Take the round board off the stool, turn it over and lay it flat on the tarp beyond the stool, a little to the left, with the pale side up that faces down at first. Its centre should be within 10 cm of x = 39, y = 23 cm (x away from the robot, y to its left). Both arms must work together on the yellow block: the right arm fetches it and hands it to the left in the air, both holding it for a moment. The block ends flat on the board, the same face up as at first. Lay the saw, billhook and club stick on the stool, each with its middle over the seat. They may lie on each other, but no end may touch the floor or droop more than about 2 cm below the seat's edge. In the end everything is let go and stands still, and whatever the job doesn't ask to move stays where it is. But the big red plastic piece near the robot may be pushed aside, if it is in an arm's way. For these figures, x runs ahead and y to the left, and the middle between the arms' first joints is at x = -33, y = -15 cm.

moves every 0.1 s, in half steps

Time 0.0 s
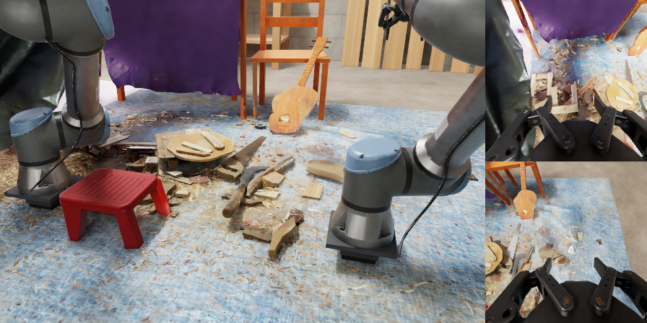C523 R617531548515587547596498473088 L360535618512589545597499475087

R480508507498496500500
R459518514496494500500
R421536528492488500500
R398546535490486500500
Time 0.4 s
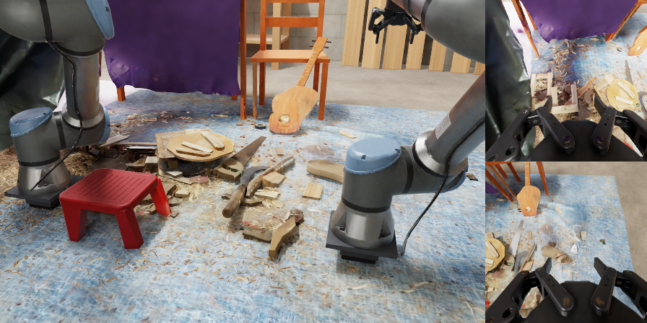C523 R608535552512589545597498478088 L360535618512589545597499475087

R372556544488480499500
R366560548488480499500
R360562550486478499500
R359562552486480499500
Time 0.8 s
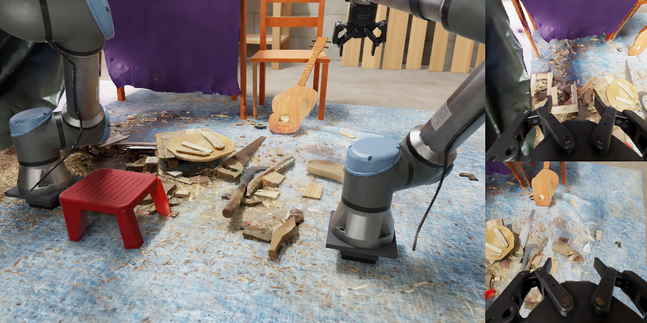C523 R584545560507592539599496491088 L360535618512589545597499475087

R358562550486478499500
R358562552486480499500
R358562550486478499500
R358560552486480499500
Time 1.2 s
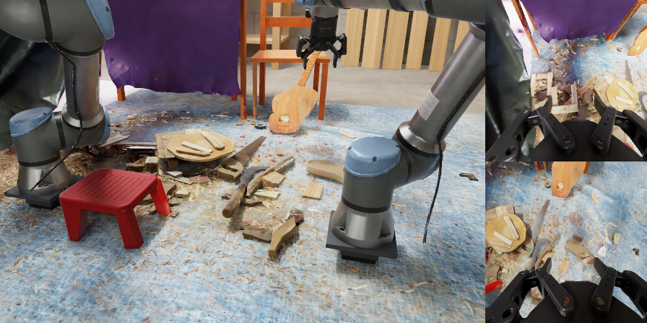C523 R558557569503595531600495504088 L360535618512589545597499475087

R358560550488478499500
R358560550488478499500
R358560550486478499500
R358560550486478499500
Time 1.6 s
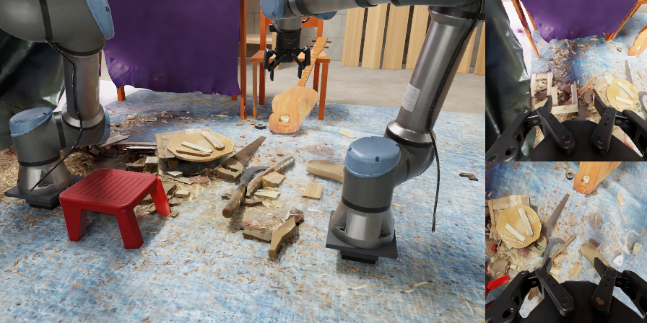C523 R533568578500597523598496518088 L360535618512589545597499475087

R358560550486480499500
R358562550488478499500
R360564550486480499500
R364568548488478499500
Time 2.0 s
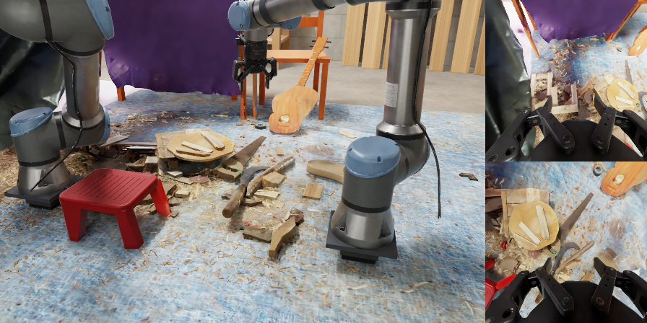C523 R508579587498599515595497531088 L360535618512589545597499475087

R370574546488480499492
R374580544488480499492
R388588539488484499481
R400592533490486500489
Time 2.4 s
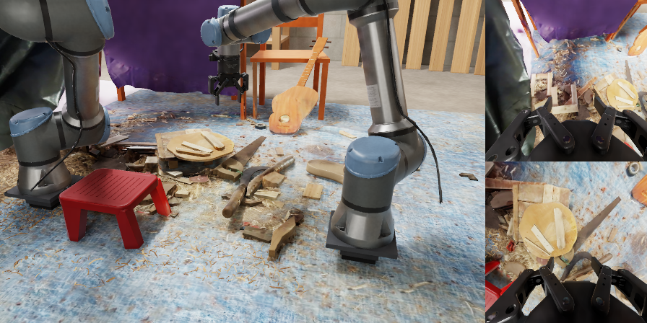C523 R486594594497600507591499542073 L360535618512589545597499475087

R427578525494490500484
R443560519496492500494
R471530511498496500495
R486514505
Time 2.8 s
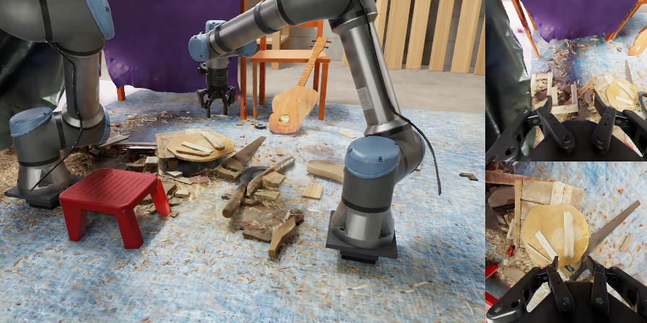C523 R477603598497600505589500546063 L360535618512589545597499475087

hold
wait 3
R496516508
R491534514
R485564525
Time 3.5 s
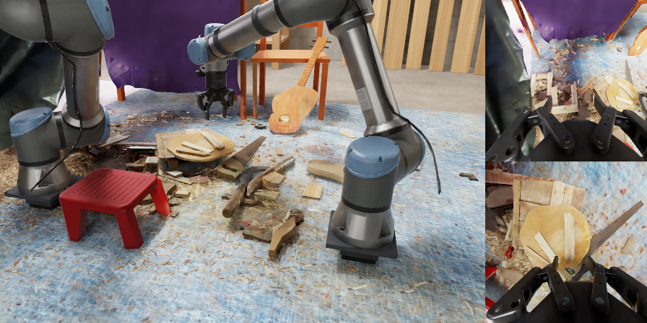C523 R476607599497600505589500546063 L360535618512589545597499475087

R483584531
R485592527
R491588516
R498566506
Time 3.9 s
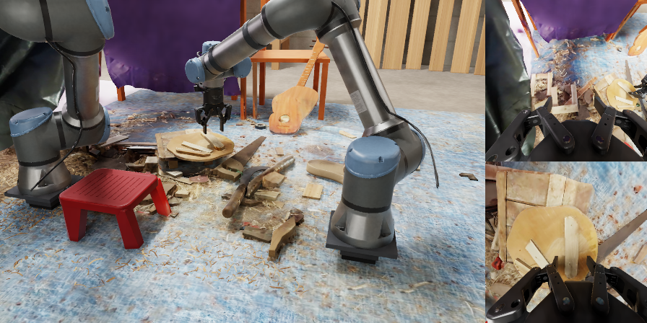C523 R473622603497600505589500546063 L360535618512589545597499475087

R502550502
R504532500
R504530500
R502518500
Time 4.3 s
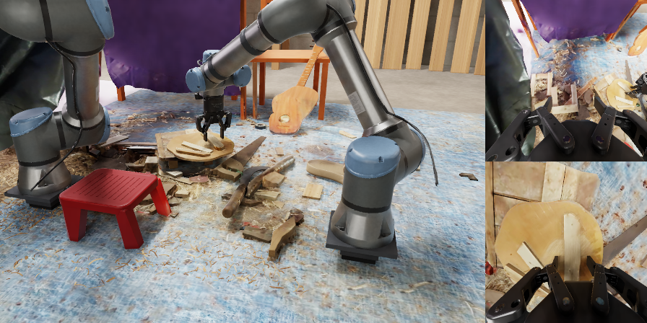C523 R473629603497600505589500546063 L360535618512589545597499475087

R502508500
R502502500500500500460
R502502498500500500460
R502500500500500500460
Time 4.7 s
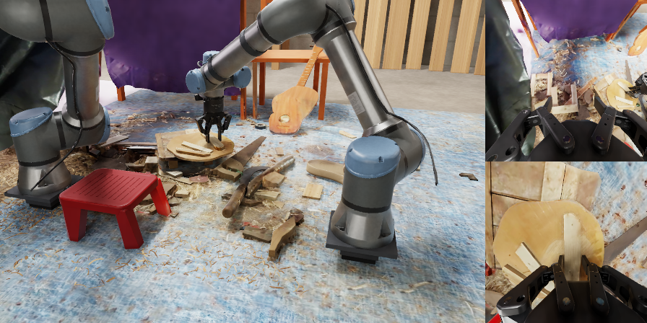C523 R473629603497600505589500546044 L360535618512589545597499475087

R502500498500500500460
R502500500500500500464
R502500500500500500464
R502500500500500500464
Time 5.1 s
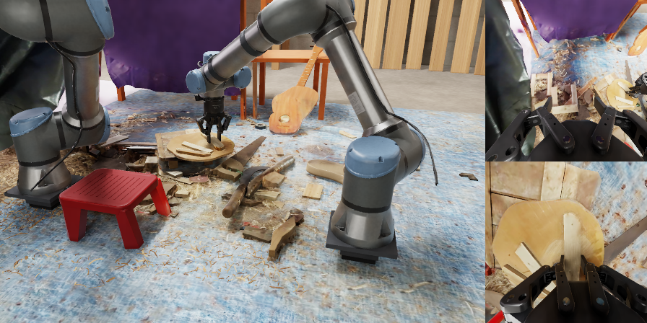C523 R473629603497600505589500546037 L360535618512589545597499475087

hold
R500478500 L514500507496504500500
R500458500 L525498513494506502500
R498416502 L545496524488510501500
R498390504 L553496528486512501500
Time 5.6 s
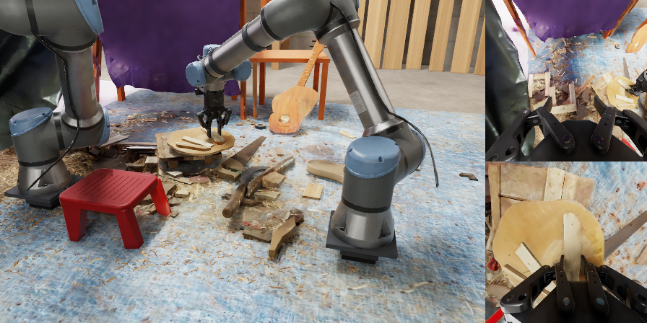C523 R474624603498600504589500546037 L364535620513590541596499472087

R485374517505504512490 L568496537482516501500
R477378529511508525490 L574496539480518503500
R462416548516512541490 L582494544478518503500
R455448556520514549490 L586494546476520503500
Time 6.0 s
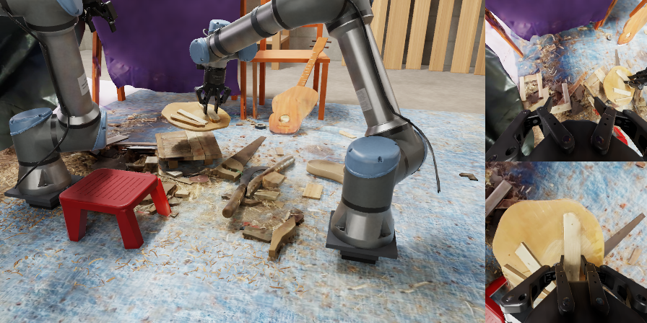C523 R469602609481598512590512542037 L379534628516595526592496461087

R453482562522516553490 L588494546476520503500
R453488560522516551490 L590494548476522503500
R453490562522514551490 L588494546478520503500
R453492560522514551490 L590496546478520503500
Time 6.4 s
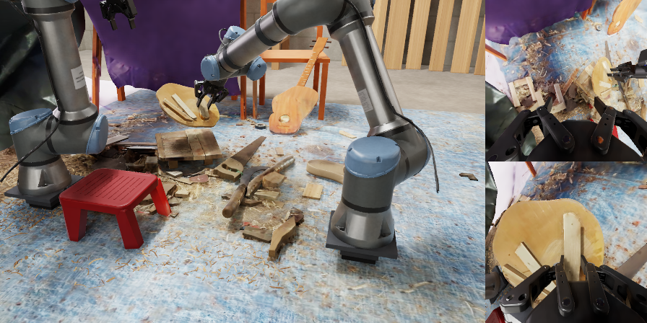C523 R461599620453584528586536537037 L395533637516598510586490451087

R453490560522516551490 L590500544478520503500
R453492560522516551490 L590504544478520503500
R453490562522516551490 L590514538480516503489
R455492560522514553490 L589522532484514503489
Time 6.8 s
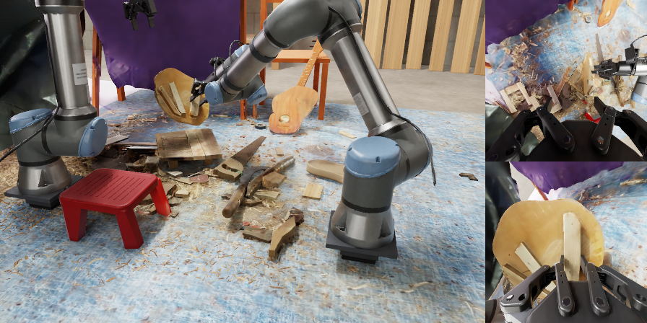C523 R454598630435564542576554535037 L409534643515599496581485443087

R455488560522514553490 L583538522488510501476
R455488560522514551490 L575546515492508502486
R459488554518514545490 L564550507496504500476
R464490548516512541490 L556548505498502500488
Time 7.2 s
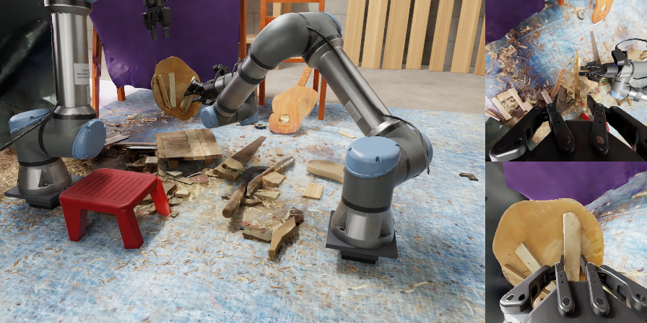C523 R446596641424534555559571538037 L423541647514599490578483440063

R472494535513508533490 L542542502500500500482
R477494527511506525490 L536536500498500500492
R487498511505504512490 L518520499500500500493
R492498504 L508510500
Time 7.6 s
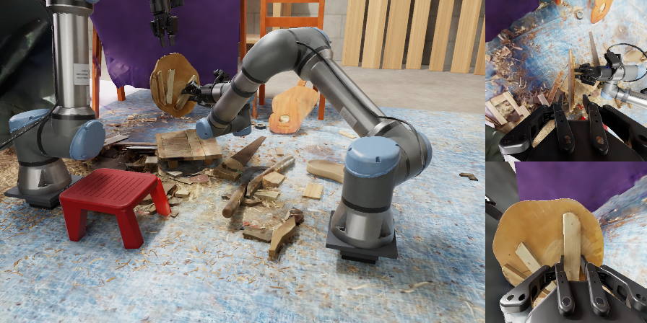C523 R442595646422518560549578540037 L430548647514598489578482440045

hold
hold
hold
L502516498500500500495
L504532496500500500495
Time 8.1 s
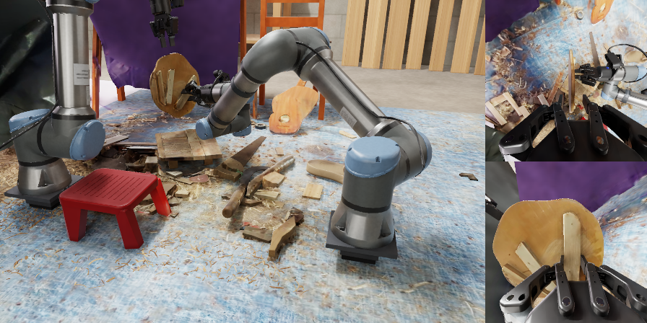C523 R442595646422518560549578540037 L430548647514598490578482440045

L506552494500500500490
L508556492500500500494
L508554492500500500490
L506548492500500500495
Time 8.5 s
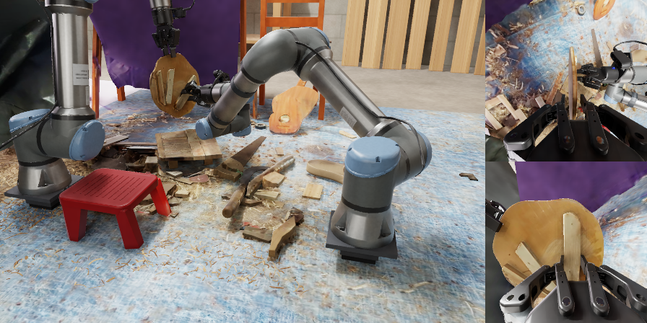C523 R442595646422517560548578540037 L431558646514598489578482440034

L504528496500500500495
L502512498
L502500500500500500470
L500500500500500500470
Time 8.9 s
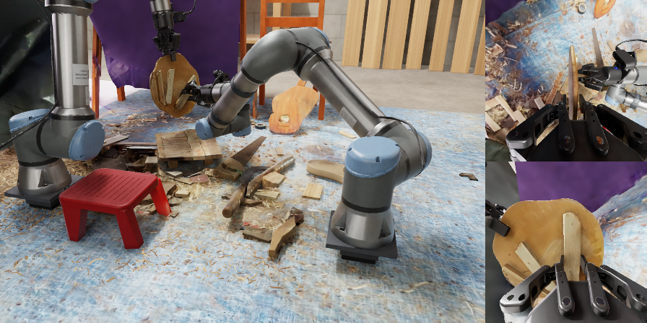C523 R442595646422517560548578540037 L431561645514598489578483440029

L500500500500500500471
L500500500500500500487
L500500500500500500489
L500500500500500500489
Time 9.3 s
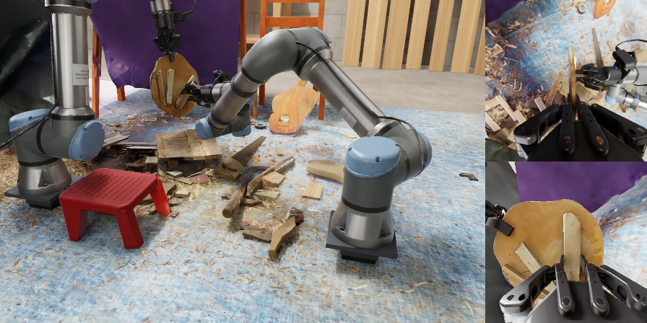C523 R442595646422517560548578540037 L432561645514598489578483440011

R502500500500500500529 L500500500500500500489
R502500498500500500529
R502500498500500500529
R504500498500500500519
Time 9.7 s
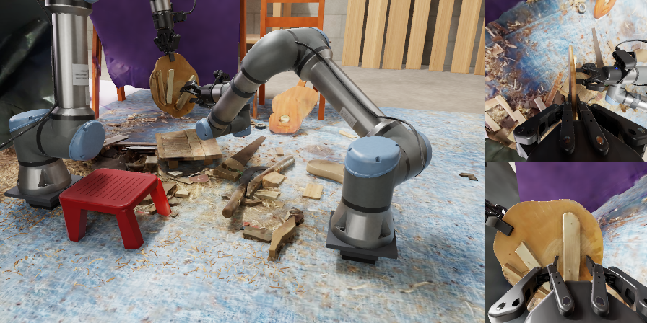C523 R442595646422517560548578540062 L432561645514598489578483440011

R521494487500500500507
R537490472
R568484447498500496500 L500508510504496506490
R587480432498500492500 L499516522505494512490
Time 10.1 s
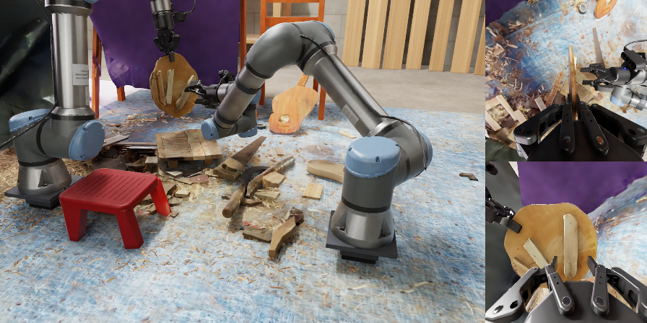C523 R447594641422518560549578540066 L431561645513599490578483440011

R606482415493502472500 L500530542513490525490
R608486409490504457500 L501538556517488533490
R615490399485506441500 L503548570522482543490
R615492393485506435500 L502554578524480547490
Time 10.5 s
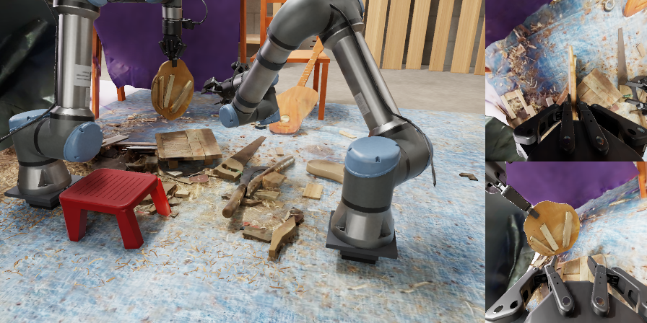C523 R469592623433544560570563533066 L431569656491600501585509447011

R619492389483508431500 L502558584528478549490
R619490391483508431500 L502558584528480549490
R617492393481508435500 L504562580528480549490
R617494393481506437500 L504564578526480549490
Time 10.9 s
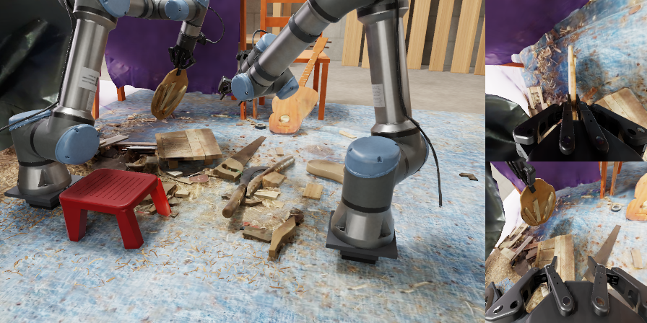C523 R491591603461574555592531523066 L432580671460590515582543463011

R617506391478508447500 L509580568526482551490
R617514391478512453500 L511594563524484553490
R615528393473518467500 L518616545522490555490
R613534393473520473500 L520626537520492555490
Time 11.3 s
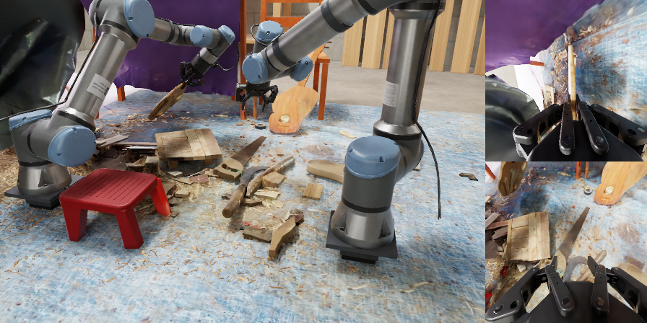C523 R509593586485587547599509515066 L433595681434572521569569477011

R613546395471522485505 L523628525518494551490
R611552395470524491505 L521622523516494547490
R609560397468528499506 L515600515510496535490
R609562397468530501500 L511580513507498526490
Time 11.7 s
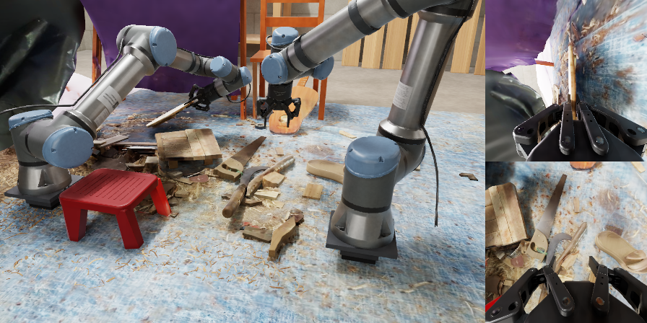C523 R531603565498596528600503496071 L437618685415546524544589487011

R607562399468530503500 L506552506503498512490
R607562399468528503500 L504538502502500506490
R600558404470526503500 L502524498500500500514
R594556410472526501500 L500522500500500500514
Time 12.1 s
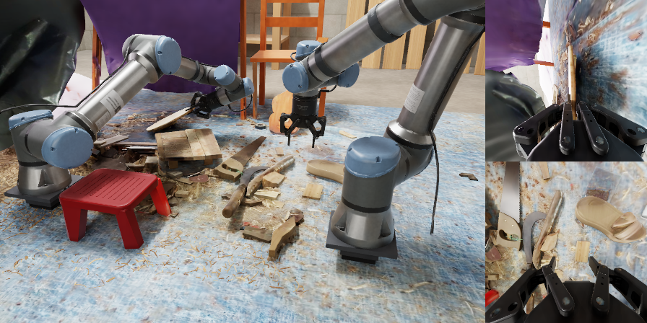C523 R550614547500600509598502478072 L438625686413542524541591489015

R571542431480520501505 L500522500500500500529
R554532446484516499505 L500526500500500500521
R527516473492508500500 L500530500500500500531
R515508489 L498532498500500502518
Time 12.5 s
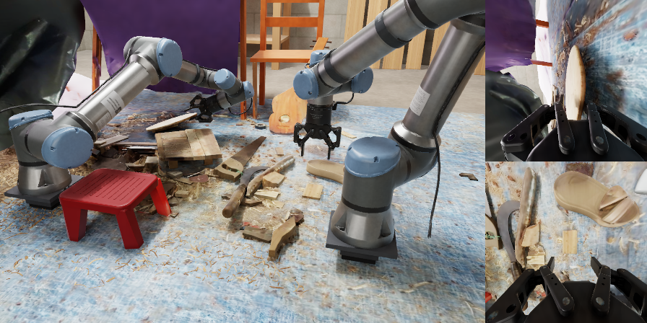C523 R559619538500600500595499470077 L438629686413542524541591489047

R502500498 L498532498500500502531
L498532498500500500518
L500532500500500500532
L500532498498500500519
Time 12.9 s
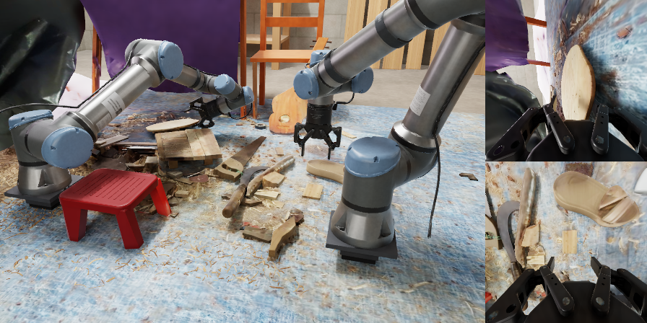C523 R559619538500600500595499469077 L438634686413542524541591489072

L500522500498500500516
L500510500
hold
hold
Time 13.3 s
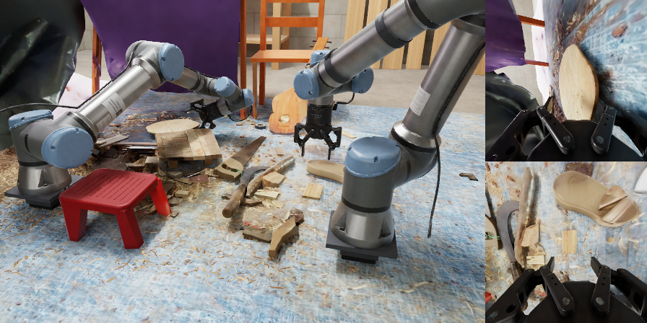C523 R559619538501600500595499469077 L438636686413543524541591488087

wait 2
R504520510 L514500495
R505540518 L528498491
R512576535 L545498488
R514596543 L547500486
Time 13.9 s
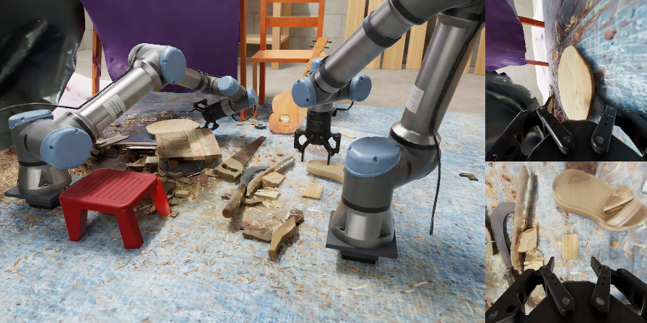C523 R560628542500600500595500469077 L443636684413543524541590488087

R514610537 L547488488
R511608527 L545476488
R506584510 L537436488
R504560504 L529408483
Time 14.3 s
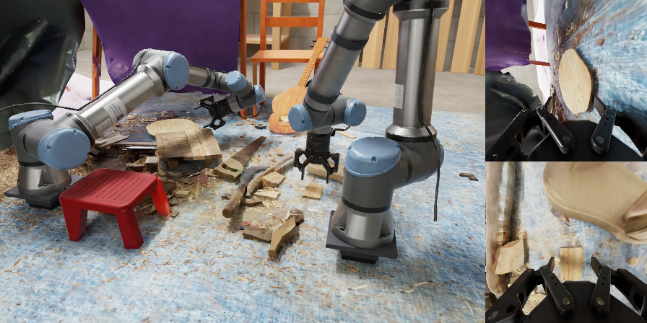C523 R561645547500600500595500469077 L450629682413542524541591488087

R502536500 L505392470
R502530500 L492394460
R502518502 L480420457
R502508502 L484442465
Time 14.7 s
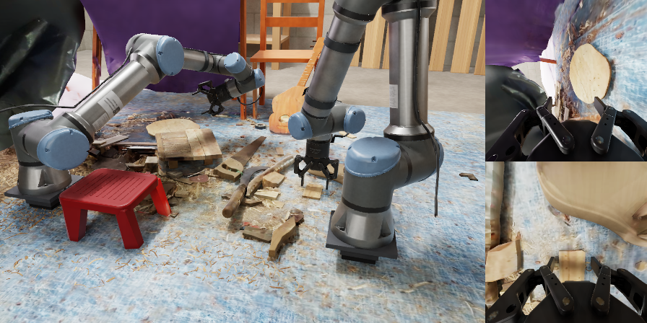C523 R562650546500600499595499469077 L448613676413542524541591488087

R500502502502498500460 L491472480
R500500502502498500460 L498486490
R500500500500500500460 L502496498
R502500500500500500460
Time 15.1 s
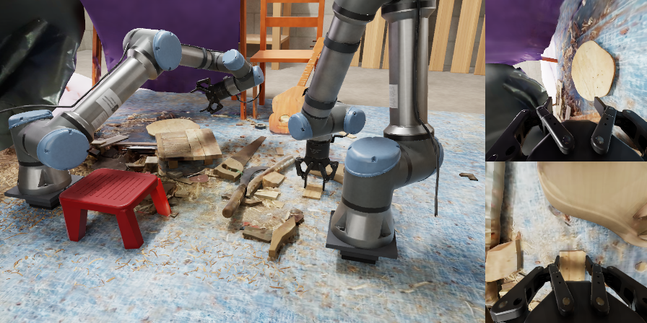C523 R562650547500600500595500470055 L447610674413542524541591488087

R500500500500500500460
R500500502500500500460
R500500500500500500460
hold
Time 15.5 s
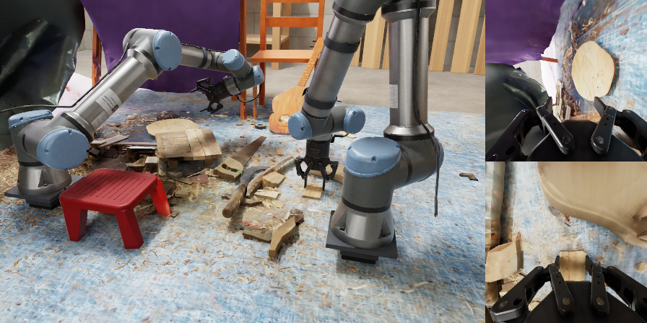C523 R562650547500600500595499470055 L448610674413543524541591488087

hold
hold
hold
R500480500 L498498498496504496500
R500460500 L498494494492508492500
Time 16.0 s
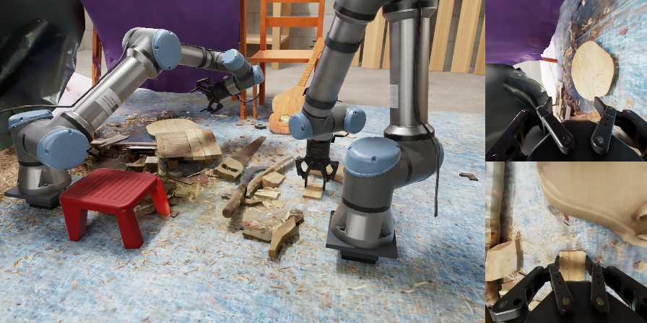C523 R562648546500600500595500470055 L447610674414544525542590487087

R494424506500504500490 L497486486487518481500
R490406510500506500490 L495482482481522475500
R465400530502524500490 L491478476474532465500
R448412544502536500490 L491474474468536458500
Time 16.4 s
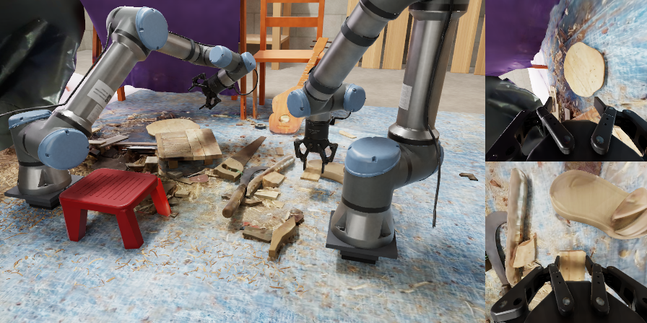C523 R558633549501600500593499462055 L447607670427561530553579468087

R423426565500554500490 L490470465464542452495
R415430570500560502490 L492464464464542450495
R404436578500566502490 L490466461462544448494
R402438578500566502490 L492464464462544448500
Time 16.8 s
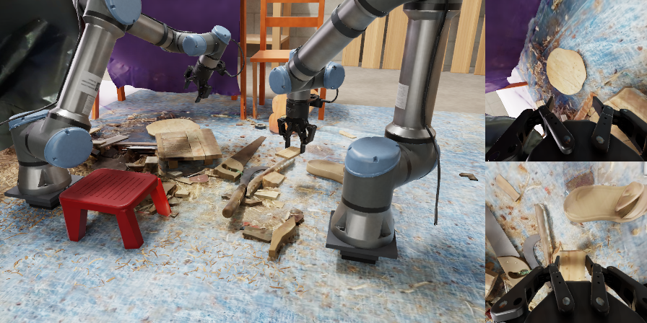C523 R545621560500600500576500434055 L445602664454584529561554441082

R400442580500568504490 L490464463462546448500
R398446579500566506490 L492464462462546448500
R398454581498566510490 L498466454464550450500
R398460583497562512490 L506466446468552452500
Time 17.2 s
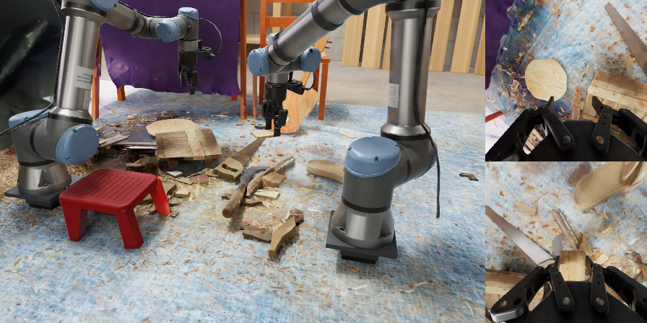C523 R524610577495600500538502407055 L445594655496599513548513413081

R398468581499562518490 L525470431476560459500
R398470581499560520490 L536472422484564461500
R396476581499560522490 L552476408491570468495
R398478583499558522490 L559478403495570470495
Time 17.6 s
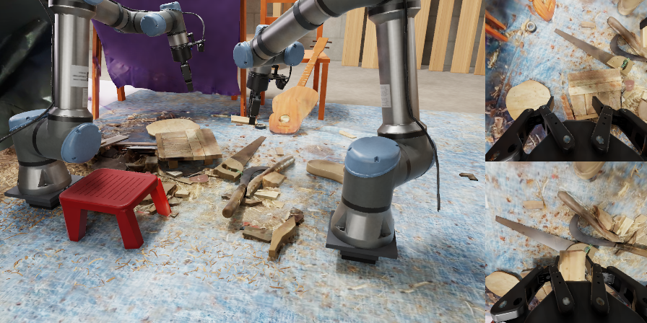C523 R506605592484599503500503400055 L452589640522598499510496401079

R402482580501556522490 L562480403499570472495
R404480578501552522490 L558482407499566472500
R417484566501546520490 L550484422501556476500
R429486559501540518490 L543488434499548480500
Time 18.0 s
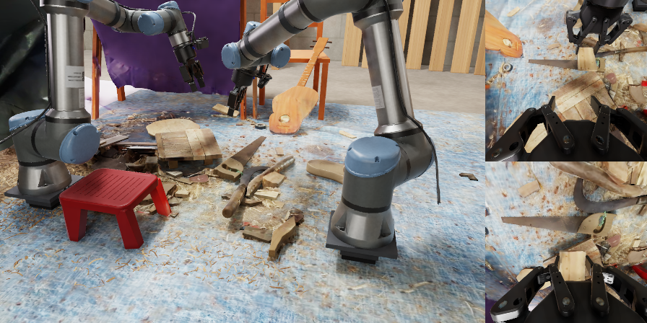C523 R490602605473596511468502405055 L462586624535593487470498405076

R448492542499528512490 L530492453501534486500
R458492534500522510490 L522494463498526490500
R479498517500510504490 L511496482500512496500
R492500508500506502490 L506498492
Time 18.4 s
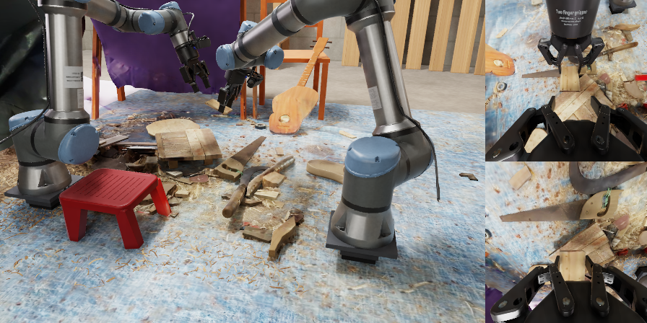C523 R483601610469594514457500410055 L465585618538591481457499410076

hold
hold
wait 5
L510516496
L520528491
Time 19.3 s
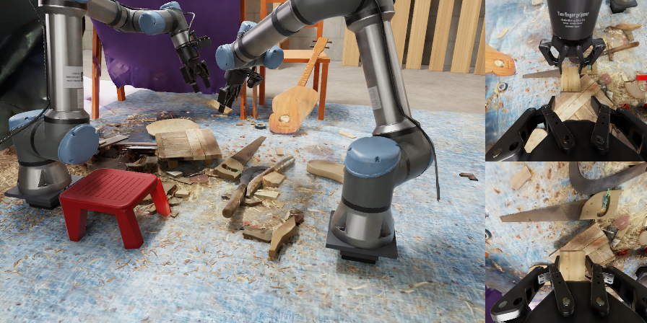C523 R483601610470594514457500410055 L467586618538591482457500410076

L531544483
L533546481
L533546481
L531542483
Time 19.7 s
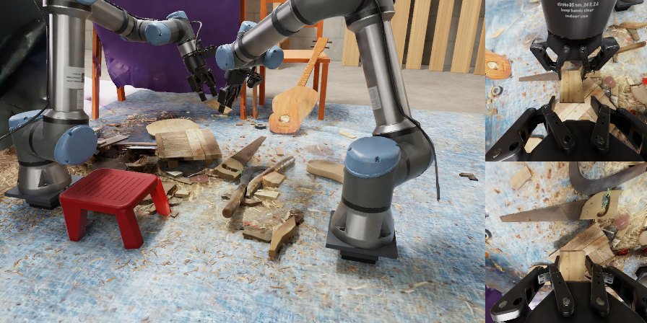C523 R483601610470594514457500410055 L473593615538591482457500410076

L519528489
L508514494
L498502498500500500460
L498502498500500500460
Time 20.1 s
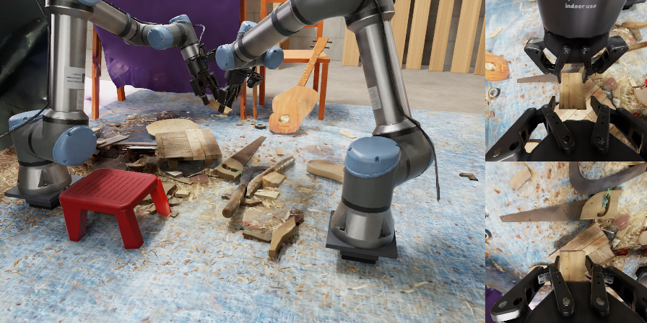C523 R483601610470594514457500410055 L474596615538591482457500410075

L498502498500500500460
L498500498500500500460
L498500498498500500460
L498500498498500500460
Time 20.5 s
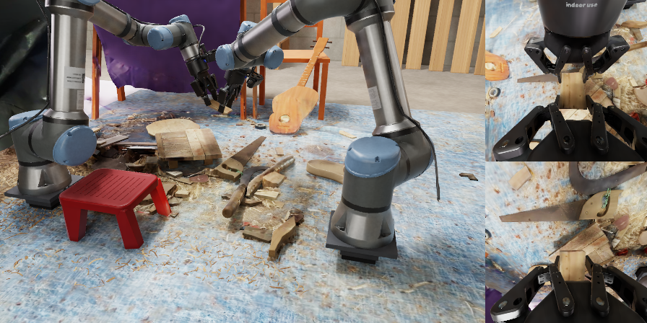C523 R483601610470594514457499410055 L474596615538591482457500410057

R500498500502500500524 L498500498498500500460
R502498500502500500524
R502496500502500500524
R502494500500500500515
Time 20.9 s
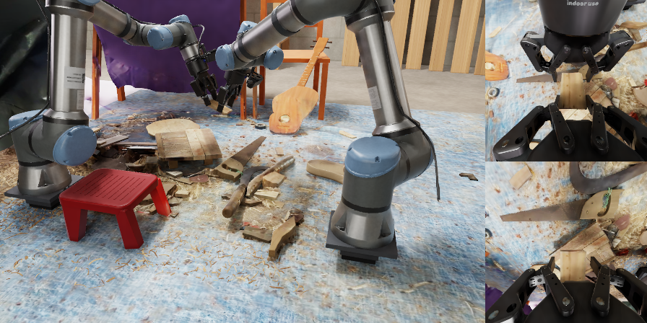C523 R483601610470594515457500410077 L474596615538591481457500410057

R520488491
R537480484
R559474469500488498500 L483500511
R564474463502478496500 L465500524
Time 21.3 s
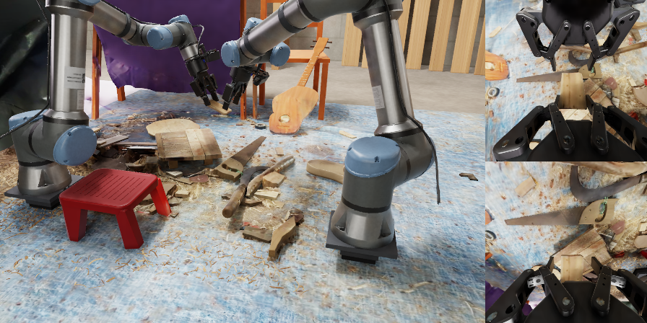C523 R488598607470594514458500409079 L474596615538591481457499410057

R548492466504458492500 L434506551500498498490
R523510473505446488500 L419510568
R505524478505432484500 L408526594498494492490
R503526478507428484500 L411538606497492488490
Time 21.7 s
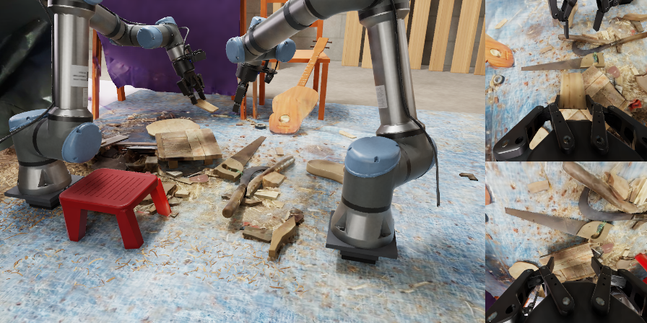C523 R495599602473596507494505400079 L458599629541589482459500409057

R501528478507424484500 L415550618495488484490
R501530478507424484500 L417554618495486484490
R501528480507426482500 L418554620495486484490
R501528478507426482500 L416556620495486484490
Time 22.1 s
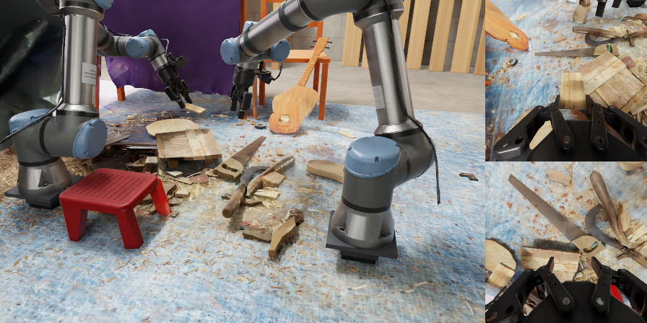C523 R495604598482598500541507409079 L443609650551584482467501406057

R501528480507426482505 L418554620495488484490
R501528478507424484505 L418554620495488482490
R503528480507428484506 L418554620495488482490
R503526480507432484500 L416556620495486484490
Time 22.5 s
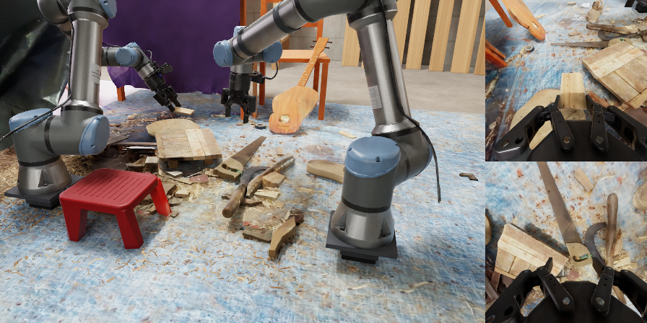C523 R495608594492600498578505437084 L428618671562577484474501403057

R503524484505444486500 L419560616495486484490
R503520484504452490500 L421562615495488484490
R503516488502466492500 L442578583497492488490
R502512490502474494500 L463588554498494494490
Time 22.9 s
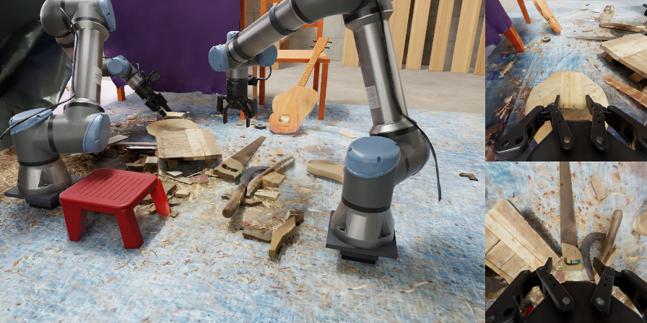C523 R495612592499600500592501461085 L416631689569571486481500402057

R500504496500486496500 L487578517
R500502498500494498500 L494558510
L500538502
L500534500
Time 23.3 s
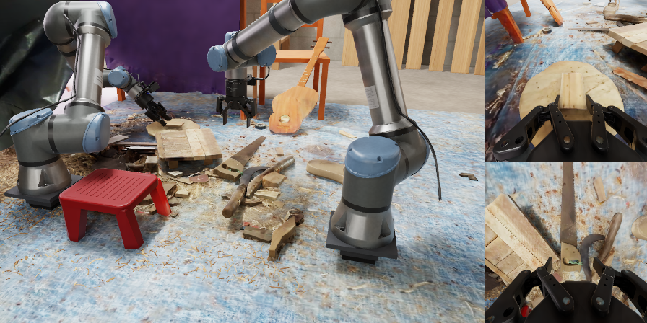C523 R495612592500600500594500465085 L415641691569571487482500402057

L500518500
L500508498
L500502498500500500521
L500502500500500500521
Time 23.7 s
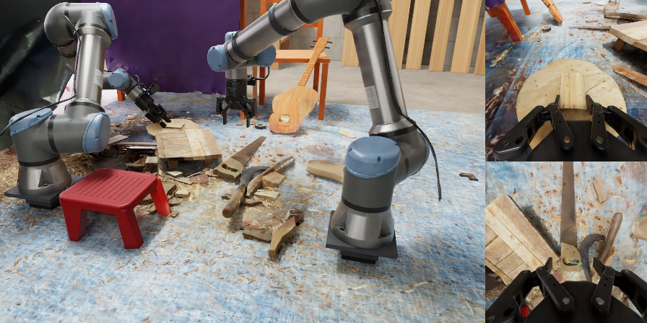C523 R495612592500600500594500465085 L415642691569571487482500402060

L500500500500500500521
L500500500500500500515
hold
hold
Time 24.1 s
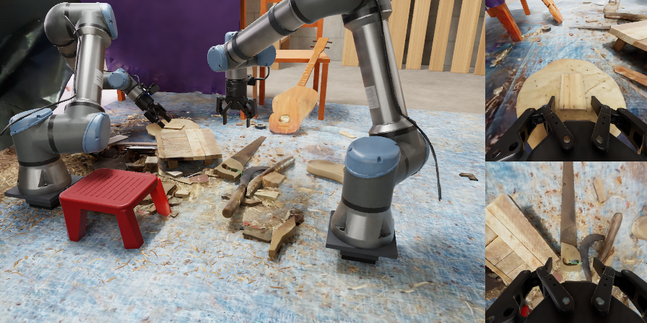C523 R495612591500600500594500465085 L415642691569571487482500402077

hold
R503514512502500506500 L494480502
R507528526504500510500 L490460504
R514556547503498518500 L478420503
R517572559505498522500 L472396505
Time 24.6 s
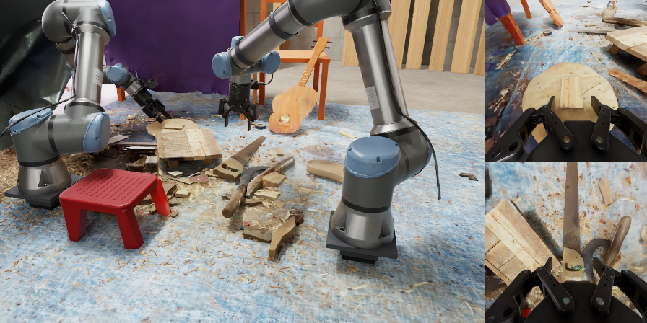C523 R496618597493600502594508466085 L413634691570571487482499402077

R516602549503500520500 L455380484504502508500
R511618531503500512500 L446384463505504514500
R506618508 L433396435505506522500
R504604504 L429406423505506524500
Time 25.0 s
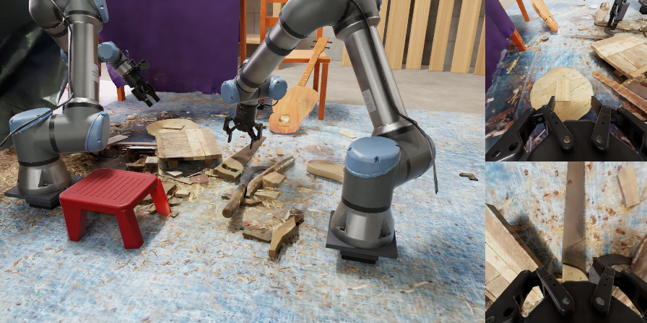C523 R498635602485599504593515466085 L404616686564576487480500402077

R502574500 L426414415507504528506
R500556500 L424414412507504528506
R502536500 L424414414507504526507
R502534498 L424412414507506526500
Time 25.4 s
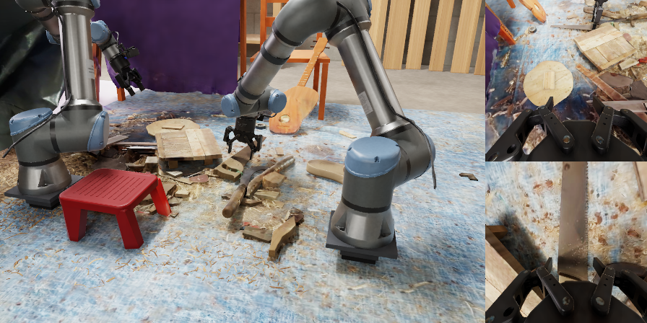C523 R498647602485599504593515466085 L389599668548587489477500403084

R502520500 L430418419507506524500
R502510500 L434424421505506524500
R500502500498500500460 L449442440503504518500
R500502500498500500460 L460454454503502514500
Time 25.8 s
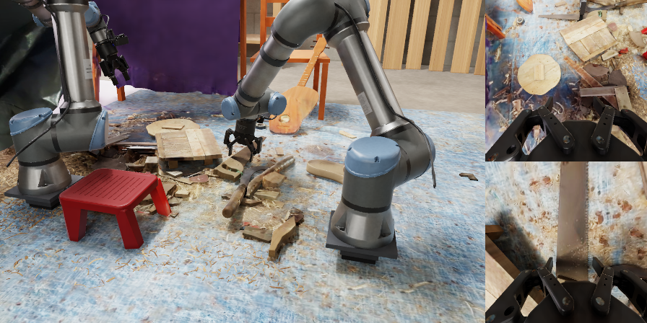C523 R498649602485599504593515466083 L379587657536593490474500404085

R500502500500500500460 L481478477502502508500
R502502500500500500460 L490490490
R502502500500500500460 L500500498
R502502500498500500460
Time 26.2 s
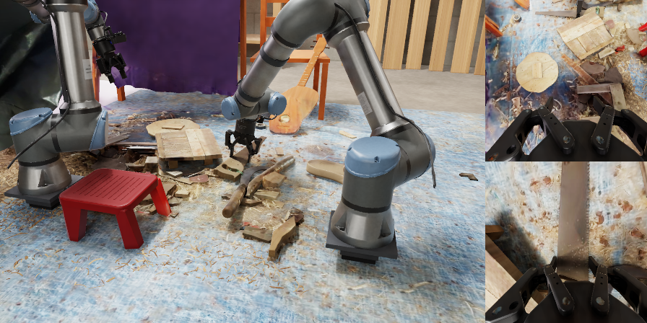C523 R498649602485599504593515466069 L376584654533594490473500404085

hold
hold
hold
hold
R506490498
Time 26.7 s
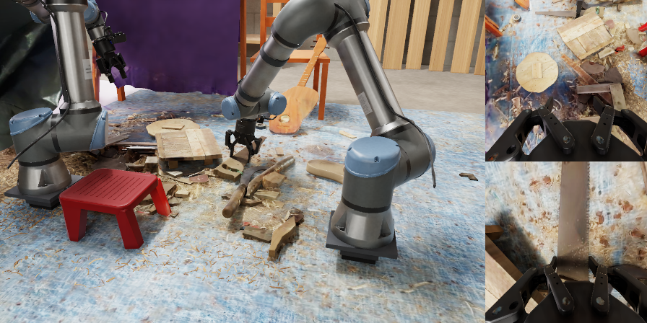C523 R498649602485599503593515466069 L376584654533594490473500404085

R512480495
R518462493
R520448493
R516422495
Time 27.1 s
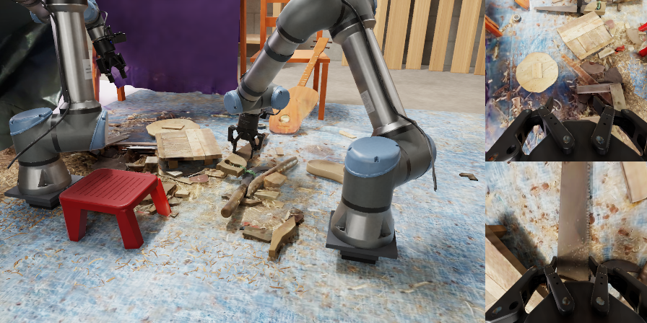C523 R501644601485599503593515466069 L376584654533594490473500404085

R510402496
R500374502502498500490
R494356506502494500490
R477380513504474498490
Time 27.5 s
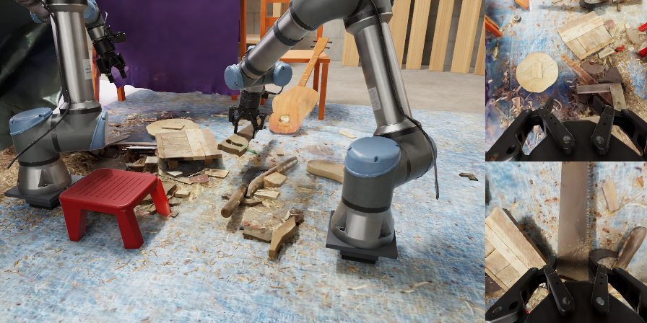C523 R502621601486599503594514469069 L376584654533594490473500404085

R461416518504454496490
R447462528506434494490
R443484529504426494490
R439500531506422494490
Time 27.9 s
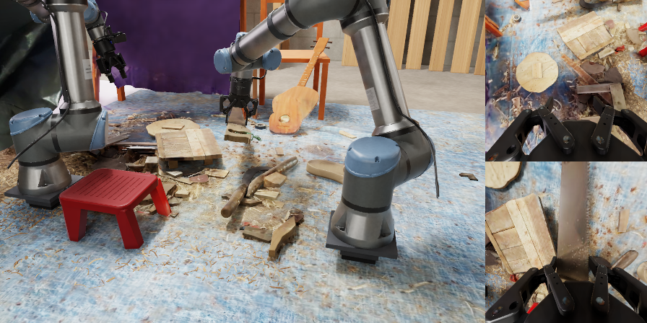C523 R493613606488599501599512508069 L376584654533594490473500404085

R437498531506422494490
R437498531506422494490
R438498533504420492490
R438500533506420492490
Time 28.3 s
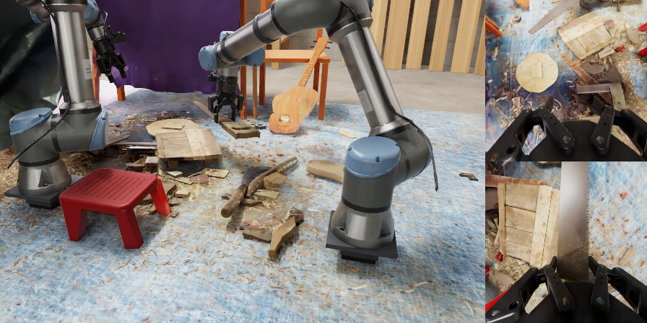C523 R482613612493600499583507555069 L376584654533594490473500404085

R439500531506420492490
R439500531506422494490
R439498531504422494490
R438500533506422494490
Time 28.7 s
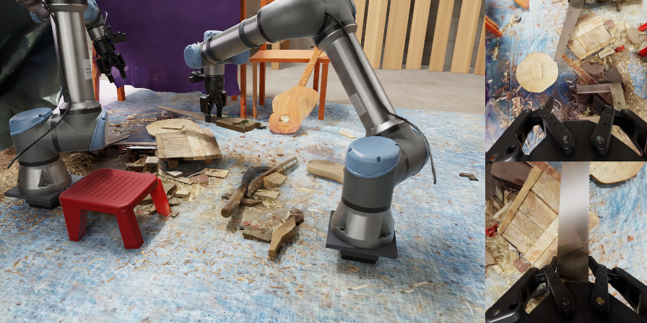C523 R471613617497600500548501588069 L376584654533594490473500404085

R437498531506420494490
R437500531506420492490
R437498531506420492490
R443502531506426494490
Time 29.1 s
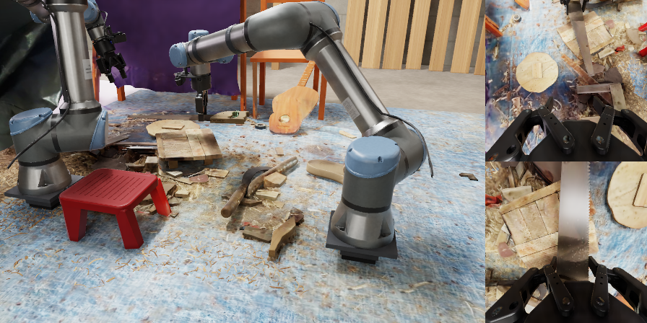C523 R461613623500600503505497600069 L376584654533594490473500404085

R447504528504432494490
R461538520502452496490
R471568513502466496490
R488576505502486500490
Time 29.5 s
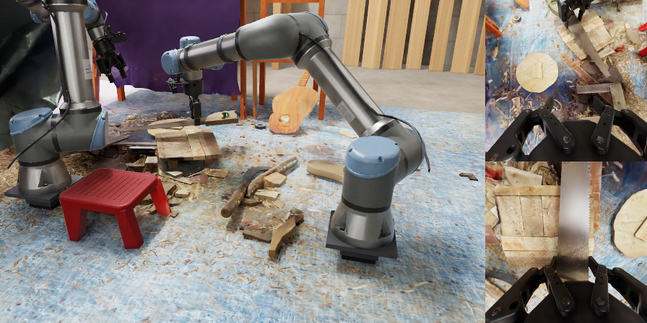C523 R454621627501600506470495595069 L376584654533594490473500404085

R494560502502494500490
R498540498
R498534498
R498518498
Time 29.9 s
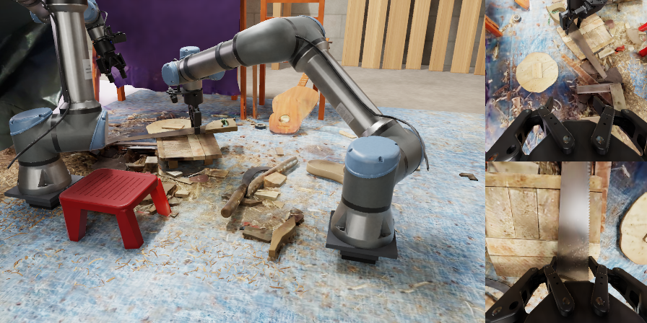C523 R453629627501600506469494595069 L376584654533594490473500404085

R498508500
R498500500500500500514
R498500500500500500514
R498498500500500500514
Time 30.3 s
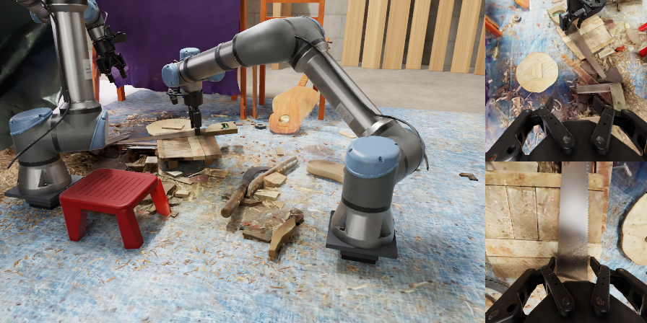C523 R453629627501600506469494595075 L376584654533594490473500404085

R498498500500500500508
hold
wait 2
R500476500
R500454500
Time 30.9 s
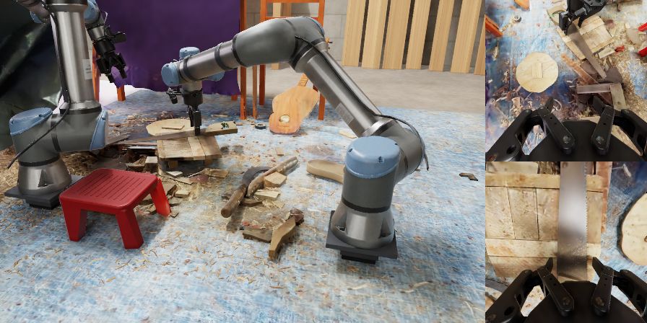C523 R453629627501600506469495595083 L376584654533594490473500404085

R504408498
R504376496500504500500
R527388479500528502500
R548418464500550502500
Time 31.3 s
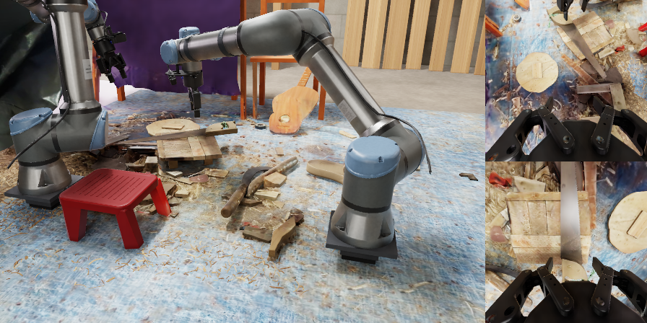C523 R454611626502600506473495596083 L376584654533594490473500404085

R577466443500574502496
R587486438500582502500
R599504428500594504493
R601502427502598504500
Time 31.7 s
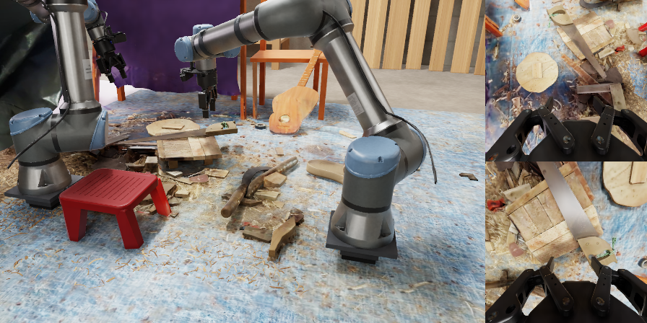C523 R471608613503600504531495595077 L376584654533594490473500404085

R606502423502604504494
R606504423500604504500
R608504423500604504495
R606506423500602504500
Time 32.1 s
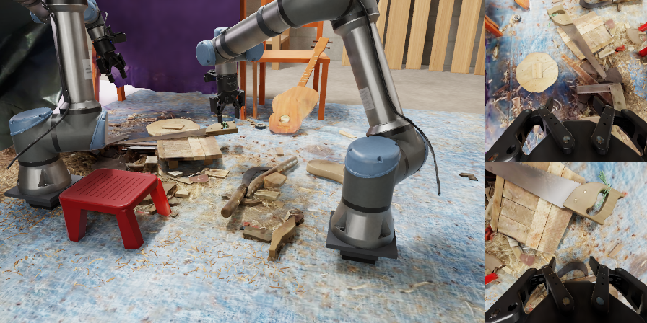C523 R488609601503600502577496563073 L376584654533594490473500404085

R606506421500602504495
R606506421500602504500
R604504423500602504494
R602504425500600502500
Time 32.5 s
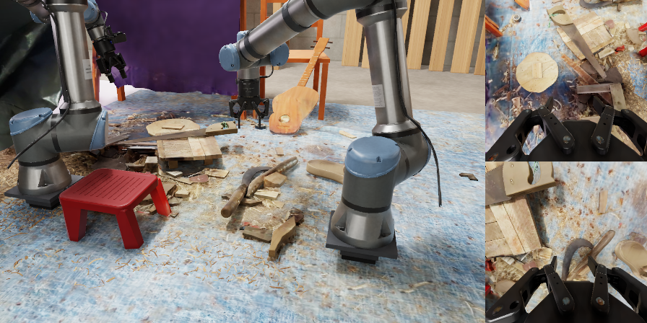C523 R509611585502600500600498496066 L376584654533594490473500404085

R591504432500590502500
R583504440500580502500
R566504451502564504500
R558502459502556504500
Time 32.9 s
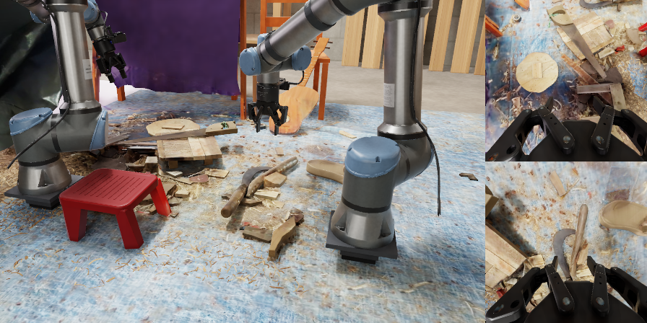C523 R523612574501600500587499450064 L376584654533594490473500404085

R539500470500538502500
R531500477500530500500
R517500487500514500500
R508500494500506500500
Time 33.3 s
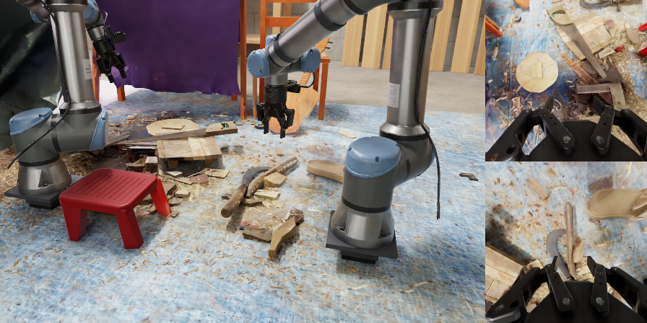C523 R528612570501600500577500436064 L376584654533594490473500404085

hold
hold
hold
hold
R512520507500500502493
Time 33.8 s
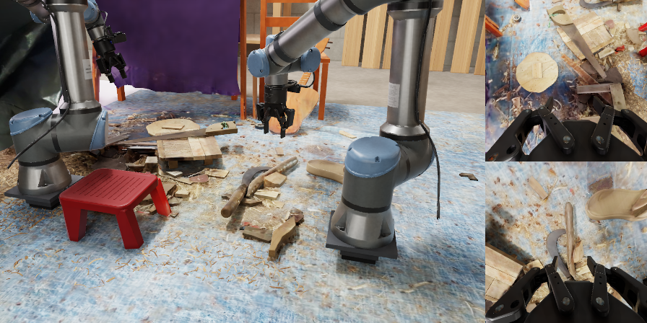C523 R528612571500600500577499437064 L376584654533594490473500404085

R521538515500500502493
R533582522500500500489
R533608524500500498495
R525630513
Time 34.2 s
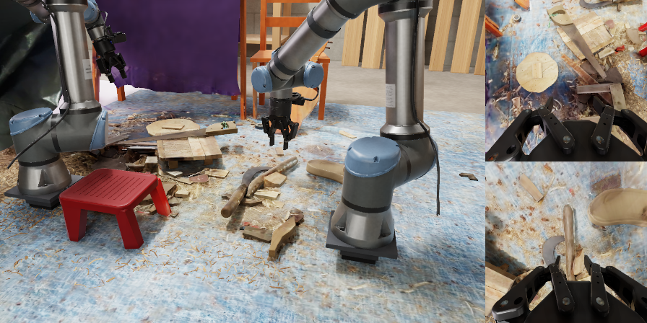C523 R533627574500600500577500436053 L376584654533594490473500404085

R512628505
R502602498
R502576500
R500548500
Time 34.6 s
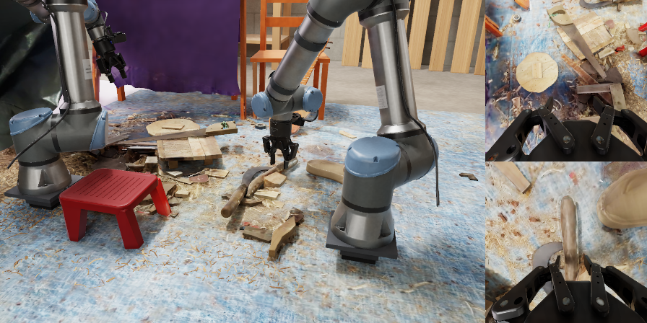C523 R534644575500600500577500436053 L376584654533594490473500404085

R502540498
R502522498
R502510498
R500502500500500500460
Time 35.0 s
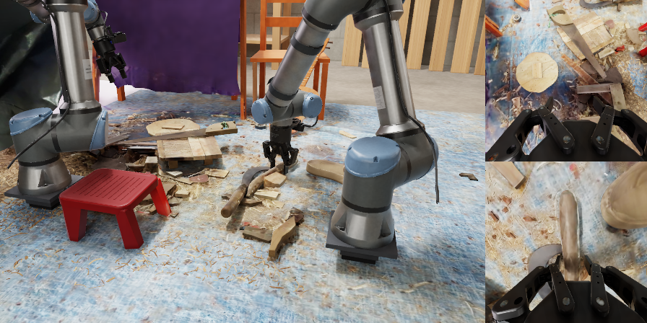C523 R534648575500600500577500436051 L376584654533594490473500404085

R500502500500500500460
R500502500500500500460
R500500498500500500465
R502498498500500500465
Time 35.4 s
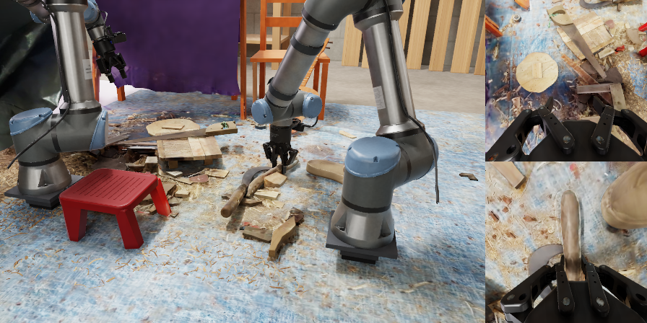C523 R534648575500600500577500436035 L376584654533594490473500404085

R502498498500500500465
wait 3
R500476500
R500452500
R498408502
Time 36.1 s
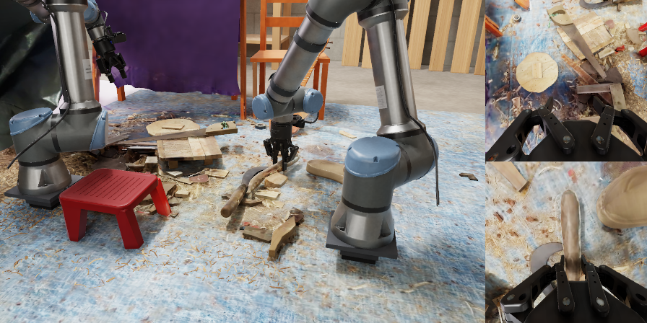C523 R534644574501600500577499436035 L376584654533594490473500404085

R498382502
R490358504500494502490
R480352505500488500490
R443392513502466500490
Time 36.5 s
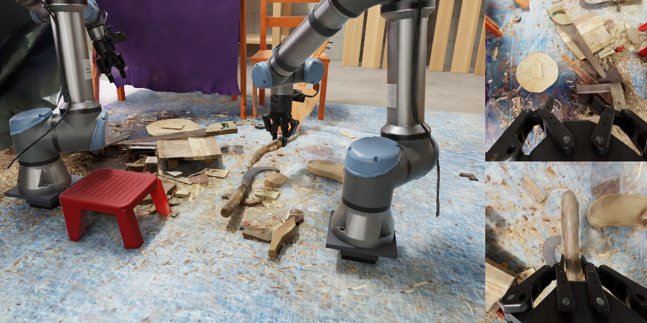C523 R532618575500600500580499441035 L376584654533594490473500404085

R411434518502448500490
R383480523502428502490
R373492522500422502490
R367502524502418500490
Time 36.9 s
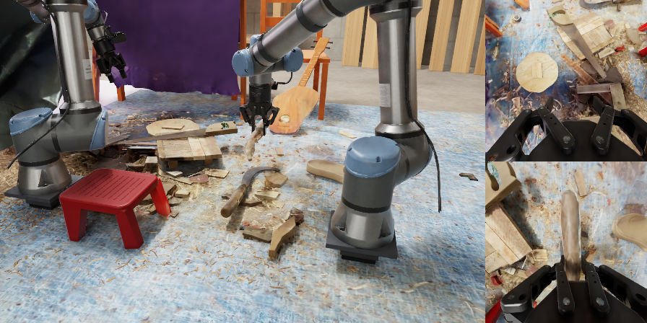C523 R512613579499600501598501480035 L376584654533594490473500404085

R365502524502420500490
R365500526502420500490
R365502524500420500490
R365502524502418500490
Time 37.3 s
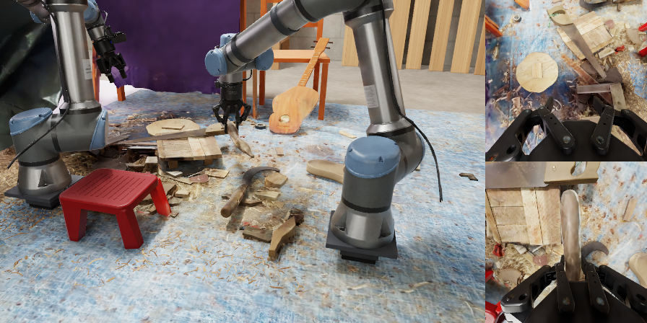C523 R488613583499600501595501530035 L376584654533594490473500404085

R365502522502418500490
R365502524502418500490
R365502524500418500490
R365502524500418500490
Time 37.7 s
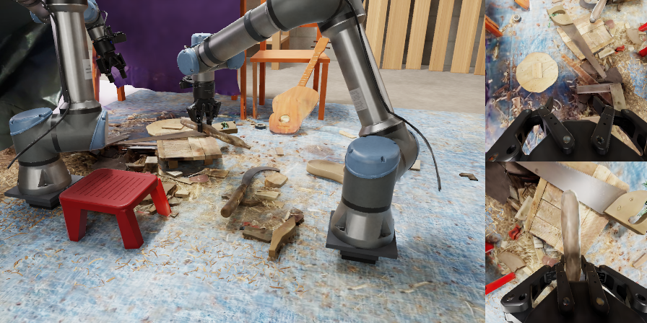C523 R464613588498600501568501573035 L376584654533594490473500404085

R367502524502418500490
R373504522502424500490
R379508521502428502490
R411540514500448500490
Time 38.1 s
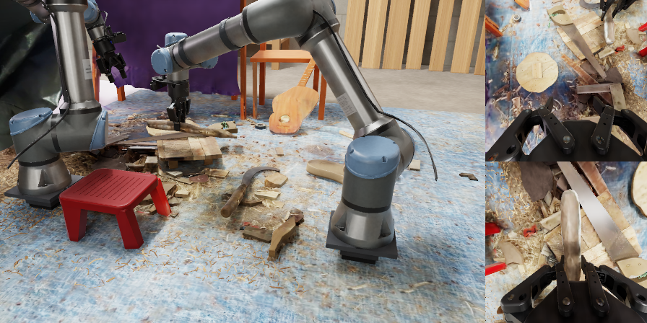C523 R444613591497600501532500595035 L376584654533594490473500404085

R438572509500462500490
R474580503500484500490
R486564501500492500490
R498544498
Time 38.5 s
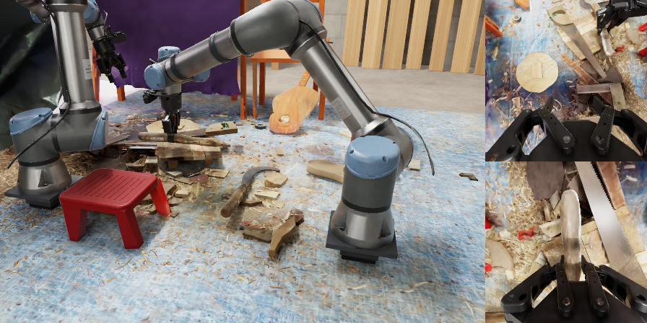C523 R436624593496600501516500599035 L376584654533594490473500404085

R498538500
R498522500
R498512498
R500504498500500500514
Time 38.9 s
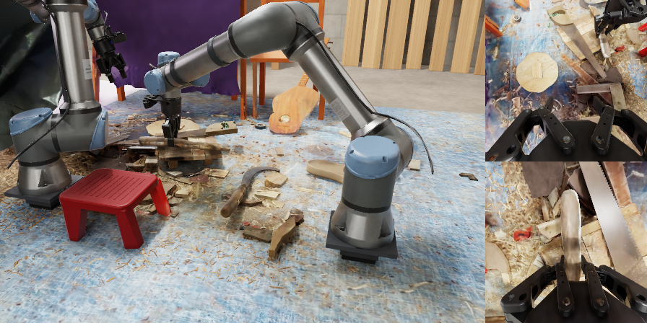C523 R436629593497600501516500599035 L376584654533594490473500404085

R500504498500500500514
R500502500500500500514
R500500500500500500507
hold
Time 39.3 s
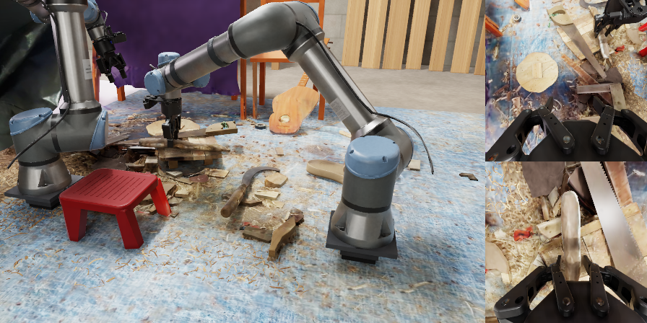C523 R436629593497600500516500599049 L376584654533594490473500404085

hold
R498480500
R498458500
R500416498
R502392498500502500500
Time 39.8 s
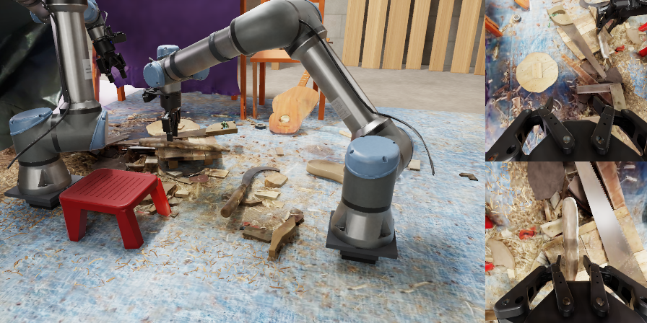C523 R436620592497600500516500599049 L376584654533594490473500404085

R529392481500520500500
R554412464500538500500
R589454442500560500500
R599486432500570500500
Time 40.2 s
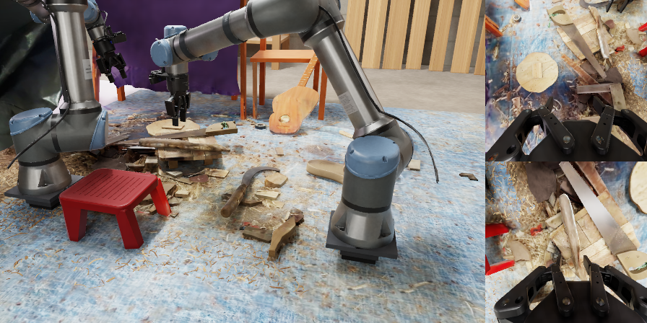C523 R447607585497600501541500591049 L376584654533594490473500404085

R618508423498580500500
R622510419498584500500
R628508416498586500500
R626510416498586498500
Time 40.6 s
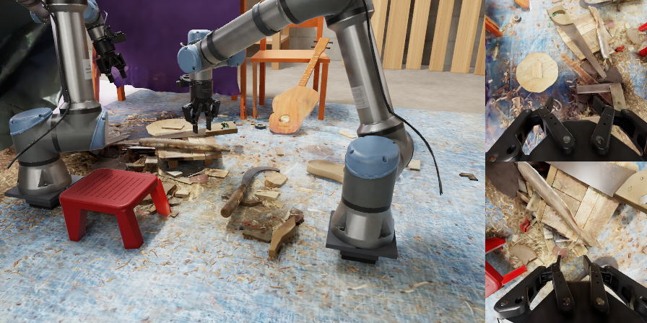C523 R469609571498600501581501558049 L376584654533594490473500404085

R626508418498584498500
R622510419498584498500
R614508425500578500500
R601508433500570500500
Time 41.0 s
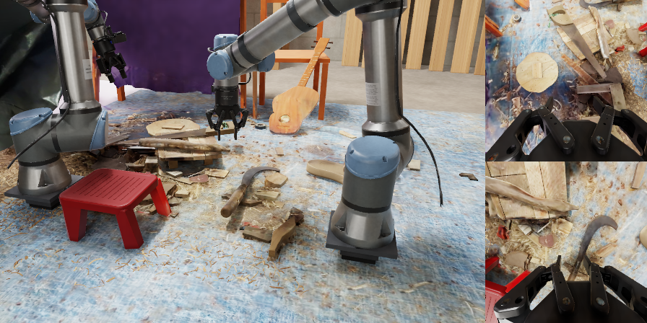C523 R491611556500600500599500511049 L376584654533594490473500404085

R583506446500556500500
R570506453498548500500
R552504466500534500500
R539504476500526500500
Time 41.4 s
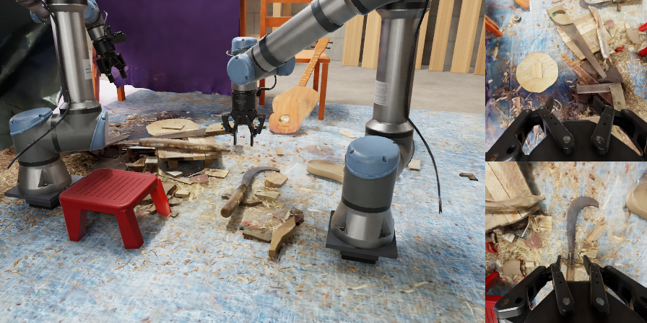C523 R502612549500600500599500483049 L376584654533594490473500404085

R519502489500512500500
R508500494
hold
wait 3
R500522504498500500500
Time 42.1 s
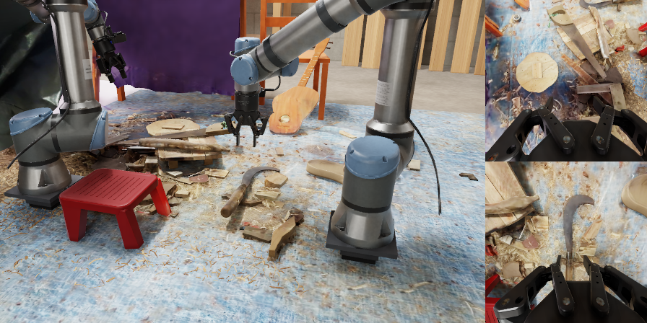C523 R504612548500600500598500479049 L376584654533594490473500404085

R500546508496500500500
R501590512492500500500
R502616510492500502500
R502632506
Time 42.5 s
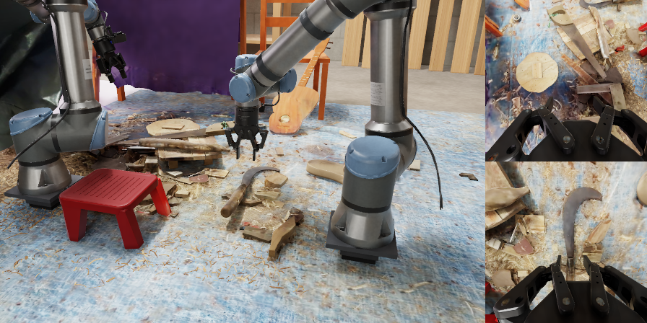C523 R504625549499600496598500479049 L376584654533594490473500404085

R502628502
R502600500
R502574500
R500548500
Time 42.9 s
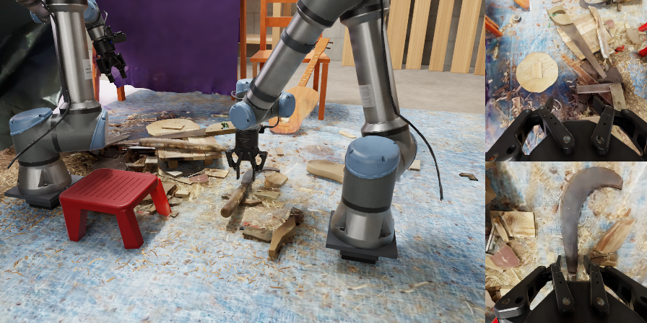C523 R504644550499600496598500479049 L376584654533594490473500404085

R502540498
R502522498
R502510500
R500502500500500498460
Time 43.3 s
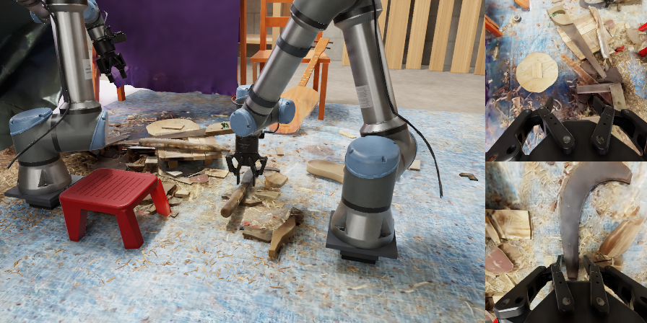C523 R504648550499600496598500479048 L376584654533594490473500404085

R500502500500500498460
R500502500500500500460
R500502500500500500469
R500502500500500500469
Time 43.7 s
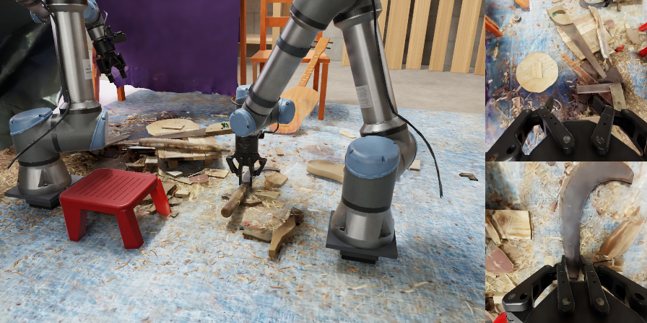C523 R504648550499600496598500479032 L376584654533594490473500404085

R502502498500500498469
hold
R502480498
R500458498
R498414500
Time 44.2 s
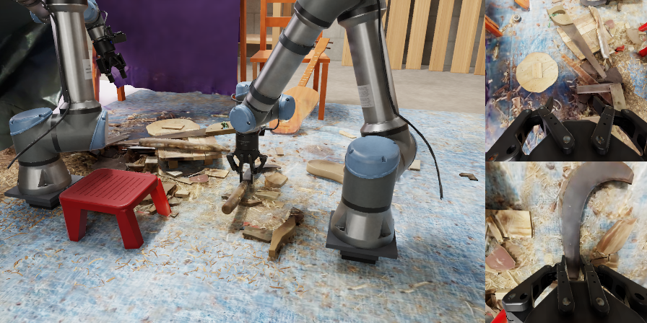C523 R505644549500600495598499479032 L376584654533594490473500404085

R496390502
R494364506502498502490
R492360508502496502490
R471382531502476502490
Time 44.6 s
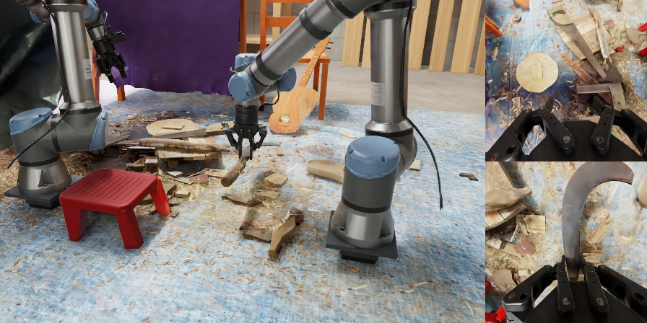C523 R503621550499600496598500482032 L376584654533594490473500404085

R454412550502460500490
R431458575504440502490
R422484585506432502490
R414502592506424502490
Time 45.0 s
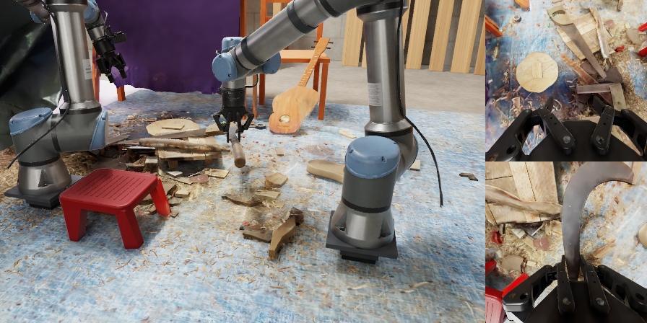C523 R491613563499600498598501518032 L376584654533594490473500404085

R412500594506424502490
R414500594504424502490
R414500594506424502490
R412500594506424502490
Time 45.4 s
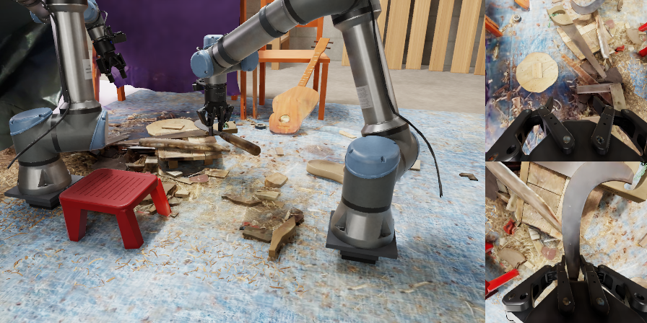C523 R475613580498600500579502562032 L376584654533594490473500404085

R412500594506424502490
R412500594504424500490
R412500592506424502490
R418508584506430502490
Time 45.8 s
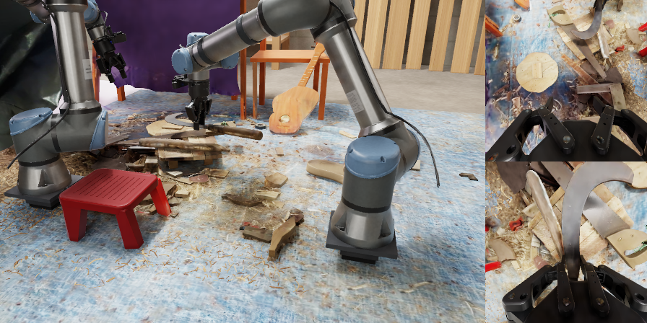C523 R461613595496600502546500589032 L376584654533594490473500404085

R426514579504436502490
R452546552502458500490
R471576531502476500490
R492580510502492500490
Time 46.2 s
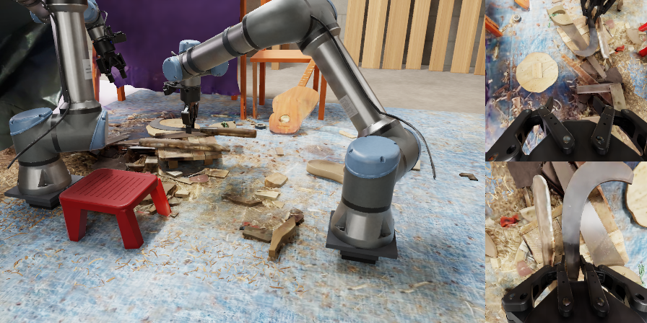C523 R451622606494600503517498598032 L376584654533594490473500404085

R496560504
R500536500
R502532500
R500518500
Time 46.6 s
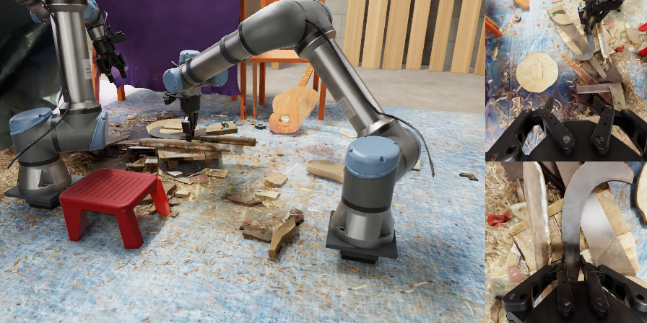C523 R450629606494600503516498599032 L376584654533594490473500404085

R500508500
R500500500500500500514
R500500500500500500514
R500500500500500500514
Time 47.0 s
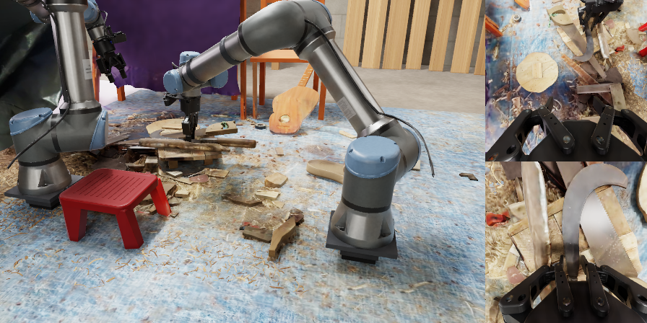C523 R450630606494600503516498599042 L376584654533594490473500404085

R500500500500500500507
hold
hold
hold
R500478500
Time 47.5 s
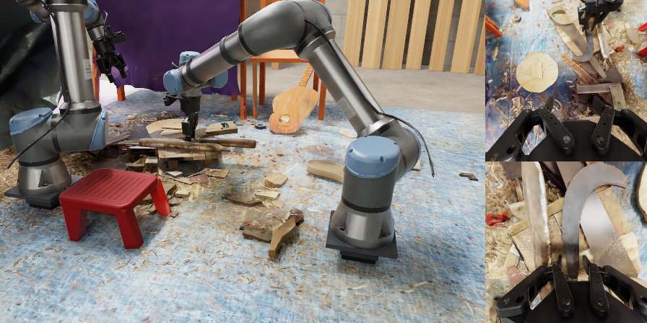C523 R451630606494600503516498599046 L376584654533594490473500404085

R500456500
R502412500
R502386500
R531372485502508502505
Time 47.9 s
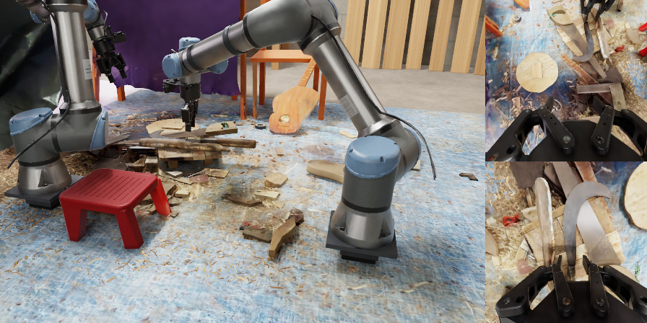C523 R451615606494600503516498599046 L376584654533594490473500404085

R557380473502516504505
R596408452504526508511
R613434445504530510507
R625456438504534510513
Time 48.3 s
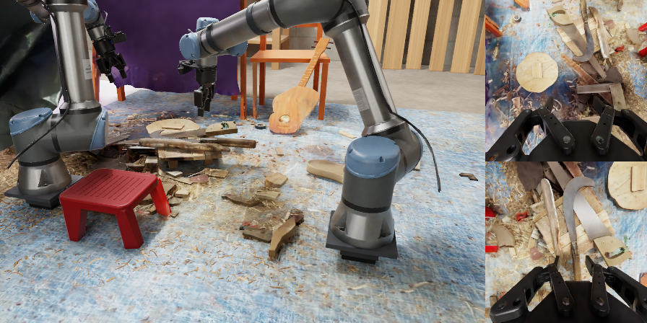C523 R468600597490599506532497595057 L376584654533594490473500404085

R625456440504534510507
R625460440506534510514
R627460438506534510507
R627460440506534510514
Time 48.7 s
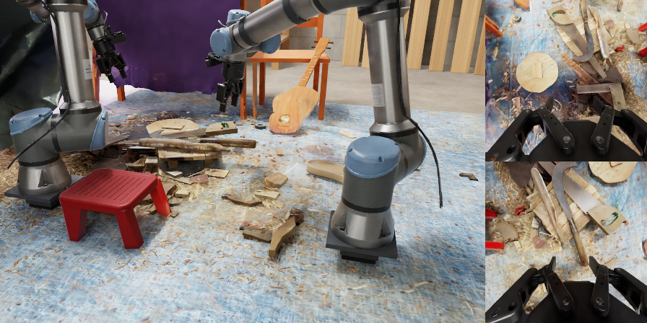C523 R488594588487599511549497587072 L376584654533594490473500404085

R627460440504534510508
R621462441504532510513
R615462445504530510506
R588470456504524508508
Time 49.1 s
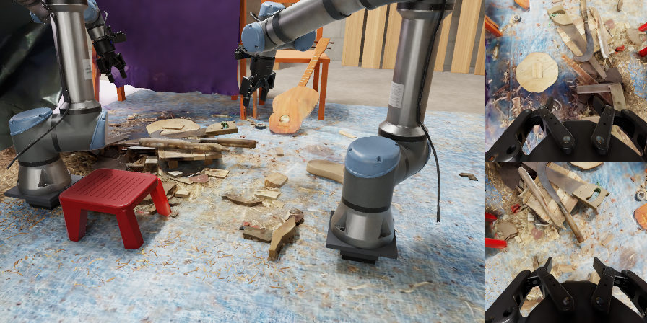C523 R510587577483597516565499576086 L376584654533594490473500404085

R568478467504518506500
R533490483502510502500
R516494495
hold
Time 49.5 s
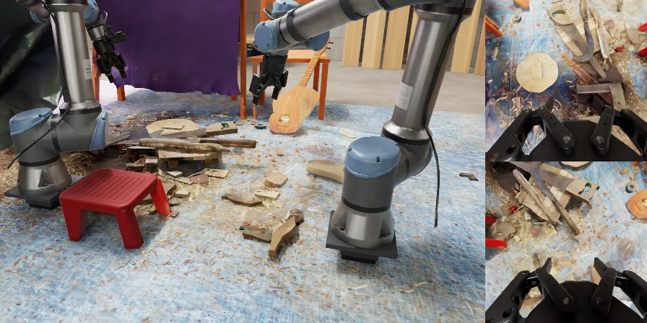C523 R519584573482597518571500570088 L376584654533594490473500404085

hold
hold
hold
hold
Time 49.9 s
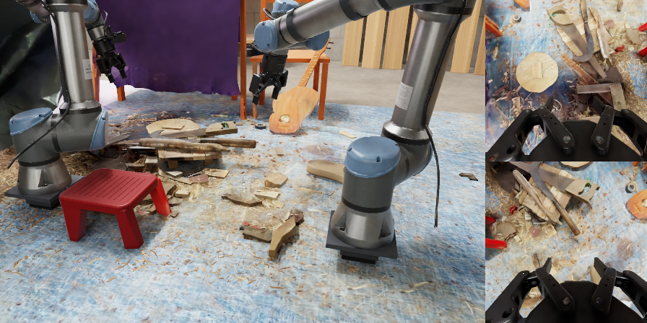C523 R519584573482597519571500570088 L376584654533594490473500404085

hold
hold
hold
hold
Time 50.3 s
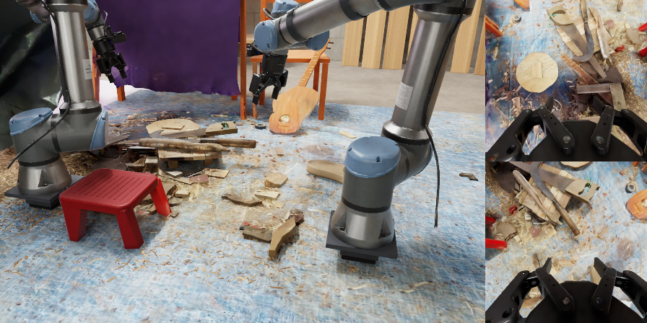C523 R519584573482597519572500570088 L376584654533594490473500404085

hold
hold
hold
hold
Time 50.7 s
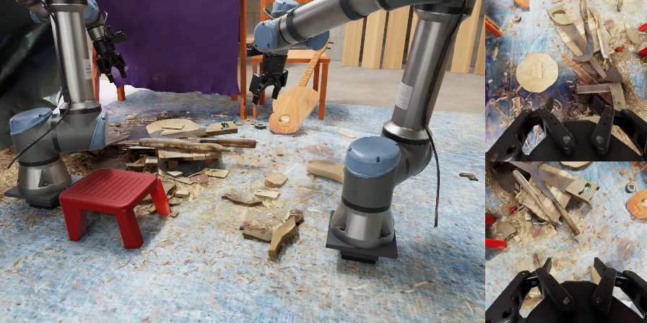C523 R519584573482597519572500570088 L376584654533594490473500404085

done
